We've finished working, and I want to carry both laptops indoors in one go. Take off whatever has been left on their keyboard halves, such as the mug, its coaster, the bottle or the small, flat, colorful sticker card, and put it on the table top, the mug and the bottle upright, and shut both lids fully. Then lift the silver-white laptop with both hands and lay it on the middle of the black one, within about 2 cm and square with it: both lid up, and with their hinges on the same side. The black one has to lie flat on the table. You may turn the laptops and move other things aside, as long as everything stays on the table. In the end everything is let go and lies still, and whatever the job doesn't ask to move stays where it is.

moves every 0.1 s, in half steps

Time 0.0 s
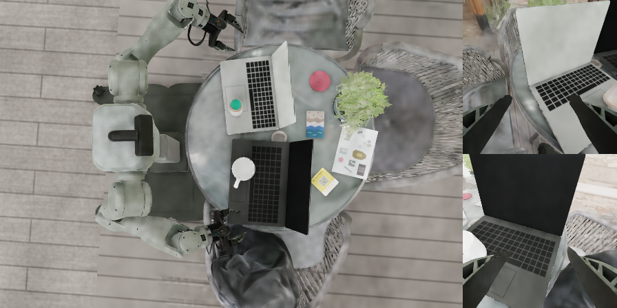C589 R504958194579558522528499404082e381946203 L499960369576558469464498407083e393948342

L505492490502504498500e497496510
L519476463510518497500e489484537
L527464418518536499500e482464573
L520468373522552502500e480444597
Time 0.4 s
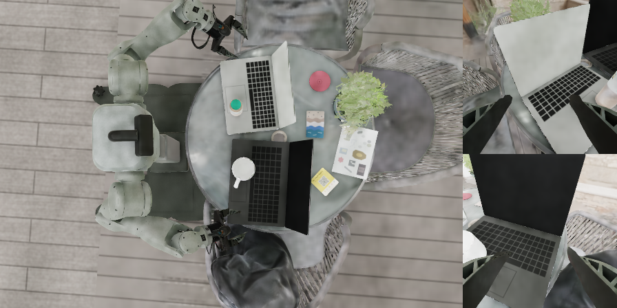C589 R504958194579558522528499404082e381946203 L503955361573558464453504412083e391946348

L495490341519560508500e481428607
L462518326513560517500e488416603
L433540338508556523500e497416592
L422546371506544523500e502428570
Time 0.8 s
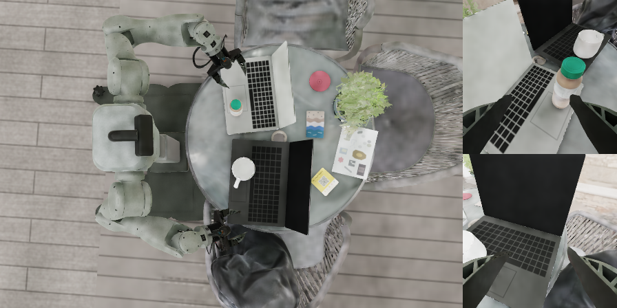C589 R504958194579558522528499404082e381946203 L496957325546568442420504441083e389930369

L440534423503528518500e503452542
L470518470501512510500e503480518
L492506495
hold
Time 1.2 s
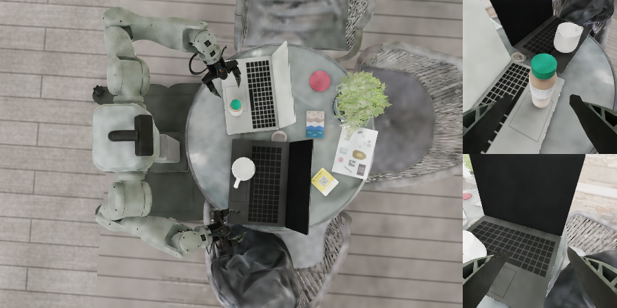C589 R504958194579558522528499404082e381946203 L490960319537571439415500448083e389925373

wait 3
L503510492
L505518482
L508520479
L508518479
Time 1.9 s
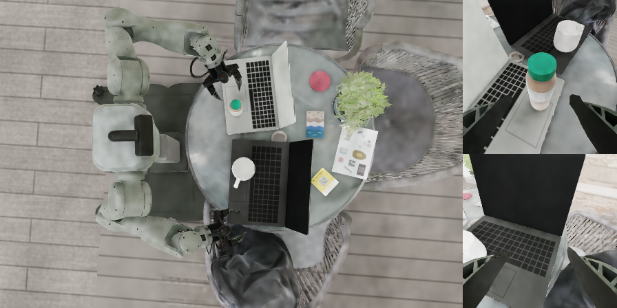C589 R504958194579558522528499404082e381946203 L491963315537571440415500448083e390926373

L508520479
L508520479
L510520481
L512518481
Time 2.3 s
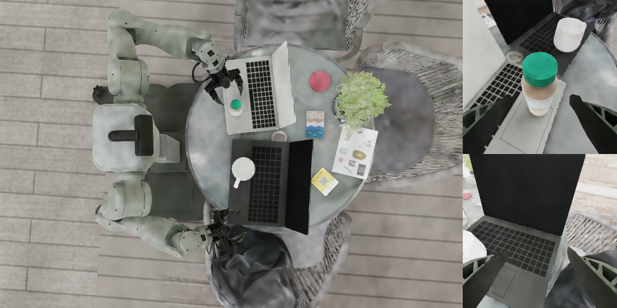C589 R504958194579558522528499404082e381946203 L493967312537571440415500448083e392928372

L512520481
L509518483
L509518483
L511518483
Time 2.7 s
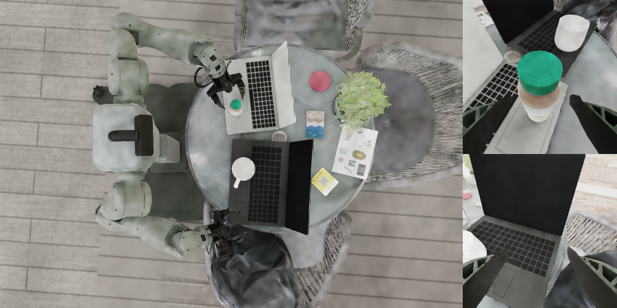C589 R504958194579558522528499404082e381946203 L494971309537571440415500448083e394930370

L512518481
L511514485
L509512487
L509514489
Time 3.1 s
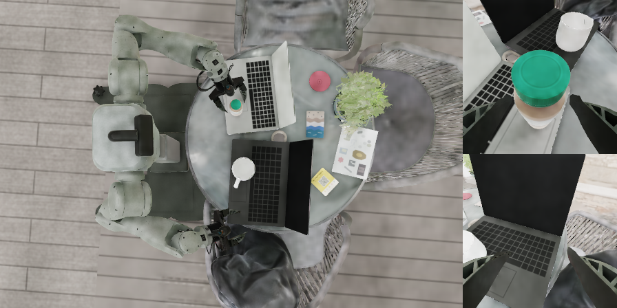C589 R504958194579558522528499404082e381946203 L497975305537571440415500448083e397932369

L507508491
L502502496500500498460
L502500500500500498460
L500500498500500500461
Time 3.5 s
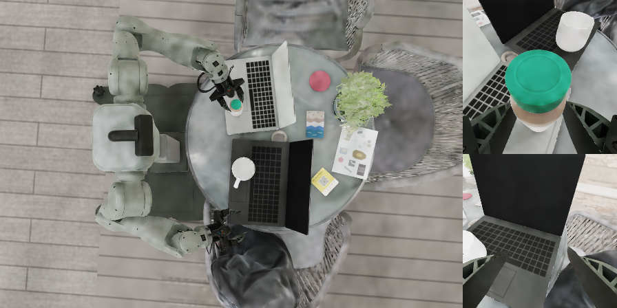C589 R504958194579558522528499404082e381946203 L497975304537571440415500448051e397933368

L502500500500500500480
L502500500500500500480
L502500500500500500480
L500466500
L500430500
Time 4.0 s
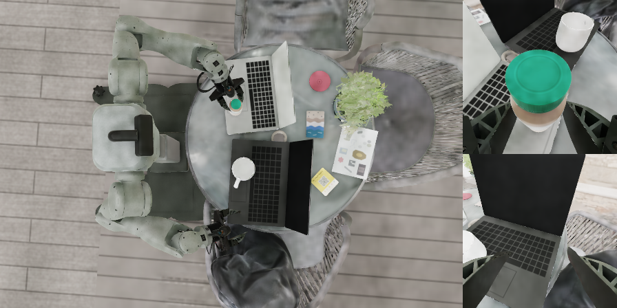C589 R504958194579558522528499404082e381946203 L496972305536571440415499447051e398932369

L504440498
L506476500
L500496498
L500496498
L500496498
L498496498
L498496498
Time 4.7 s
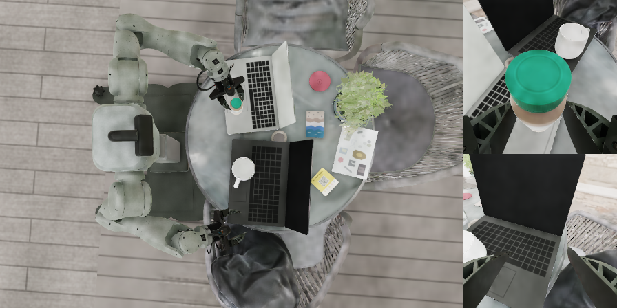C589 R504958194579558522528499404082e381946203 L497967305537571440415500448051e399931370

hold
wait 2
L500498496e502500500
L499496482498506498490e510500501
L499492462496514496490e522500504
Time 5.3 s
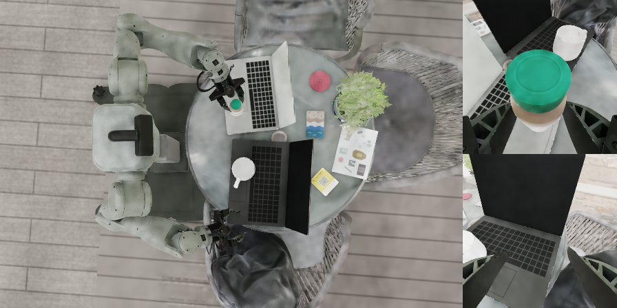C589 R504958194579558522528499404082e381946203 L497966302536570438413500450051e400931370

L498488446494522496490e534498505
L495484435495526494490e544496508
L492482427495530492490e550492508
L484484422495534492490e557488511
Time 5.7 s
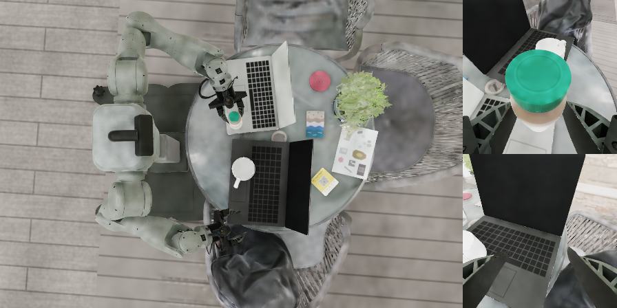C589 R504958194579558522528499404082e381946203 L495963290527566430406502465051e407931371

L476486426496538494490e561484511
L471490431498540494490e565478511
L469492439498538494490e565472513
L464498451500538494490e563464513
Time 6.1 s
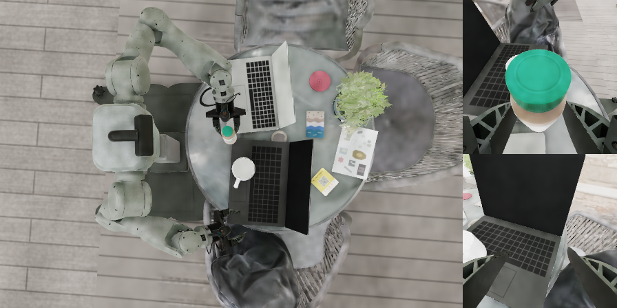C589 R504958194579558522528499404082e381946203 L487961274507563423400505496051e421926374

L461506467504538496490e561460515
L461512481506534498490e557456513
L466514495506532498490e549452514
L469518508508528499490e543448514
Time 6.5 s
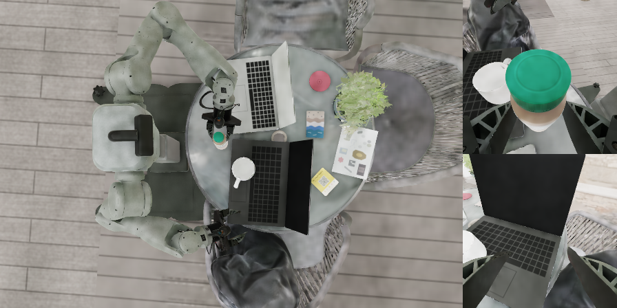C589 R504958194579558522528499404082e381946203 L479964270490565424402506518051e430918376

L474520520508524499490e537448513
L478518528508520501490e529450512
L483518535510516503490e523452512
L487516535508514503490e519454510
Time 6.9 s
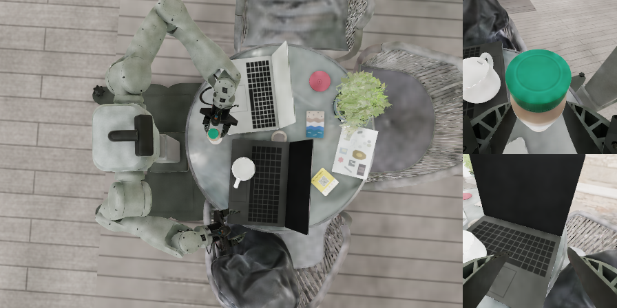C589 R504958194579558522528499404082e381946203 L473968276476569431406503535051e437908379

L491514535506510502490e513458509
L495512536506506500490e507464509
L498508530506504500490e505472506
L498506522e504480504
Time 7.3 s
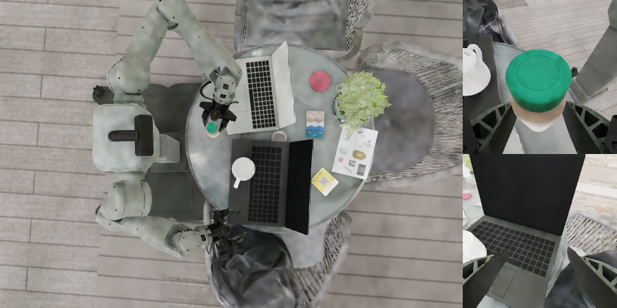C589 R504958194579558522528499404082e381946203 L471970281472571435408500539051e438901381

L501504514502502500490e504488502
L502502506e502496500
hold
hold
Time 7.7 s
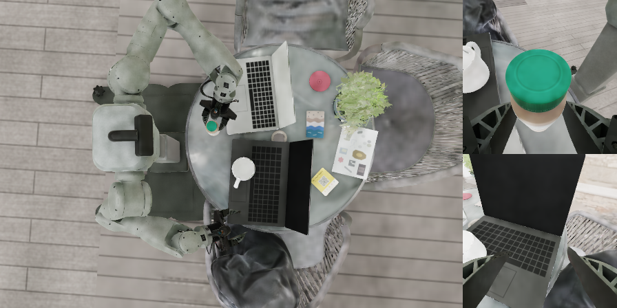C589 R504958194579558522528499404082e381946203 L471970283472571435408500540051e438900381

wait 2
L500508500
L500514500
L500518500
L498518500
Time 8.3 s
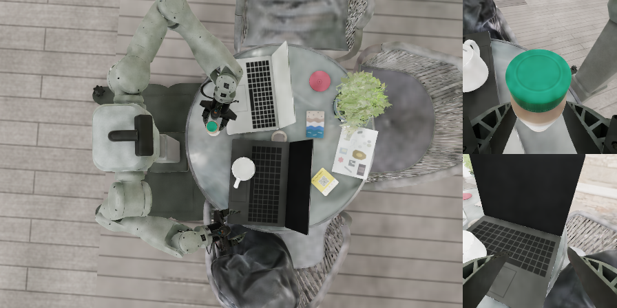C589 R504958194579558522528499404082e381946203 L471972283472571435408500540051e439901380

L500516502
L500514502
L500512500
L498512500
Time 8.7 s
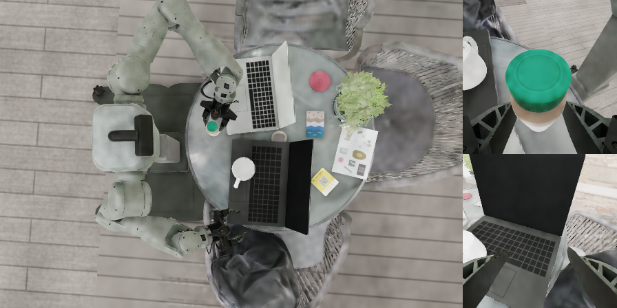C589 R504958194579558522528499404082e381946203 L471975283472571435408500540051e439902380

L498512500
L500512502
L500512502
L500512500
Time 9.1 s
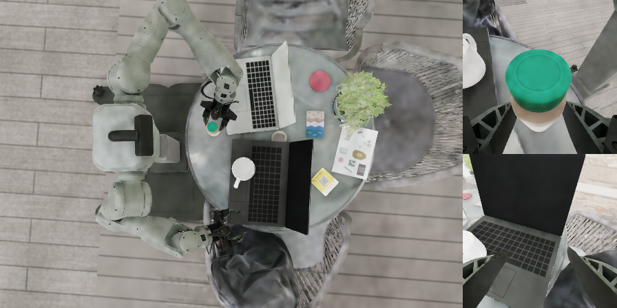C589 R504958194579558522528499404082e381946203 L471976283472571435408500540051e439902380

L498512500
L498512500
L500512502
L500510500
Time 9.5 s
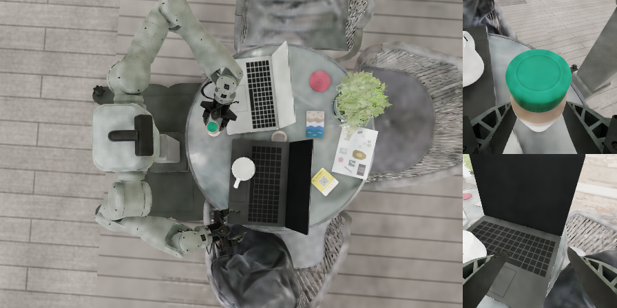C589 R504958194579558522528499404082e381946203 L471978283472571435408500540051e439903379

L500508500
L498508500
L498506502
L498504502
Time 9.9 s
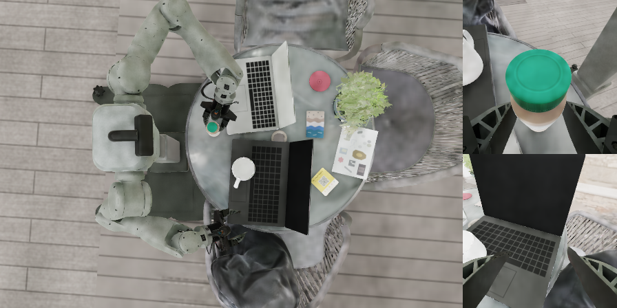C589 R504958194579558522528499404082e381946203 L471979283472571435408500540051e440903379

hold
hold
L500502500500500500533
L500502500500500500533
L500502502500500500525
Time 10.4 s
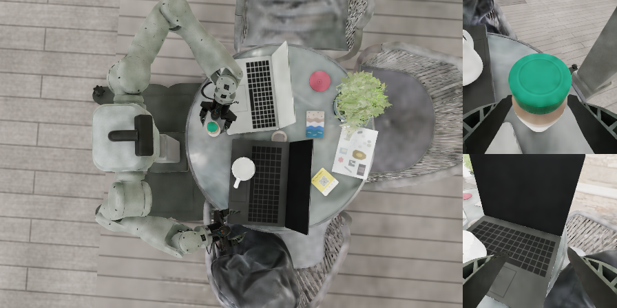C589 R504958194579558522528499404082e381946203 L471979283472571435408500540079e440903379

L500502502500500500506
hold
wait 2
L512472525
L522444550
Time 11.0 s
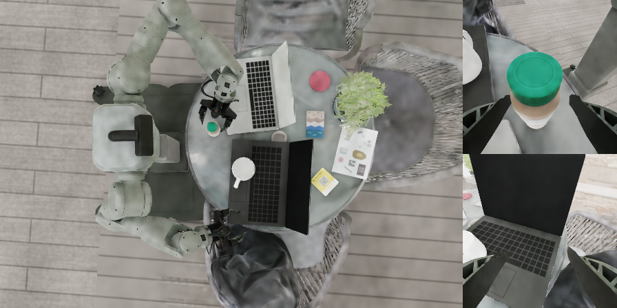C589 R504958194579558522528499404082e381946203 L471978284470570436409499540082e439902380

L535426559
L534426557
L525418540
L518412526
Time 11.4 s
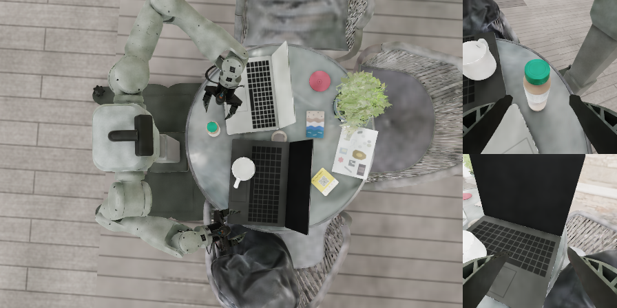C589 R504958194579558522528499404082e381946203 L476961296471571435408499540082e434895384

L511404511
L508402503
L504400498
L504402498
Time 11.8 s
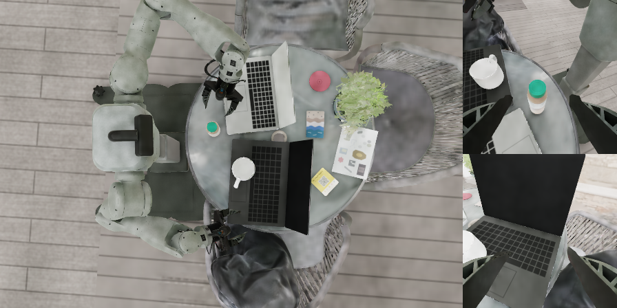C589 R504958194579558522528499404082e381946203 L476942297471571435408499540082e432890385

L504424500
L504446500
L502474500
L502488498
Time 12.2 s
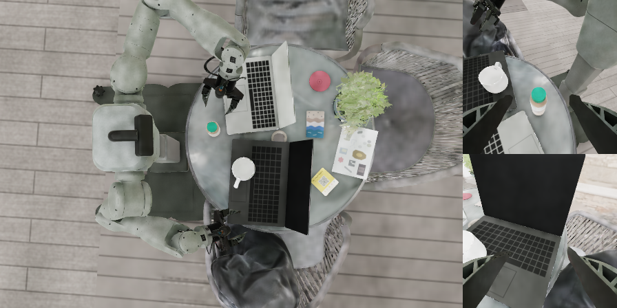C589 R504958194579558522528499404082e381946203 L477933297472571435408500540082e432888386

L500496498
hold
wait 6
L502504496502500502500e508502497
L509514483504500502500e525506490
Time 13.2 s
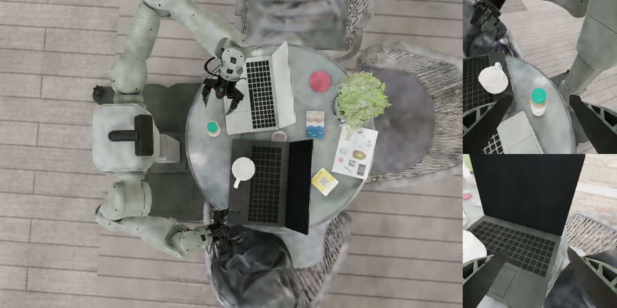C589 R504958194579558522528499404082e381946203 L478933296471571436408499540082e434888385

L523530464508502503500e550512478
L530546446512504503500e573516464
L534558428516504503500e591518447
L535568415520506502500e598518432
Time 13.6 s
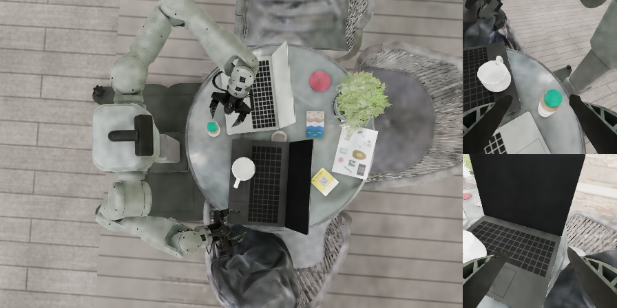C589 R504958194579558522528499404082e381946203 L484943284469576443409493540082e448891376

L532574404524508498500e603516416
L528578398527510494500e598514402
L522578397527510490500e591510393
L516574401527510486500e577506388
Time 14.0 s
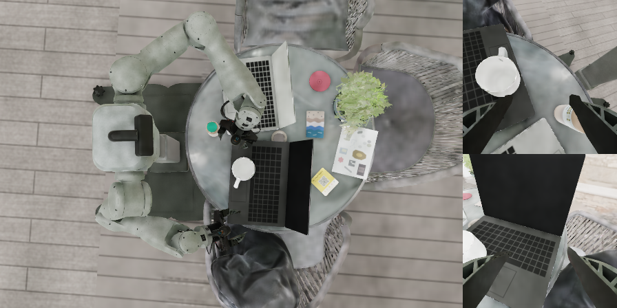C589 R504958194579558522528499404082e381946203 L490959265471587460410490542082e467894358

L513566411528512482500e563502389
L510556421526512482500e549498396
L507544434520510482500e535498409
L506532450515508485500e522498432
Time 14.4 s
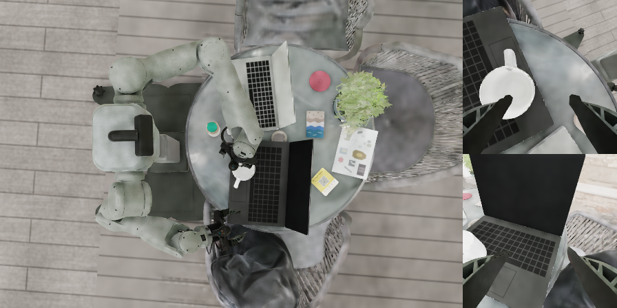C589 R504958194579558522528499404082e381946203 L493969250481595477412493547082e476894339

L504520470509504491500e511498459
L503508488e505498482
L502504500
L502502502
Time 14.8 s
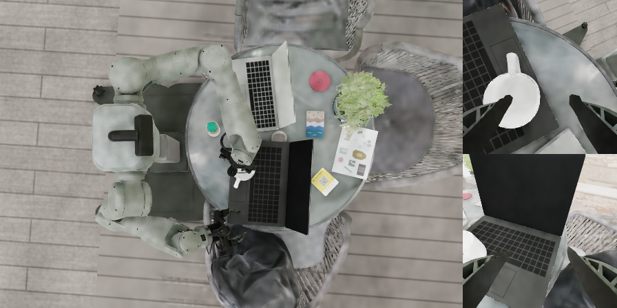C589 R504958194579558522528499404082e381946203 L493971248483596479412495548082e477893334

L502504502
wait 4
L500512502500500500465
L498524502500500500465
L498532502500500500477
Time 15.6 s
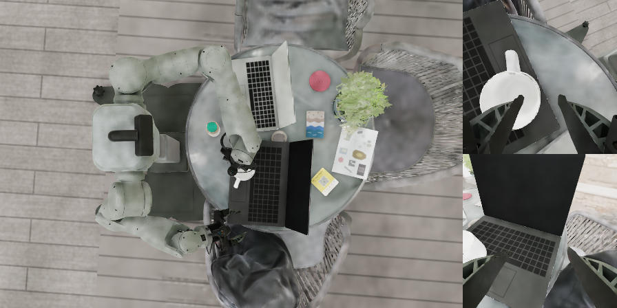C589 R504958194579558522528499404082e381946203 L493973248483596479412495548050e477895334

L498532502500500500495
L496532502
L496528500
L498528500
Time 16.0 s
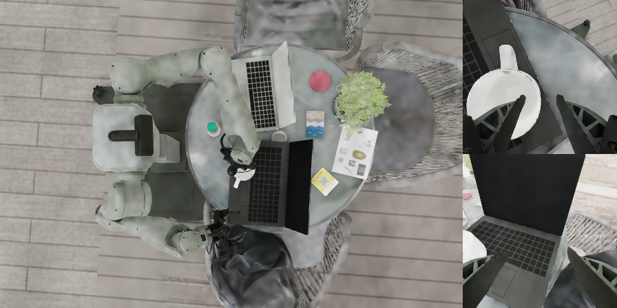C589 R504958194579558522528499404082e381946203 L493979248484596479412495547047e477898334

L500528500
L498530500
L498528500
L498526500
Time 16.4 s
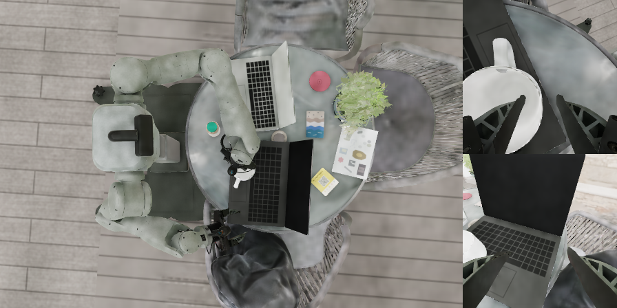C589 R504958194579558522528499404082e381946203 L493985248484596479412495547047e476900333

L498522500
L498516500
L498508500500500500460
L500502500500500500460
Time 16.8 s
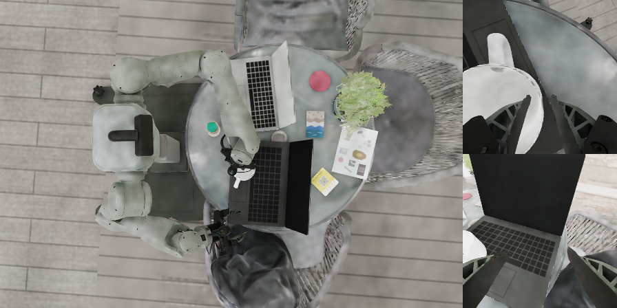C589 R504958194579558522528499404082e381946203 L493987248483596479412495547023e476902332

L500500500500500500468
L500500500500500500488
hold
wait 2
L500464500
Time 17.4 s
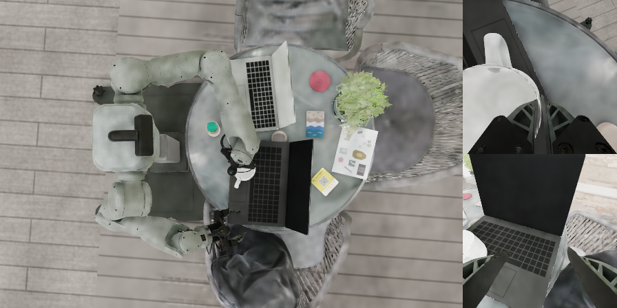C589 R504958194579558522528499404082e381946203 L492987248483596480412495547005e476901333

L500430500
L506442496
L506476498
hold
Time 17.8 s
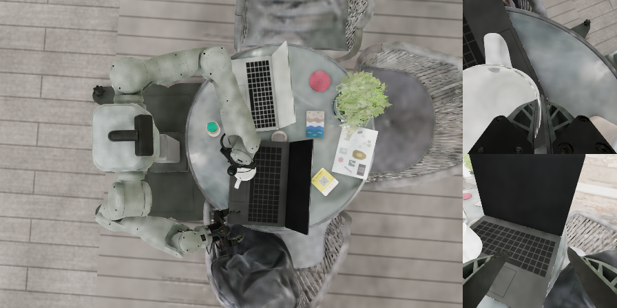C589 R504958194579558522528499404082e381946203 L493979248484596479412495547005e476898334

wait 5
L484500503500508500496e500498500
L443502511502526500496e497496510
L398504526502546500496e496496522
L375502536500556502496e494496528
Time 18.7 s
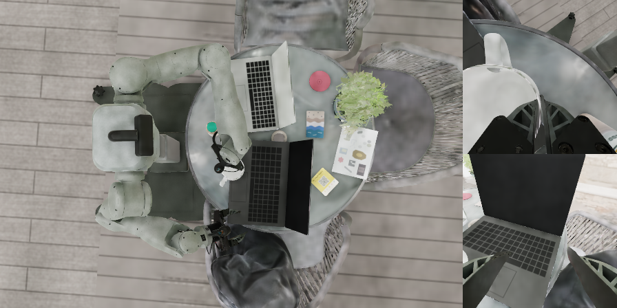C589 R504958194579558522528499404082e381946203 L478979251479596484425495566005e476897337

L382498543500552502496e492496527
L421498532502536502496e494498520
L467500515500516500496e497500508
L494502504
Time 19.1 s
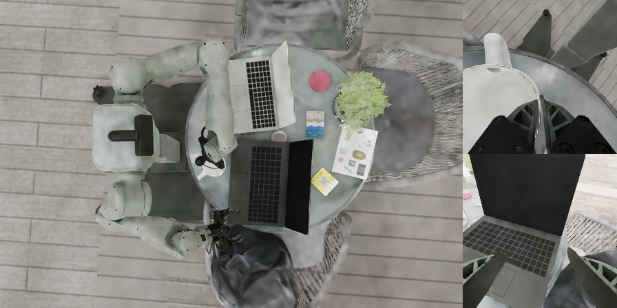C589 R504958194579558522528499404082e381946203 L465978256475596489441494580005e475896340

hold
hold
hold
L502512500
L500522500
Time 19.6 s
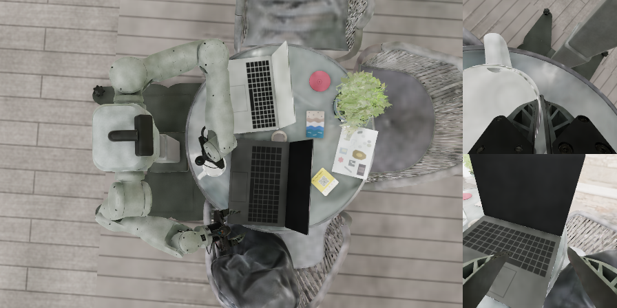C589 R504958194579558522528499404082e381946203 L465980257476596489441494580005e475897340

L498526500
L498524498
L498522498
L498518500
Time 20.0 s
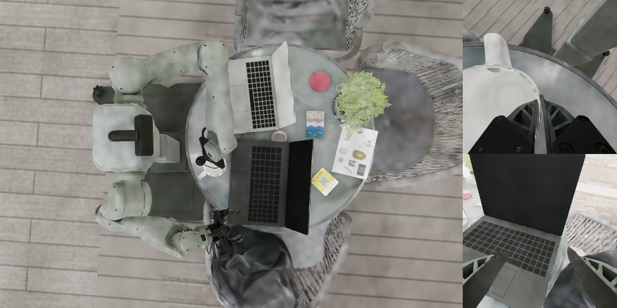C589 R504958194579558522528499404082e381946203 L465984257476596489441494580005e475899340

L498516500
L498516500
L498516498
L498514498
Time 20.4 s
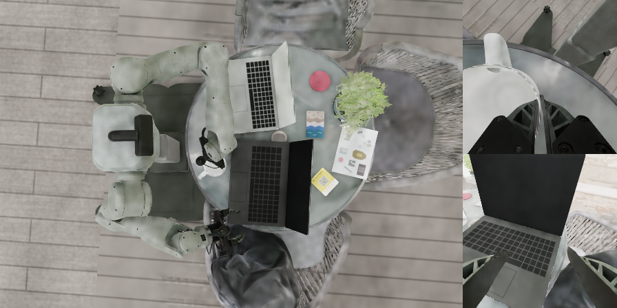C589 R504958194579558522528499404082e381946203 L465987257476596489441494580005e474900339

L498510498
L498508500
L498510500
L500510500
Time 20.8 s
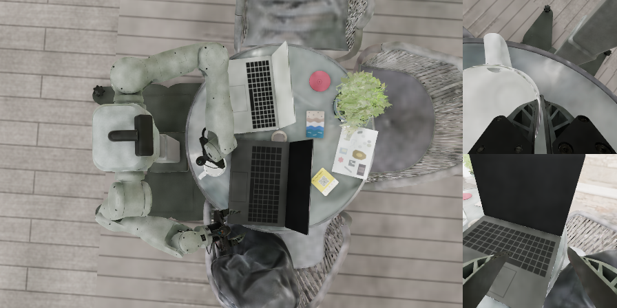C589 R504958194579558522528499404082e381946203 L465989257476596489441494580005e474901339

L498510500
L498510498
L498512498
L498512498
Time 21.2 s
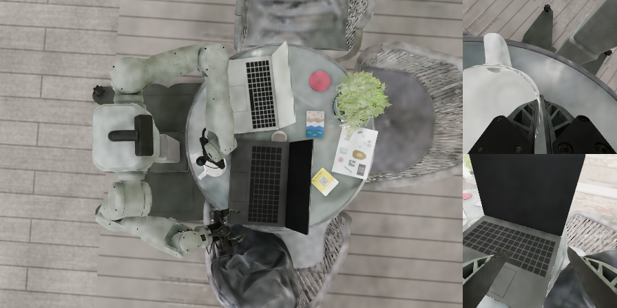C589 R504958194579558522528499404082e381946203 L465990256476596489441494580005e474902339

L498510500
L498510500
L500508500
L498508500
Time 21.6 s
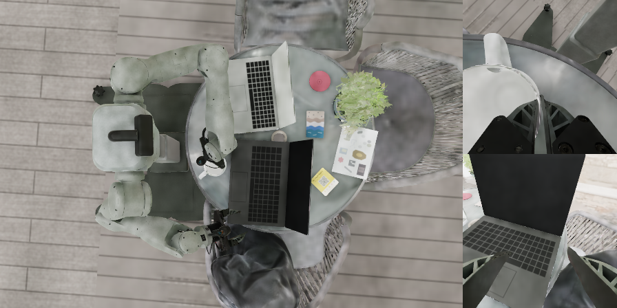C589 R504958194579558522528499404082e381946203 L465992257476596489441494580005e474903338

L498504498
hold
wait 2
L500502500500500500540
L500500500500500500540
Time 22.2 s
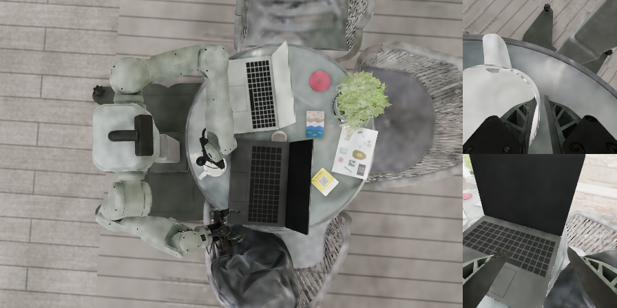C589 R504958194579558522528499404082e381946203 L465992256476596489441494580015e474903338

L500500500500500500532
L500500500500500500512
hold
hold
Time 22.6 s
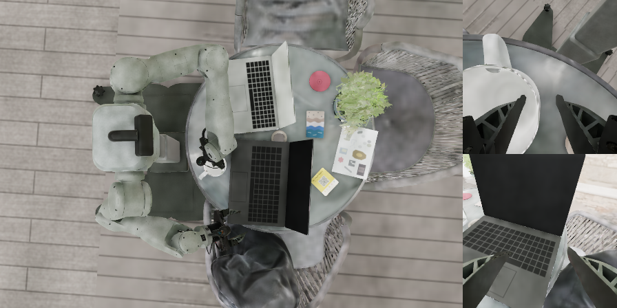C589 R504958194579558522528499404082e381946203 L465992256476596489441494580046e474903338

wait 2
L500454500
L500408500
L506384496500500498537
L508384499500500498537
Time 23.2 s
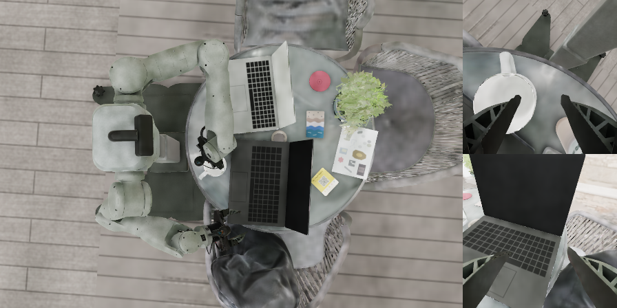C589 R504958194579558522528499404082e381946203 L464975256475596490441493580068e475895340

L506386498498500498523
L506388500498500498505
L506414500e504426504
L506438500e502430500
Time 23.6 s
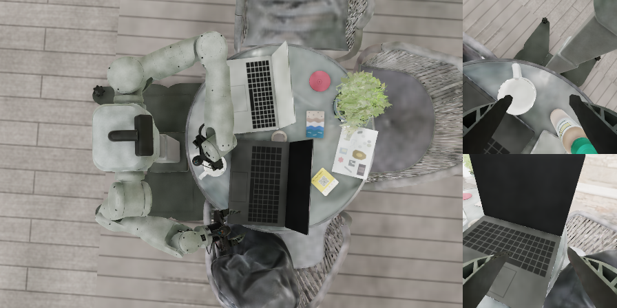C589 R504958194579558522528499404082e381946203 L464957256474596488441494580082e476884342

L508470505
L504492502
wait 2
R506498504500498498500e504502498
R523494518500494496500e518508495
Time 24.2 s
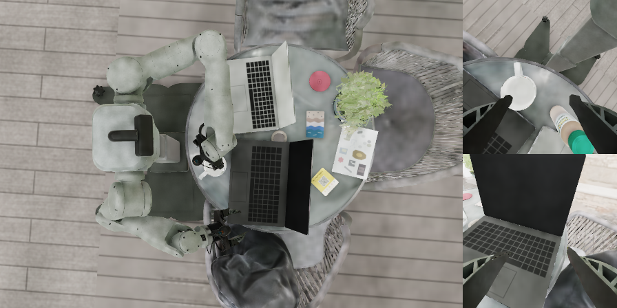C589 R505958194579557523529499404082e382947202 L465953256475596489441494581082e476880342

R545488538503486492500e539514489
R566480555503478486500e559518485
R581474571501470482500e578520482
R591466588499464482500e594518477
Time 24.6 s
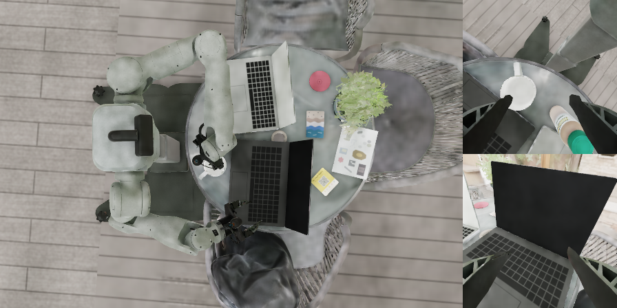C589 R516955204579551535542497409082e392949200 L465953256475596489441494581082e476880342

R597458596496462480500e608512475
R598450604492458477500e619502473
R594450606486456479500e625490472
R588448599480456480500e631476468
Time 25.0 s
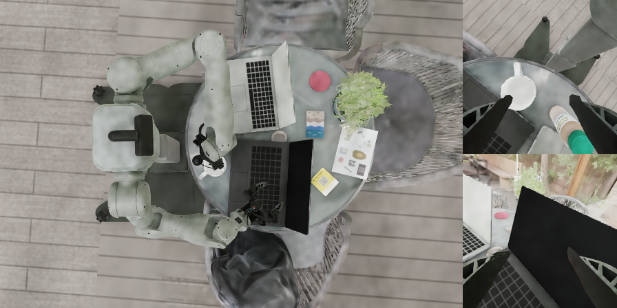C589 R537945228571542557568482429082e418949194 L465953256475596489441494581082e476880342

R581450591474456480500e629462468
R576456572467458481500e625450470
R570462552463464483500e615438469
R566466527461468485500e605428468
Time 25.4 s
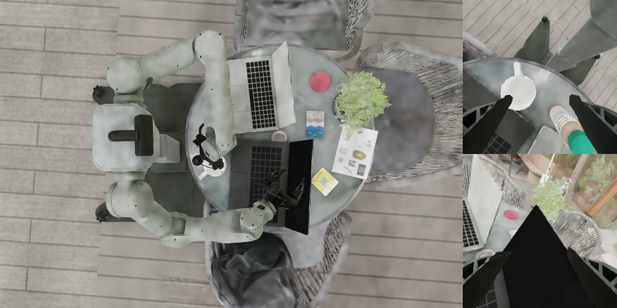C589 R552937241559549565581459457082e441939187 L465953256475596489441494581082e476880342

R560470505459474487500e591422471
R558472481459480489500e578420472
R553472464460484493500e564420475
R548474450464490493500e552424478
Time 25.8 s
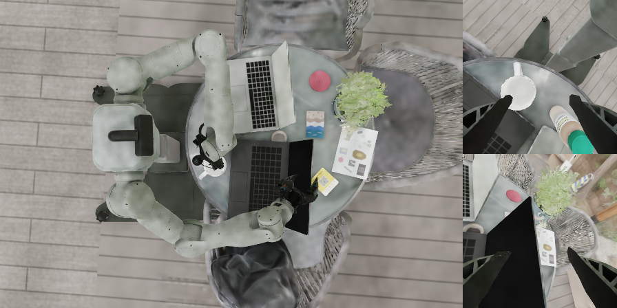C589 R561933238554561558582447480082e455925182 L465953256475596489441494581082e476880342

R541474445468494493500e538436481
R530480446472498496500e527446484
R523480458480500498500e519458489
R512488473490498499500e511474493
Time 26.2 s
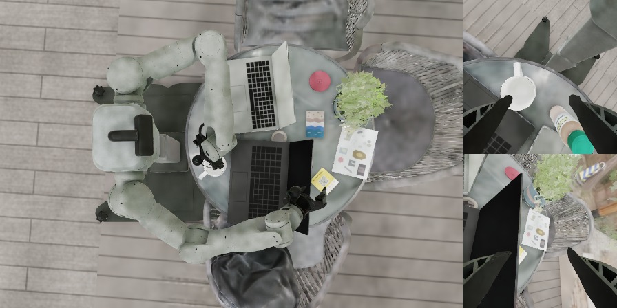C589 R568929228554569547581442493082e461914179 L465953256475596489441494581082e476880342

R505494488e504490496
R500500496
hold
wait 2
L518502505500494500500e498492506
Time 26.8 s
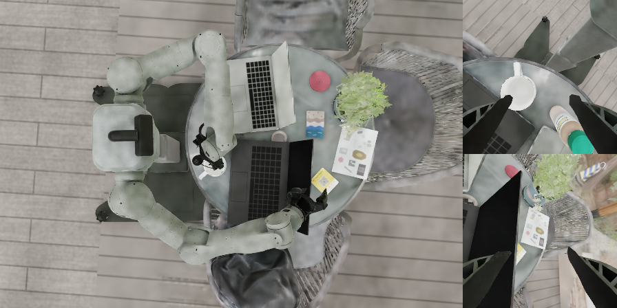C589 R568928227554570547581441494082e462913179 L465954256475596489441494580082e475879343

L563508521500480500500e490476521
L629510548496460500500e479454542
L690500578488440495500e465438561
L740476614481424486500e450430570
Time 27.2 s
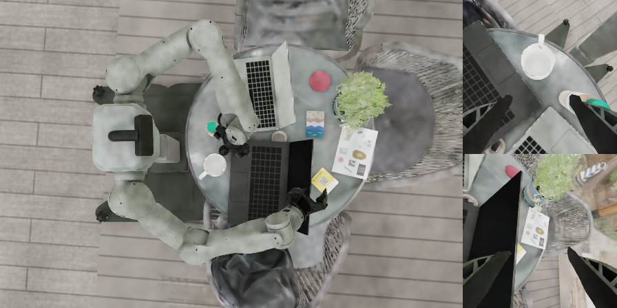C589 R568928227554570547581441494082e462913179 L493954267481595475419499559082e471871351

L765444648472416476500e440430573
L765412678469414465500e434438571
L655438619484448477500e459466541
L627430619484456477500e461476533
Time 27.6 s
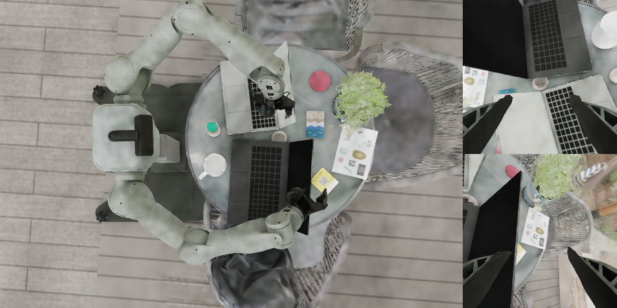C589 R568928227554570547581441494082e462913179 L535942293514589456403522513082e460861362

L628418627476454472500e459478533
L610428629484460475500e464482529
L540468555495484490500e485492511
L509492511
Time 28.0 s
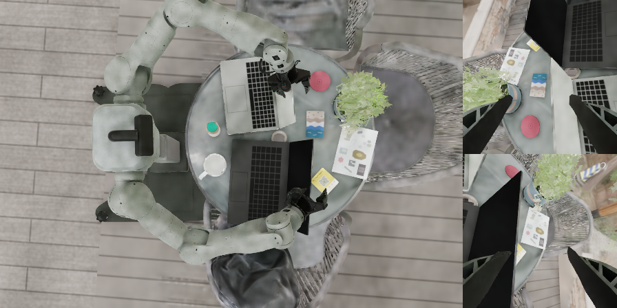C589 R568928227554570547581441494082e462913179 L551931310535581453407535491082e455858366

hold
hold
hold
R500506500 L500512500500500500485
R500512500 L500524500500500500485
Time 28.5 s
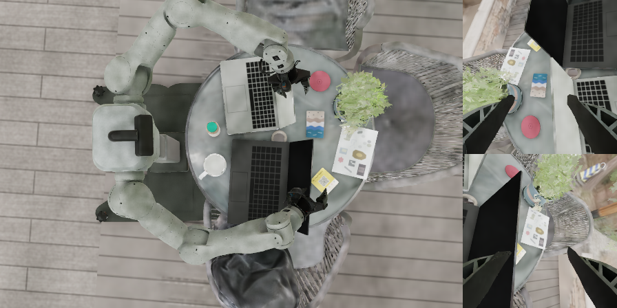C589 R568928227554570547581441494082e462913179 L551931310535581453407535491076e455858366

R498516500 L498534500500500502491
R498518500 L496536502
R498518500 L498534502
R498512502e493494487 L498524502
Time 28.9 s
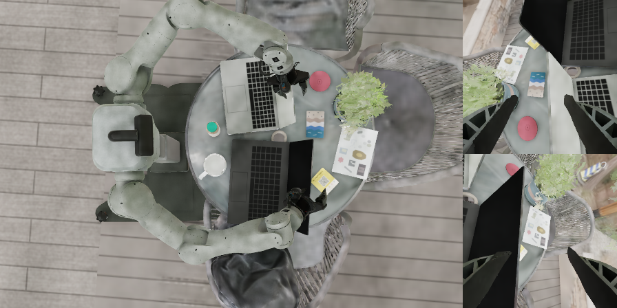C589 R568931227554570547581441494082e461914179 L551937310535581453407534490068e456860366

R496518502e491496487 L498524500
R496524500 L498524500
R494532502 L498530500
R494534502 L498530500
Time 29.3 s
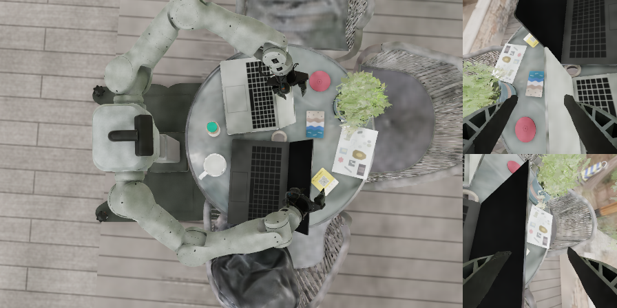C589 R568936227554570547581441494082e459915177 L551942310535581453407534490068e457862366

R494532502 L498530502
R494526504 L498524502
R496526502 L498524502
R496528502 L498526500
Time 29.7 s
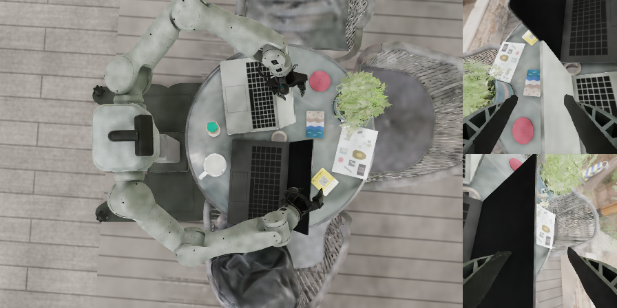C589 R567941227554570547581441494082e457917177 L551947310535581453407534490068e458864366

R494534502 L498530502
R494534502 L498530502
R494532502 L498528502
R496526502 L498524500
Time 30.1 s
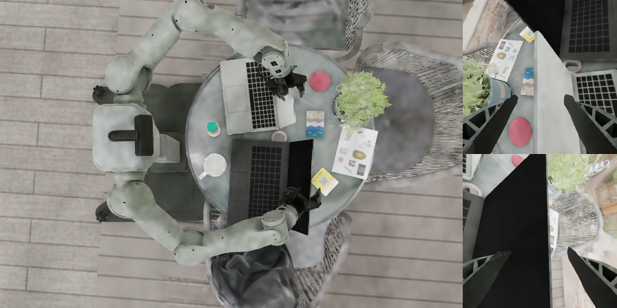C589 R566947227554570547581441494082e455919176 L550952310535581453407534490068e459866366

R496526502 L498524500
R496528502 L498526500
R494526502 L498522502
R484514501498500500483 L488510501502502500478
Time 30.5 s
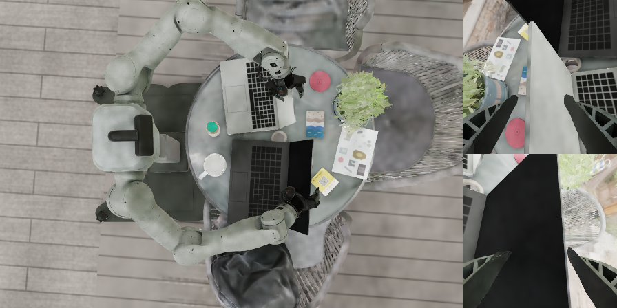C589 R565951227554570547581441495079e454920176 L550956310534581453406534491063e460867365

R476500502498500500483 L478502500502502498478
R472494502500502500490 L474498498500500498488
R470494504 L474496500
R468496503 L472496500
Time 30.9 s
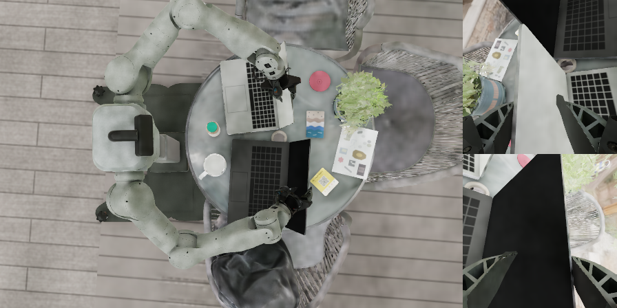C589 R560950227555570546580440495066e450921173 L545955310535581453407535491047e457866368

R468496503 L472498500500500498500
R470496504 L472500500
R480500502 L480500500
R478502502500500502478 L480502500502502500483
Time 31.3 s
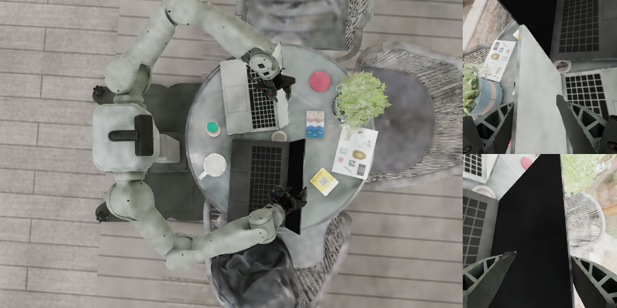C589 R555949228555570546580440495062e446921170 L541954309536580453407537491043e453865371

R472502504500500502478 L476504500502502498483
R466508503500500502486 L468506499500500498490
R461514505 L466508499
R461514505 L468508499
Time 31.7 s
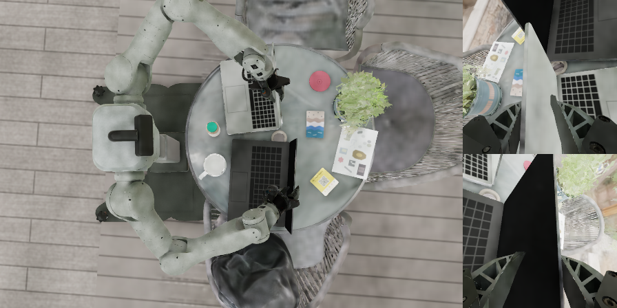C589 R550948228555569546580440495045e442921168 L536954309538580453408538491031e450865374

R464510503 L470506500
R466508503 L470506500502500500500
R478508502 L480506500
R478510502500502502489 L480506500500502498492
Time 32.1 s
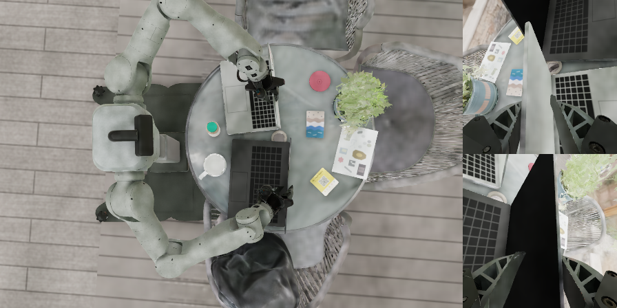C589 R545948228555569546580440495044e439921165 L532955308538580453408538491031e447865376

R472510504502502502489 L476508500500502498492
R466514503502500504493 L470512500500500500495
R466512501 L472512500
R468510501 L472510500
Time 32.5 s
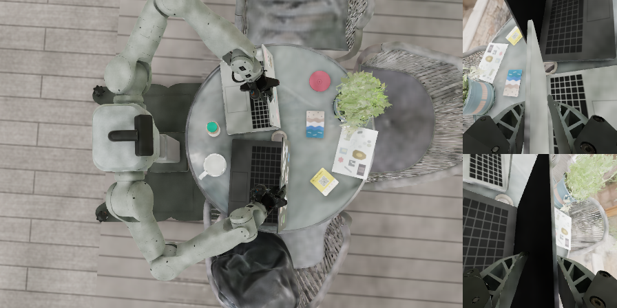C589 R539950229554570547580441495034e434921163 L527956308539579453409540491024e444866378

R468510501 L472510500502500498500
R468510503 L472510500
R478508502 L480508498
R480510502500502500491 L482508499500500500506
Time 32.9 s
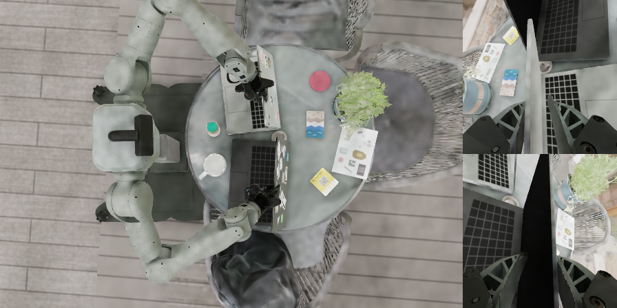C589 R534951229554570547581441495034e430920161 L523958308540579454409541491024e441867380

R476512502500502500491 L478510498500500498506
R468516501500500502494 L474512498
R470514502 L474514500
R470514502 L474514500
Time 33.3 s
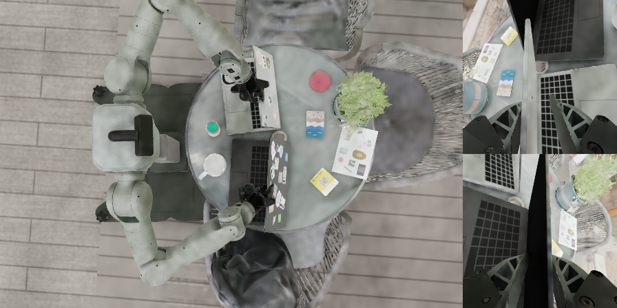C589 R529953230554570547580441495025e425919159 L519960307541579454410542491029e438868382

R470514504 L474514500500500498500
R470514504 L474514498
R480510502 L480510498
R480512500 L482512499500502500507
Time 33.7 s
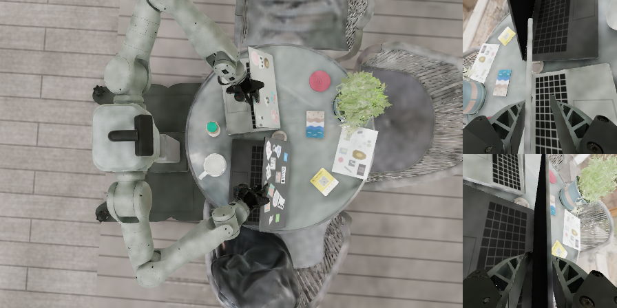C589 R524955230554570547580441495025e421917157 L515962307542578454410543491031e436869383

R478514500 L480514498500502500507
R472518502 L474518498
R472518502 L474518498502500500500
R472520502 L474520500
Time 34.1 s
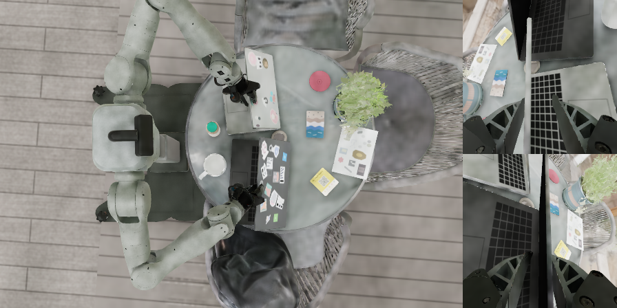C589 R520958230555570547580441495025e417916156 L512964307543578454411544492036e435871384

R472520502 L474520498500500498500
R472518504 L474520498
R480512502 L480514498
R482512503500500502511 L482514501500500500506
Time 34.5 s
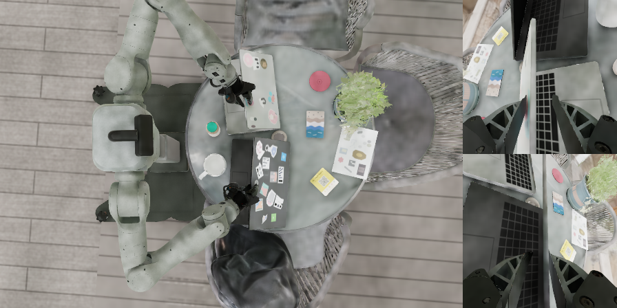C589 R515961230554570546581441495027e413914155 L508967306544577454411545491037e433872385

R480516502500500500511 L482518501500500500506
R476520504500500500507 L478522498
R476524504 L478522498500500500500
R476522504 L476522498
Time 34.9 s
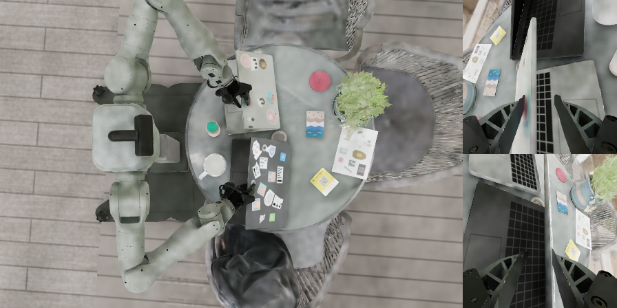C589 R512965231554570546581441494035e411913154 L505969306545577454412546491041e432873385

R476520502 L476524498500500500500
R476520502 L478522498
R484514503 L482516501
R486516503500500500508 L484516501502502500508
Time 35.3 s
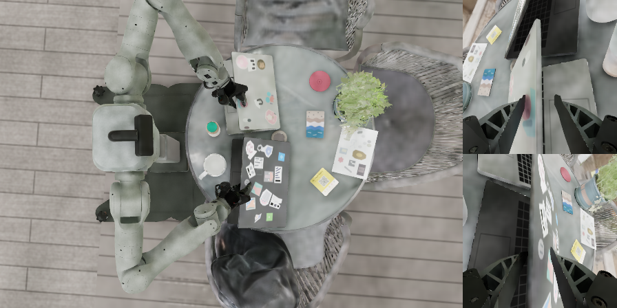C589 R507969231554570546581441494037e408912154 L501973306545576454412547491043e432875386

R486518503500500500508 L486520499502500498508
R482524505 L482526499500500498505
R482524505 L478528498
R480526504 L480526498
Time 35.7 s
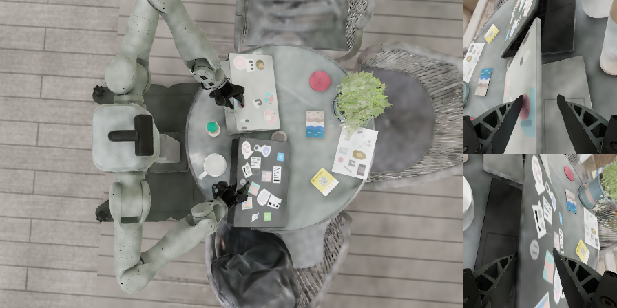C589 R504973231554570546581441495043e406912154 L499977306546576454413548491049e432876385

R480526502 L482524499
R480526502 L482526499500502498500
R488518501 L486518499
R490520501500500500512 L488520499502500500512
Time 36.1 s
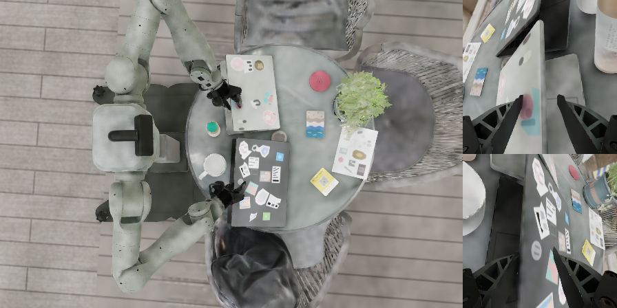C589 R502977231554570546581441495045e404912154 L496981305547575454413549491052e434878385

R492524501500500500512 L492522499502500500512
R488530501500500502507 L488526499500500500507
R488528501 L490526499
R490528501 L488528499
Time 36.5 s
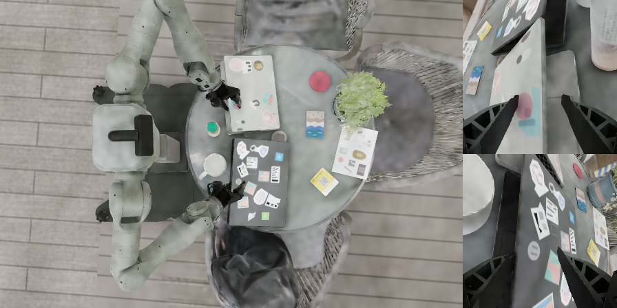C589 R500983232554570546581441495055e403913155 L495986305548575454414550491061e436879384

R488530501 L490526499502502498500
R488528501 L490526497
R492518501 L492516497
R490516501502502502474 L490514497500500502468
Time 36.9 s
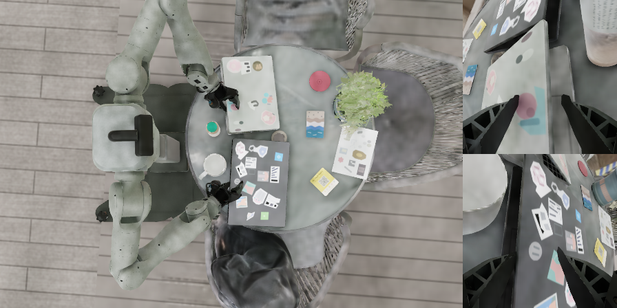C589 R497988232553571546581442495050e402915156 L493990305548575455414550492055e439881383

R490516501502502504474 L488514497498500502468
R492516501502502504484 L484518497500502504480
R496512500 L484518499500502504490
R494512500500500502500 L482520499500502504490
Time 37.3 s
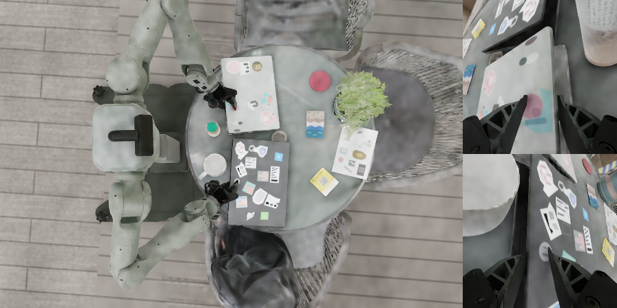C589 R495991232552572546583444494029e401916156 L492992305548574454414550491040e440882383

R492514499500500504500 L480520498502500504490
R492512501 L480520498502502506490
R494510502500500502500 L478520498499502508490
R496508502 L480518498500502506490
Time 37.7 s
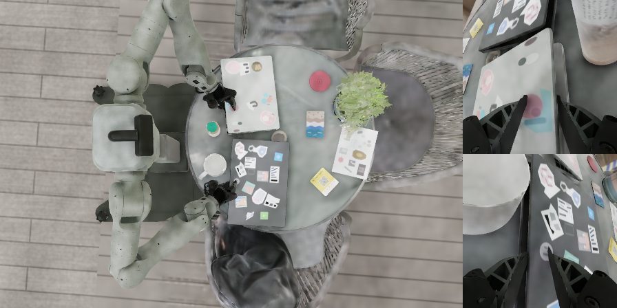C589 R493993232550573546584446494029e401916157 L492993305548575454414550491040e441883382

R496506502502500506500 L478516498501500508490
R496504502501500508500 L474516498501500510490
R496502502502500506500 L472516498501502512490
R494504500502502506500 L470516498499502512490
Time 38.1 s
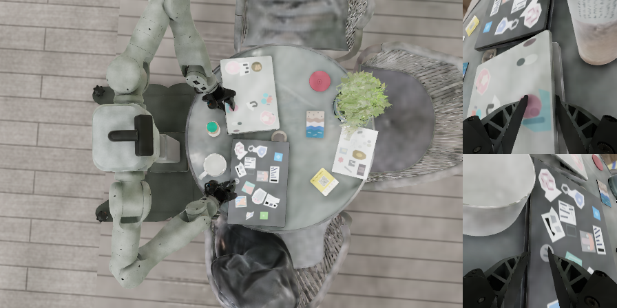C589 R492994232546575547587451494029e402917157 L489995305545577454412547491035e441883382

R494506500499502508500 L472514498499502510491
R496506498499502508500 L488506499500500506500
R496504500501502508500 L490506499500500506500
R500500500500500500500 L500500500500500500500
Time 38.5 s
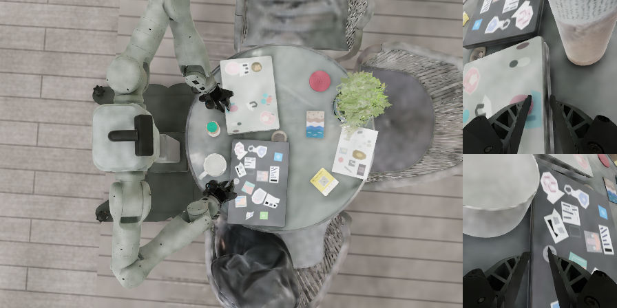C589 R491995233542577548589455494029e402917157 L487997305542578454410543491030e441883382

R500500500500500500500 L500500500500500500500
R496502502
hold
hold
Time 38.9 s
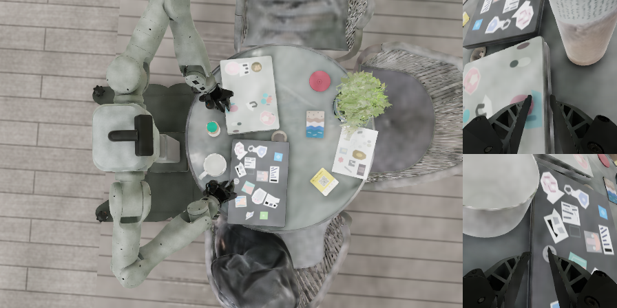C589 R491995233542577548589455494029e402917157 L487997305542578454410543491030e441883382

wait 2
R498502500500500504500 L496502500500500502500
R494502500499502508500 L492502499500500506500
R496502498499502508500 L490502497500500506500
R494502500501500508500 L494502498500500506500
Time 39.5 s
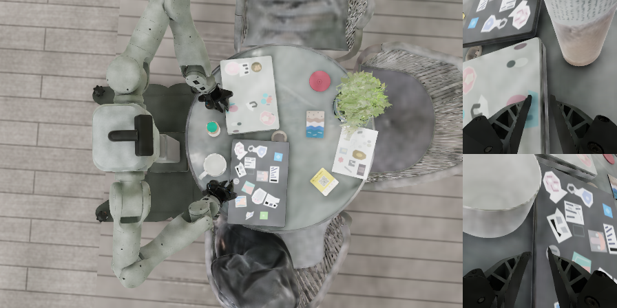C589 R489996233538579548591460494029e403918157 L485997304539580454408539491030e441883382

R496502498501502508500 L492502497500502506500
R498506498 L498502498
R500508498 L502506500
R500508498 L500508500
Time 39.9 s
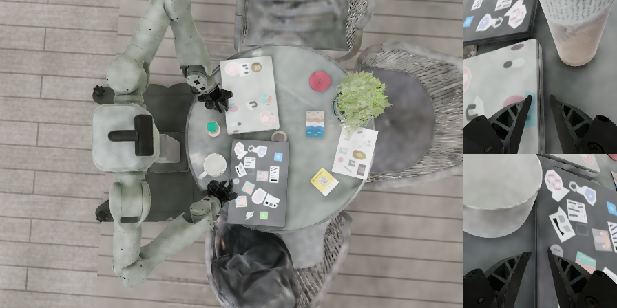C589 R489997232536580548592462493029e403918157 L484998304537580453408537492030e442883382

R500508498 L500506500
R500506500 L502506498
R500506500 L502506498
R500506500 L500508500
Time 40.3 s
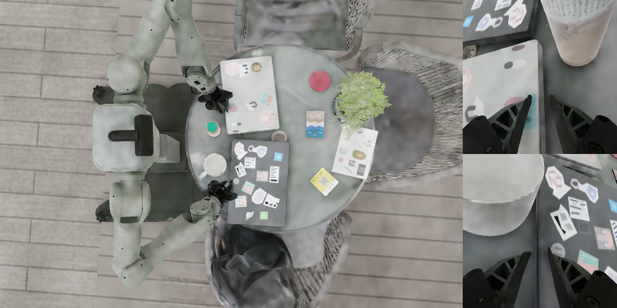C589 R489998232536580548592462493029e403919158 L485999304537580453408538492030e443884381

R500500500 L500500500
R500500500 L500500500
hold
hold
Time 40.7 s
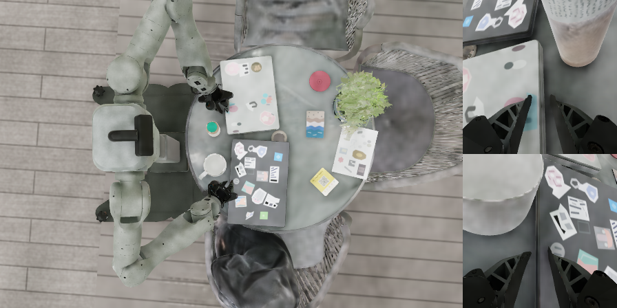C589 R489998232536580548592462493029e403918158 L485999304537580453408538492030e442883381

R500486500 L500486500
R500470500 L500470500
R500444500500500500471 L504442500498500498540
R498426500500500500471 L504422500498500496540
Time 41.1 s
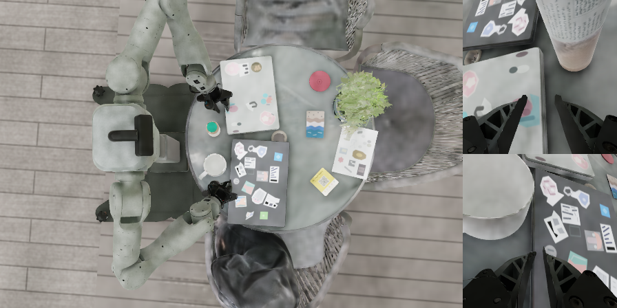C589 R489990232536580548593463493008e404914155 L483992304536581453407536492052e437881384

R500418500498500498485 L510412501498498496527
R500418500 L510410499498498496508
R498418500 L512410499
R500418500 L512408497
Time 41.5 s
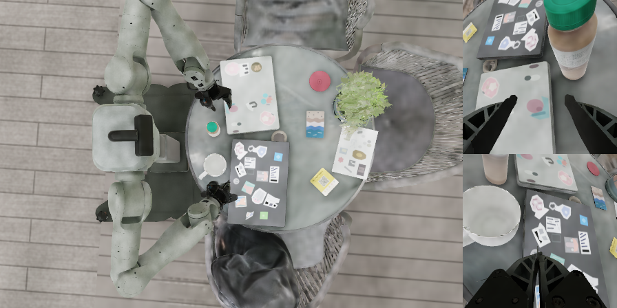C589 R489976232536580548592462493000e405906152 L483978304535581453407536492069e423878388

R498452500 L514440497
R500484500 L514472497496498496500
L504498500
hold
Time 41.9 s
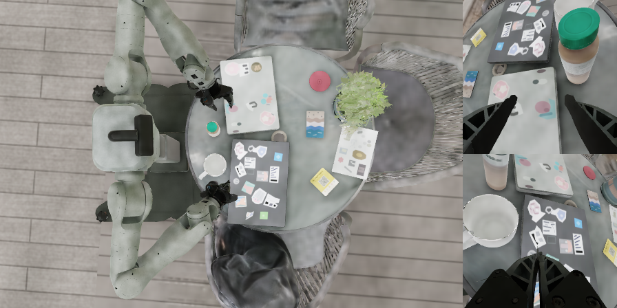C589 R489970232537580548592462493000e404904151 L484970304537580453408537491069e415881390

hold
hold
hold
hold
L500506506502500502500e502500500
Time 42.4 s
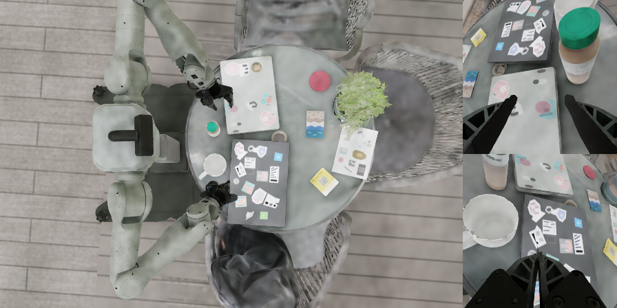C589 R489970232537580548592462493000e404904151 L484970304537580453408537491069e416880390

L498524526503498510500e508496499
L496546552504494522500e516490497
L496562576508492531500e524486496
L496566594509488537500e533484495
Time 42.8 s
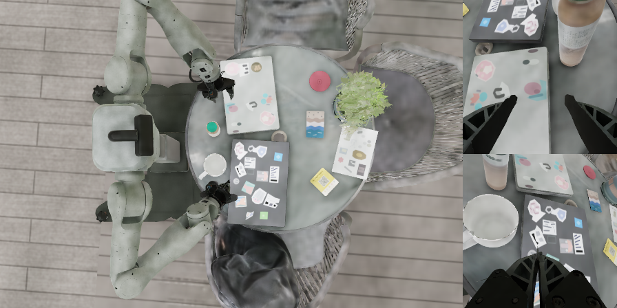C589 R489970232537580548592462493000e404904151 L483980315524587457403521488069e419879389

L495564606507486541500e539482491
L499554614505484541500e543482489
L507540617505480539500e545484488
L515524612503480536500e547486486
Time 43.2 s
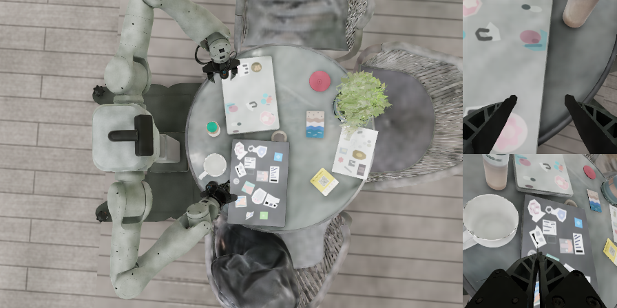C589 R489970232537580548592462493000e404904151 L483989337503592460403492476069e428875387

L526506602500482530500e549488484
L535492591496482522500e548488482
L538484577497484516500e544492481
L537480565497488512500e537496483
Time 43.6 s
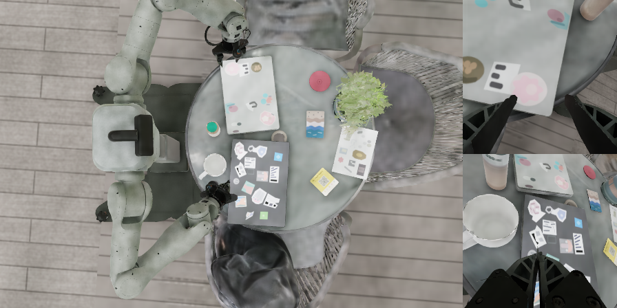C589 R489970232537580548592462493000e404904151 L489987354494590456409477465069e436873384

L536478549497492508500e533498485
L531480535498494504500e525498488
L519486518e515500493
L507496507e506500496
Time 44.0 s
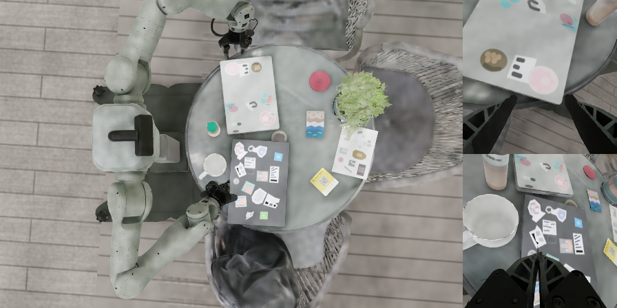C589 R489970232537580548592462493000e404904151 L494984360493589455411474462069e440873382

hold
hold
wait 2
R502502498502502502500e500502500
R506506496502504502500e500510504
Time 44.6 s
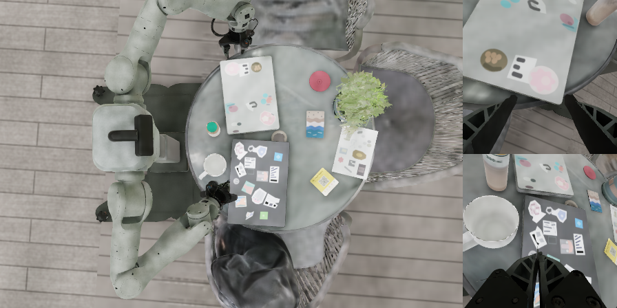C589 R489970232536580548592463492000e404904151 L495984360493589455411474462069e441873381

R513514493504508504500e500520506
R516520495507512507500e503530510
R522528500509514511500e507538515
R523532508511514513500e515548517
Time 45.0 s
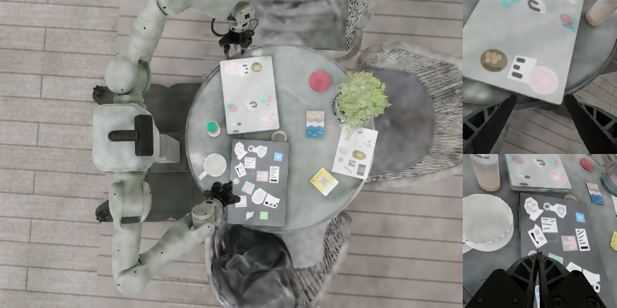C589 R492973232535580549593468485000e405909153 L495984360493589455411474462069e441873381

R529534518515512513500e520552522
R527536532517510513500e530556526
R528538546515506515500e542558531
R527536564515502517500e555558537
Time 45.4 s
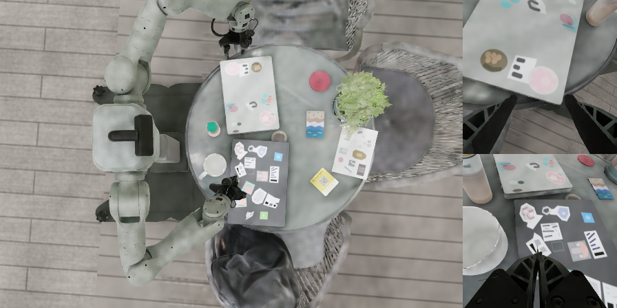C589 R497982240529578556595482475000e412921159 L495984360493589455411474462069e441873381

R530532581515498517500e569552542
R525528592513494517500e579544544
R522524598507488517500e588534547
R520518600503484514500e596522552
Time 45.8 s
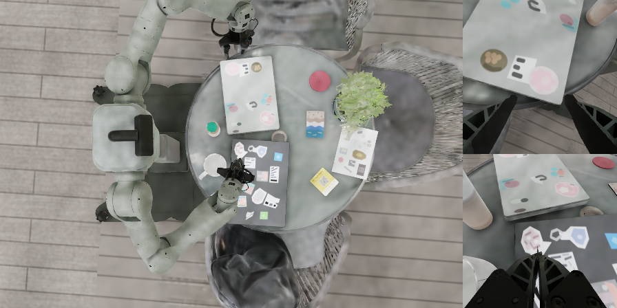C589 R501987259515576563598497480000e428929168 L495984360493589455411474462070e441873381

R518514596499480510500e598510552
R515512585493478507500e600496552
R516510574487480507500e598484552
R519510558484480505500e594474552
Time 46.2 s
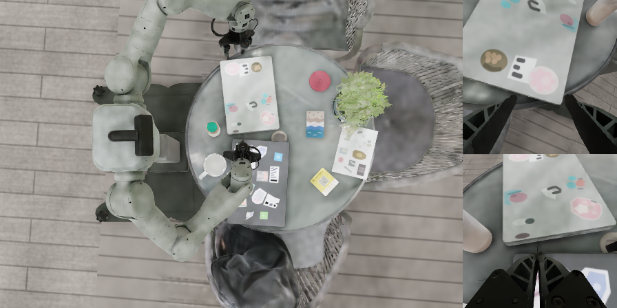C589 R503990276501580560600502495000e448929179 L495984360493589455411474462070e441873381

R523508544480480500500e586466549
R526508528478484498500e575460544
R527504516478486496500e565458539
R528504504480490494500e551460534
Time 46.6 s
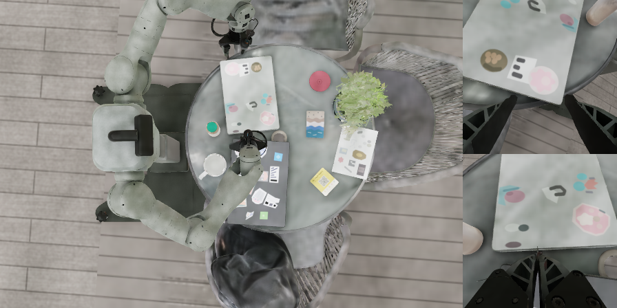C589 R507991282496588548600502506000e462921188 L495984360493589455411474462070e441873381

R528502500484492495500e540464527
R522502498486494497500e528474522
R514500497492498497500e517484513
R508500499e506494504
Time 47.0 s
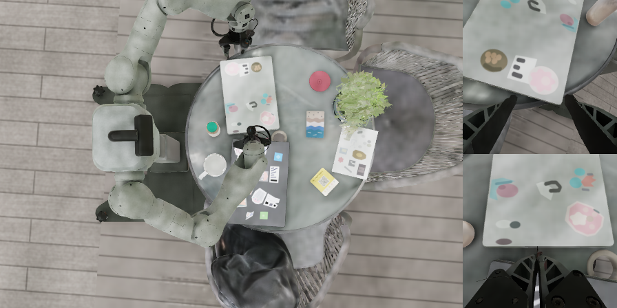C589 R510991282496591541600500509000e467917191 L495984360493589455411474462070e441873381

R504502498
hold
hold
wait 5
R498506500 L500512500
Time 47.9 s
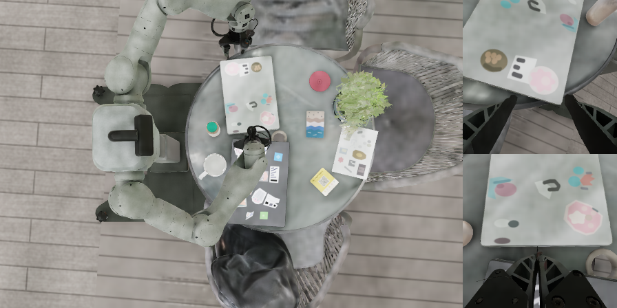C589 R511991282496591541600500509000e467917191 L495984360493589455411474463070e441873381

R498512500 L498524500500498502500
R498516500 L496530500
R498516500 L496532500
R498516500500496500500 L496532500
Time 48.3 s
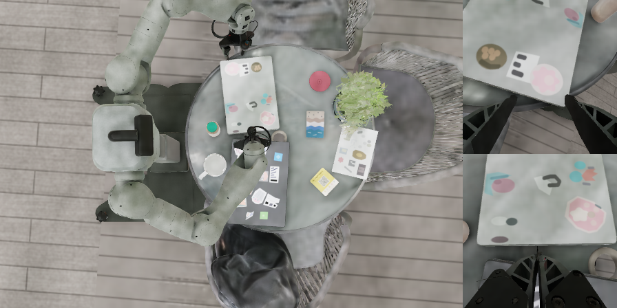C589 R511994281496591540600500509000e467918192 L495989360493589454412473462070e444876380

R498514502 L496532502
R498510502 L496522502
R498516502 L498522500
R498526500 L500526500
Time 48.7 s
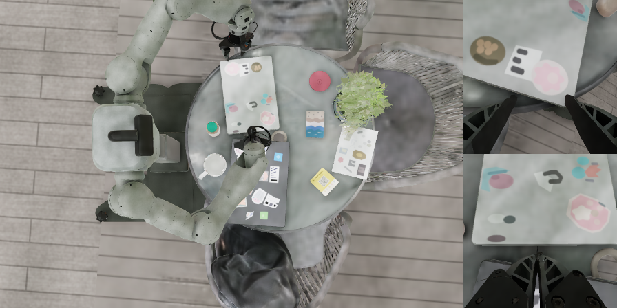C589 R511997281496591540600500510000e467918193 L494994360493589454412473462070e446878379

R496532500 L498530500
R498532502 L498532502
R498520502 L498522500
R495508510 L499510492
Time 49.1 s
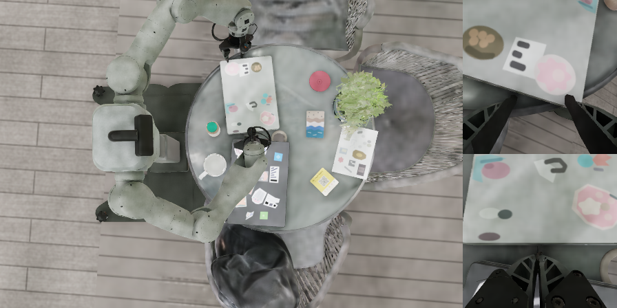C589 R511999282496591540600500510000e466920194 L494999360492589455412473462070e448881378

R496502520 L501502482
R492496521 L504496478498500498500
R492492519504498500500 L506492480496500498500
R488488525506496500500 L508488479494502496500
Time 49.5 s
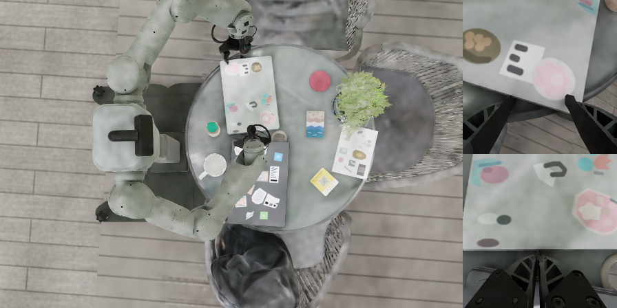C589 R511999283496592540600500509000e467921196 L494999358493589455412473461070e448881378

R485482531508494501500 L510484473495504494500
R485476537510492501500 L513482469493504491500
R483470543512492501500 L513478463493504489500
R484448543510492501500 L509460465495504486500
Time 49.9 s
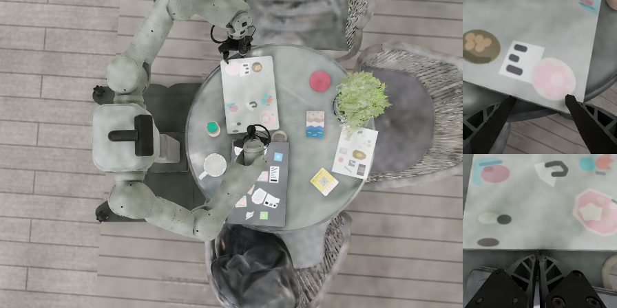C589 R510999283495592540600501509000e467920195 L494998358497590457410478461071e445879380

R485428541510492501500 L509442465495504486500
R489416539510492499500 L513428465493504489500
R489418537510492499500 L515424465491504493500
R485440537510492501500 L513446465491504493500
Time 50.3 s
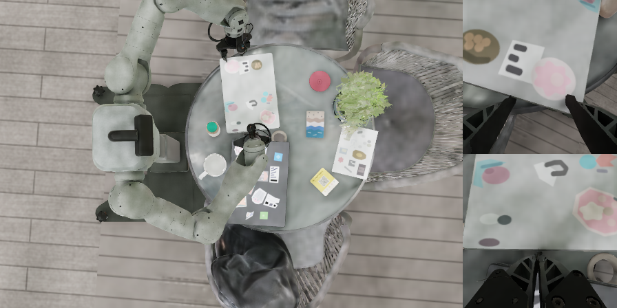C589 R511991283496592540599500510000e468917193 L494989358500591458410482461071e438874383

R487462537510494501500 L511470465490504495500
R483476537510494501500 L507484464492504497500
R481476537510492501500 L507486466492504497500
R481476537510492501500 L507484464490506497500
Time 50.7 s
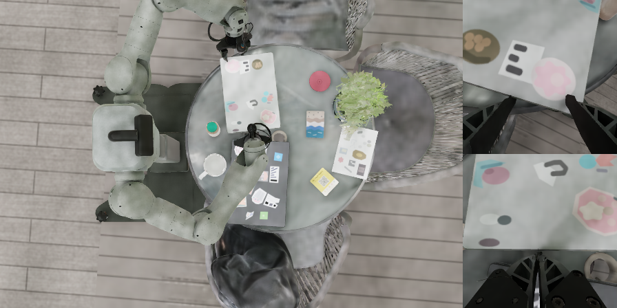C589 R511990283496592540600500510000e468916193 L494988358501591458410483461072e436873383

R483476537510492501500 L507484464490506497500
R483476537510492501500 L507484466490504497500
R483476539510492501500 L507484466492504497500
R484450503510494501500 L512460429492506497500
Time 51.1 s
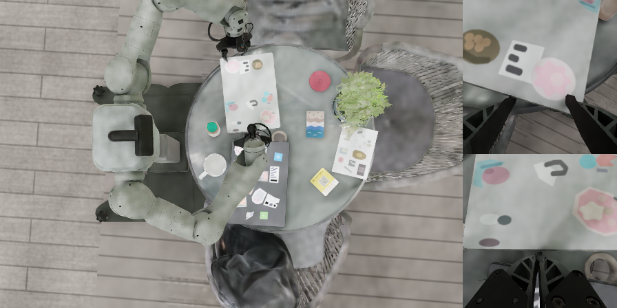C589 R511990283496592540600500510000e468916193 L494988358501591458410482461072e437873383

R485426467510496501500 L517436391490508497500
R495412443508500499500 L523418369488512495500
R492412445508498499500 L524416372490512495500
R490414445508498499500 L522414373490512495500
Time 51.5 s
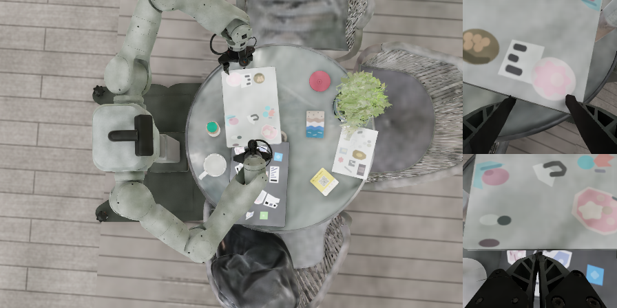C589 R511979267497592540600501506000e464910179 L496978343498591458409481463072e437868383

R491416443508496499500 L520414373490510495500
R490436469510494499500 L516434399490510495500
R490458495510494499500 L510456425490510495500
R483468511510492501500 L505468438490506497500
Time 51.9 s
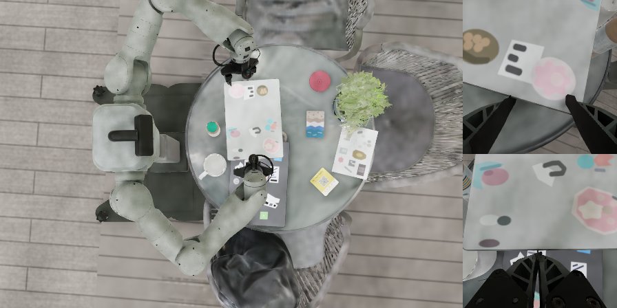C589 R512970253498592540600501503000e458904170 L499969329498591458408482466072e439864380

R485468509508492501500 L505468436490506499500
R487466509508492499500 L505468436490508499500
R489466509508492499500 L503468436490508497500
R489468507510492499500 L501468436490506497500
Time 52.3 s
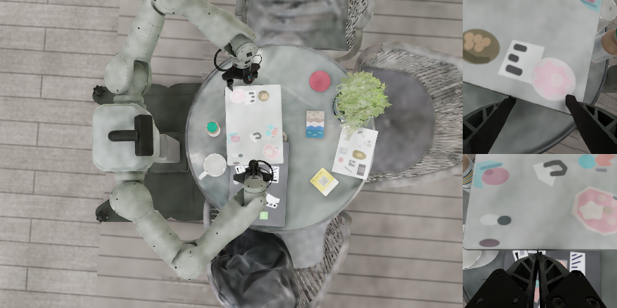C589 R512968248498592539600501502000e456902167 L500967324498591458407482467072e441863379

R487474507510492499500 L501474436490506499500
R487482507508492499500 L503480434490508499500
R485488509508492501500 L501486436492508497500
R487488509510492501500 L501486436490508497500
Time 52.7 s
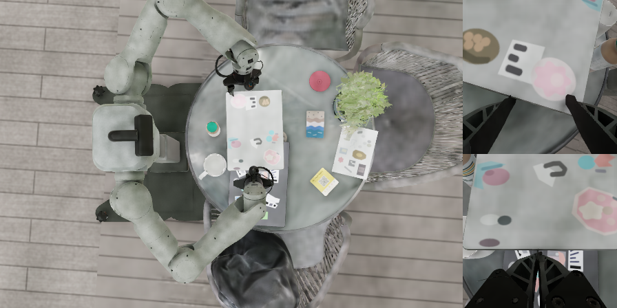C589 R512968242499592540600500502000e453901164 L501967318498591459407483467072e445862376

R488490505510494501500 L499484432490508499500
R490490505508494501500 L502484430490508499500
R489488507508494499500 L503484432490508499500
R489488515510492499500 L501482440488506499500
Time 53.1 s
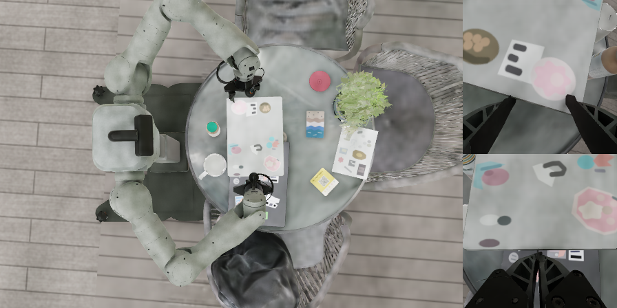C589 R512969237500592540600500500000e450900162 L502968313496591459407482469072e449862374

R489488515510492499500 L501482438488506497500
R491488513510492501500 L503484436490506497500
R491488507510494501500 L502484430490508499500
R491490507510494501500 L499484432490508499500
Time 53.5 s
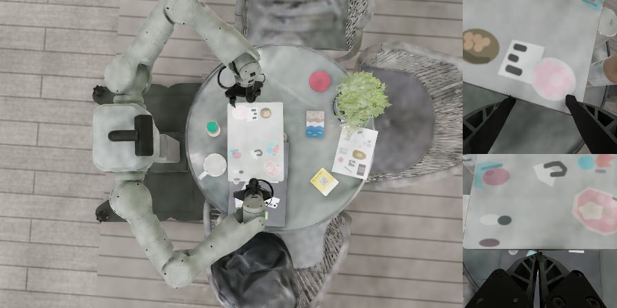C589 R512970231500592540600500499000e447900160 L503970307496591459406482469072e452863371

R491490509510494501500 L501484432490508499500
R491488509510494499500 L501484432490508497500
R491488509510494499500 L501484432488508497500
R491488517510492501500 L499482438488506499500
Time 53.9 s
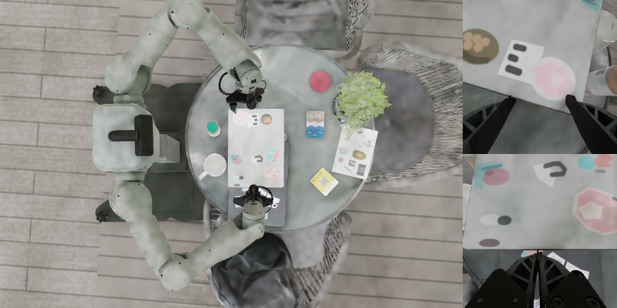C589 R512972225501592540600500498000e445899158 L503971302496591459406482471072e456863368

R493488517510492501500 L501482438490506499500
R493490513510494499500 L503482434490506497500
R493492509510494499500 L504482430488508497500
R493492511510494501500 L502484430488508499500
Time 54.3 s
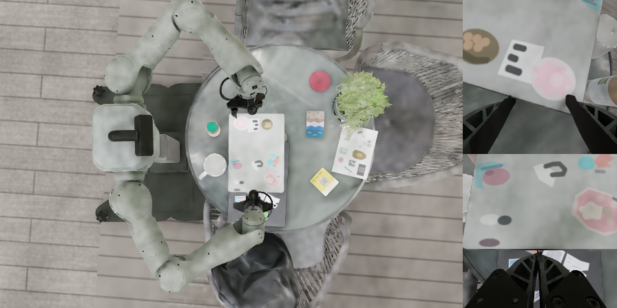C589 R512973220501592540600500498000e443898157 L504972297495591459406482471072e459864365

R495492512510494501500 L502484430488506499500
R495492512510494499500 L502484430490506499500
R493492513510494499500 L502482430490508499500
R494490520510494501500 L501482436488508497500
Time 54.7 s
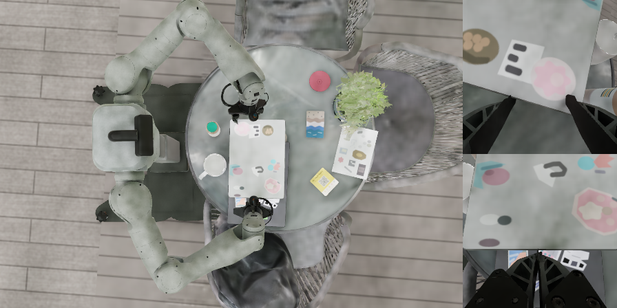C589 R512974215502592540600500497000e441898156 L505974292495591459406482472072e463865362

R494492520510494501500 L499484438488506497500
R494496520510494499500 L499488434488506499500
R495500516510494499500 L502490430488506499500
R497502516512494499500 L501490432488506499500
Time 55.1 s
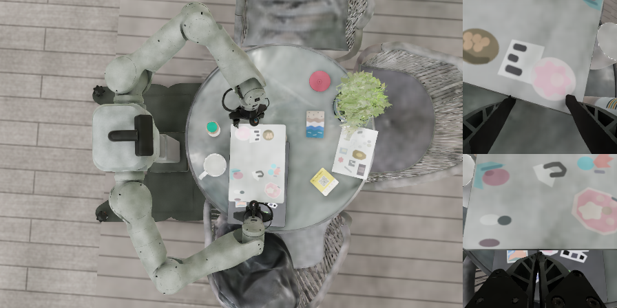C589 R513977211502592540600500496000e440898156 L506977287494591459405482473072e466867358

R497502518512494499500 L499488432488508497500
R497500516510494501500 L500488430488508497500
R497500516510494501500 L500490428488506499500
R498498522510494499500 L499486434488506499500
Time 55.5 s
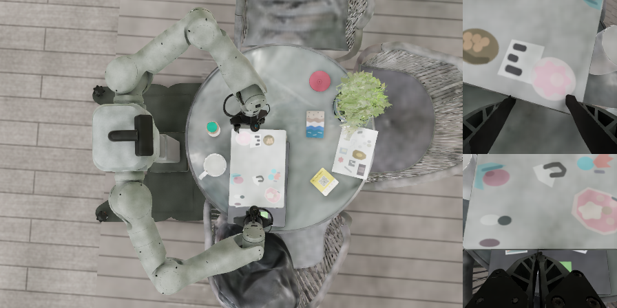C589 R513980206502591540600500495000e439898155 L506979283494591459405482474072e468869355

R498498524510494499500 L499486434488506499500
R500498522510494499500 L501488432488506499500
R501502518510494499500 L500488428486508499500
R501502518510494497500 L498488428486508499500
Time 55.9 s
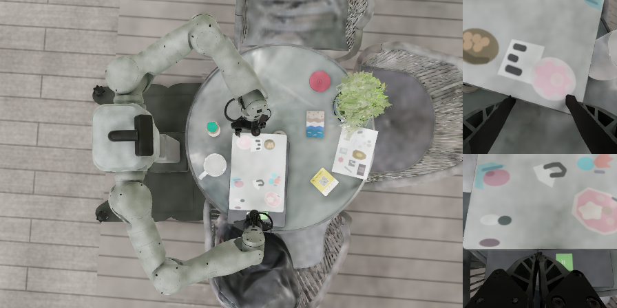C589 R513983202502592540600500494000e438899155 L507983278493591460405482475072e471872351

R500500520510494497500 L498486430486506499500
R500498524510494499500 L497484432488506499500
R502496526510494499500 L497484434488506497500
R502496528510494499500 L497482436488506497500
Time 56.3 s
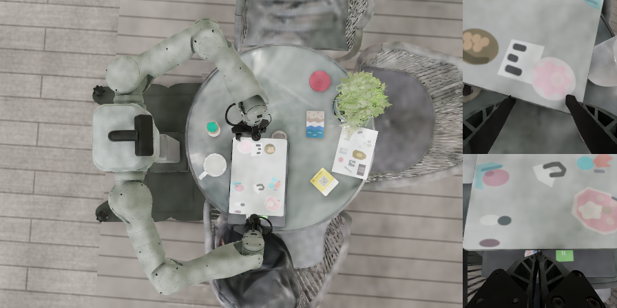C589 R513985197503592540600500493000e438899155 L508985274494591460405483476072e473874348

R501496532512492497500 L497482440486506499500
R501494534512492497500 L497480440486506499500
R503494536510494499500 L497480442488506499500
R503494536510494499500 L495480443488504499500
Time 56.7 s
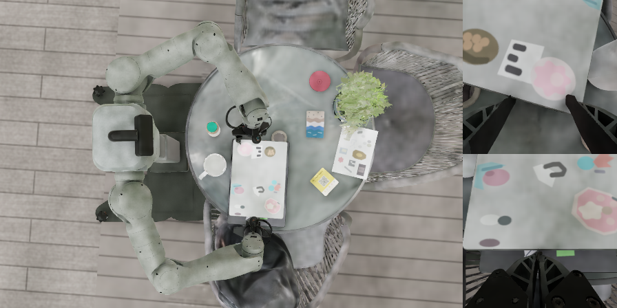C589 R513987195503592540600500493000e438899155 L508986272494591459404483476072e474875346

R503494540510494497500 L494482445488504501500
R503494542512492497500 L494482447488506501500
R503492540512492499500 L494480445488506499500
R503492540510494499500 L494480445486506499500
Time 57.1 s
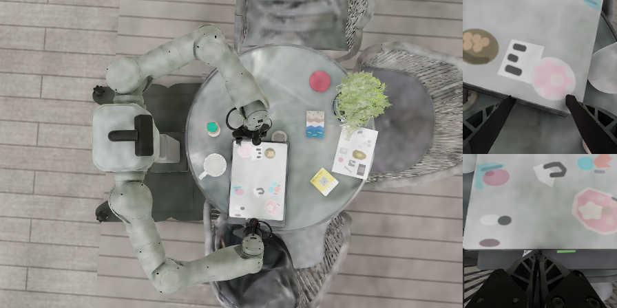C589 R513988194503592540600500492000e438900155 L508988270493591459404482476072e475876344

R505492543510494497500 L496480448486504499500
R505494543512492497500 L494480447488504499500
R503494540512492497500 L494480445488506499500
R505494541510494499500 L494480445488506499500
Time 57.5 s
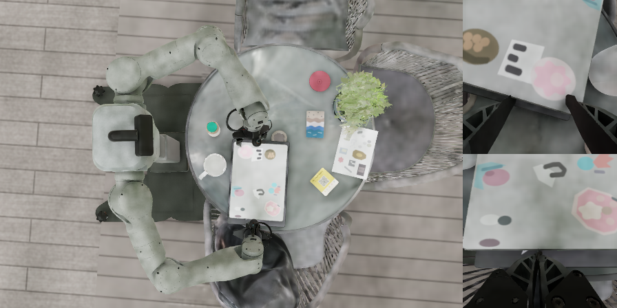C589 R513990193503592540600500492000e438900155 L509989269493591459404482476072e475878343

R505492543510494499500 L494480447488506499500
R505492543510492497500 L494480445488506499500
R505494543512492497500 L496480446486504499500
R504492545512492497500 L496478448486504499500
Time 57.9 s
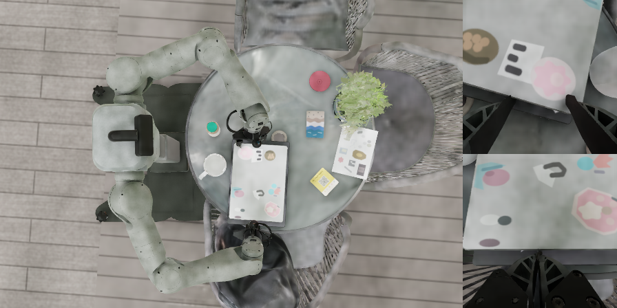C589 R513991191503592540600500492000e438900155 L509991268493591459404482477072e476879342

R504488546510494497500 L496474450488504499500
R506486549510494497500 L496472452488504499500
R504484548510492499500 L494472453488506499500
R502486548512492499500 L494472451488506499500
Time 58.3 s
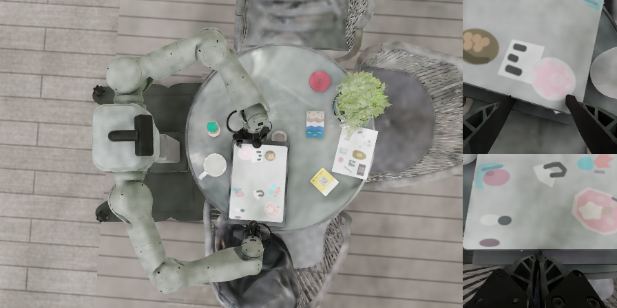C589 R513991191503592540600500492000e438900155 L509991268493591459404482477072e476879342

R506486549512492497500 L494472451488506499500
R506484549510494497500 L496472454488504499500
R506484551510494497500 L496472454486504499500
R506484551512492497500 L496472454486504499500
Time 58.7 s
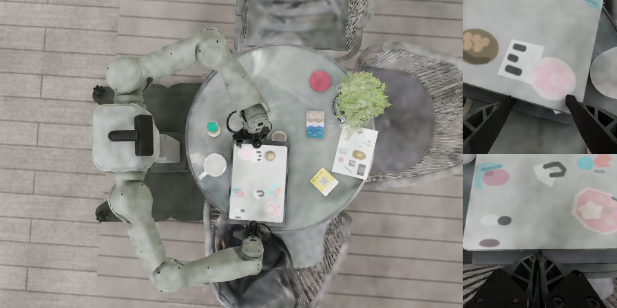C589 R513991191503592540600500492000e438900155 L509991268493591459404483477072e476879342

R504484550512492497500 L494472453488504499500
R504484548512492497500 L494472453488504499500
R504486548510492499500 L494472453488506501500
R504484550510492499500 L494472453488506501500
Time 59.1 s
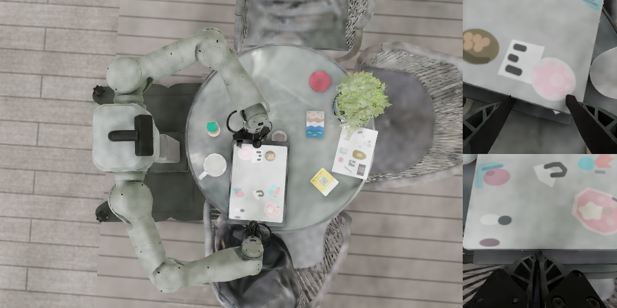C589 R513991191503592540600500492000e438900155 L509991268493591459404482477072e476879342

R508484549510494497500 L494474453488504499500
R508484549512494497500 L494474453488504499500
R508484551512494497500 L492474453488504499500
R506484551512492497500 L492472453488504499500
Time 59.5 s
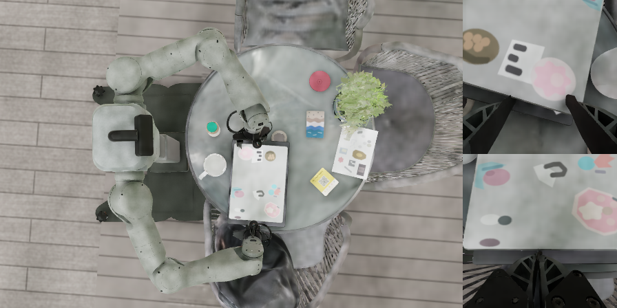C589 R513991191503592540600500492000e438900156 L509991268494591459404483477072e476879342

R506484551512492497500 L492472453488504501500
R506484551512492497500 L494472453488506501500
R506484551512494497500 L494472453486506499500
R506484551510494497500 L494474453488504499500
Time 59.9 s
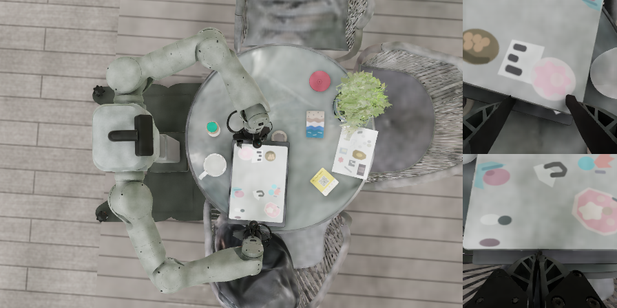C589 R513991191503592540600500492000e438900156 L509991268493591459404482477072e476879342

R506484551510492497500 L492474453488504499500
R506484551512492497500 L492474453488504499500
R506484549512492497500 L492472453488506501500
R506484549512492497500 L492472453486506501500
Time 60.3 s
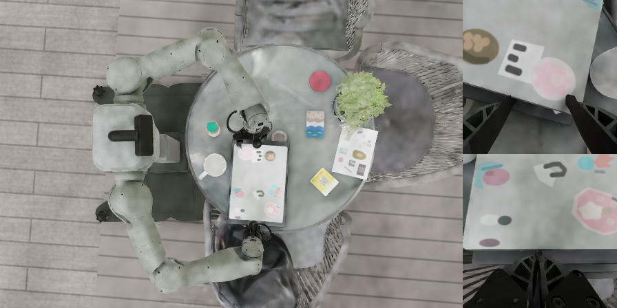C589 R513991191503592540600500492000e438900156 L509991268493591459404482477072e476879342

R506484551512492497500 L494472453488504499500
R506484551512492497500 L494474453488504499500
R506484551512492497500 L494474453488504499500
R506484551512492497500 L494472453488504499500
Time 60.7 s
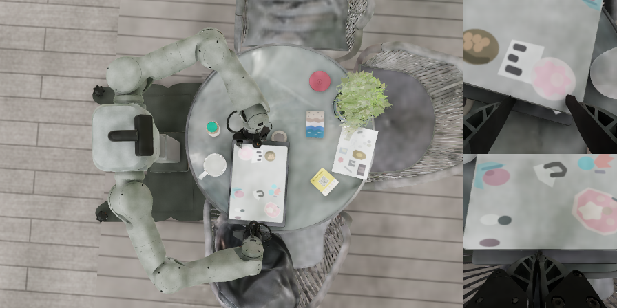C589 R513991191503592540600500492000e438900156 L509991268493591459404483477072e476879342

R506484551512494497500 L494472453488504499500
R506486551512494497500 L494474453488504501500
R506488551512492497500 L494476453488504501500
R506488551510492499500 L494478453488504499500
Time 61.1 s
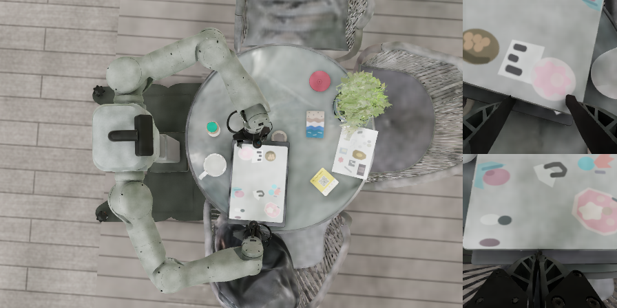C589 R513992191503591540600500492000e438901156 L509991268493591459404483476072e476879342

R506488551510492499500 L492478453488506499500
R506488549510494497500 L492478453486506499500
R508488549512494497500 L492478453486506501500
R506488549512494497500 L492478453488504501500
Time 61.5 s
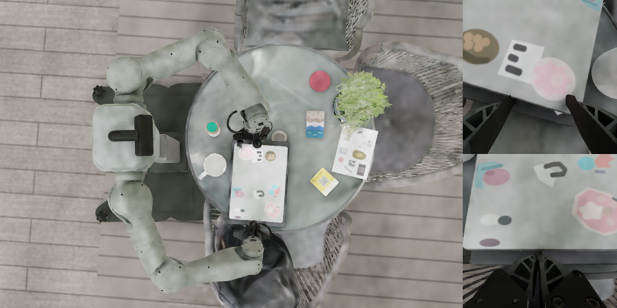C589 R513992191503592540600500492000e438901156 L509992268493591459404482477072e476880342

R506490551512492497500 L492478453488504499500
R506488551512492497500 L492480455488504499500
R504490550512492497500 L490480455488506501500
R504490550512492497500 L492480455488506501500
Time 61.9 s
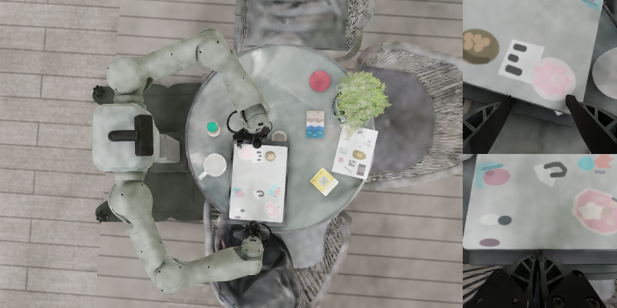C589 R513993191503592540600500492000e438901156 L509992268493591459404482477072e476880341

R506490551510494497500 L494480455488506499500
R506488551510494497500 L492480455488504499500
R506488553512492499500 L492480455488504499500
R504490552512492499500 L490480455488504501500
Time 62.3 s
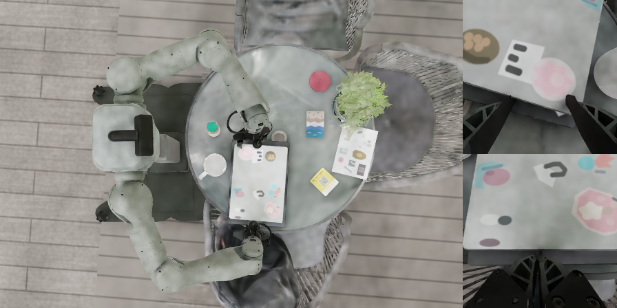C589 R513994191503592540600500492000e439901156 L509993268493591459404483477072e476881341

R506490551512492497500 L492480455488506501500
R500500500500500500500 L500500500500500500500
hold
R502498502 L498498498
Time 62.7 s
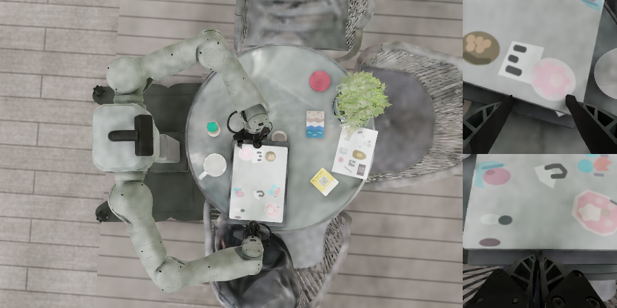C589 R513994191503592540600500492000e439901156 L509993268493591459404482476072e476880341

R502498504
R500490496 L500492506
R499484486 L499484514
R500460480500500498540 L502460522500500500511
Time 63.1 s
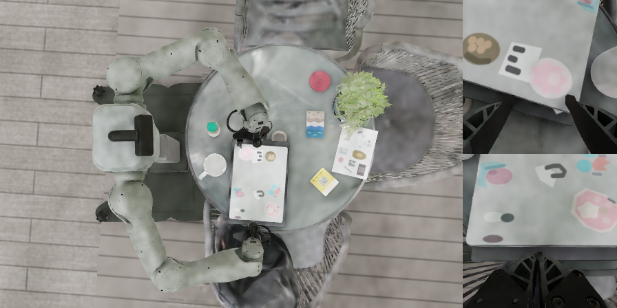C589 R512992189502592540600501492005e438900155 L509991269493591458404482477073e475878343

R502440478502498498540 L504442528500500500512
R504420480502500498540 L508424527500500498507
R503414484500500498540 L506416525
R503418486500500498539 L506420521
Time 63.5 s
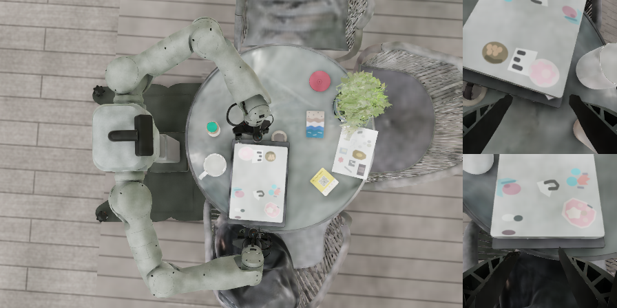C589 R512977185502591540600501492066e435895153 L509976273492591458404481477082e472870348

R503428488500498498525 L509428517
R502460494500500498509 L505458508
R504486500 L504482502
hold
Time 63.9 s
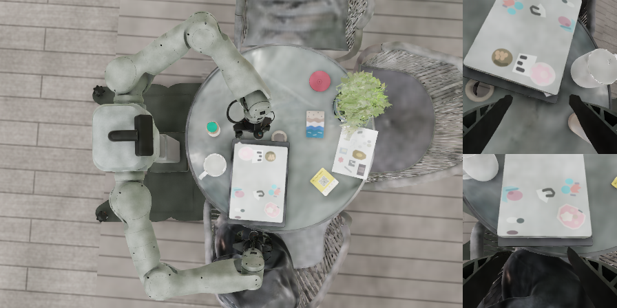C589 R513970184503591540600500492082e433893152 L509969275493591458404482477082e470865351

hold
hold
hold
hold
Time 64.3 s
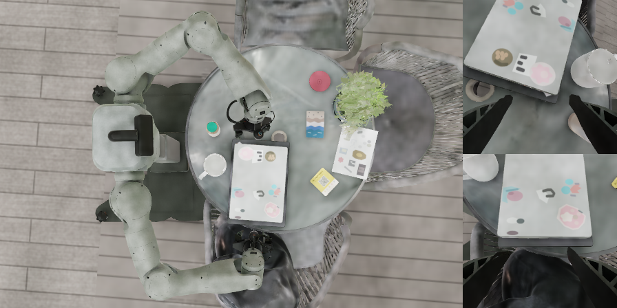C589 R512970184503591541600500492082e433893152 L509969275493591458404482477082e470865351

hold
hold
hold
hold
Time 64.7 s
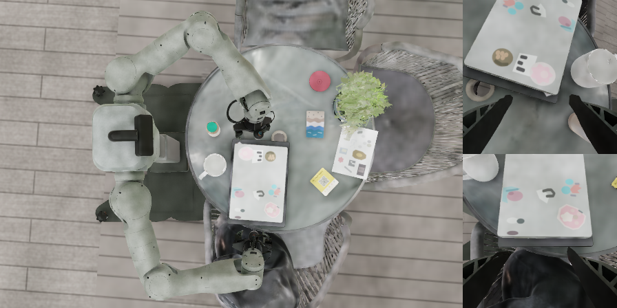C589 R512970184503591541600500492082e433893152 L509969275493591458404482477082e470865351

hold
hold
hold
hold
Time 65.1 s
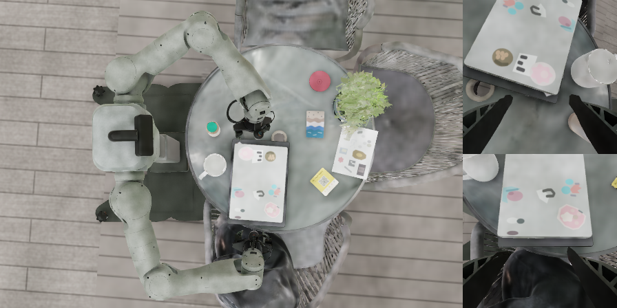C589 R512970184503591541600500492082e433893152 L509969275493591458404482477082e470865351

done
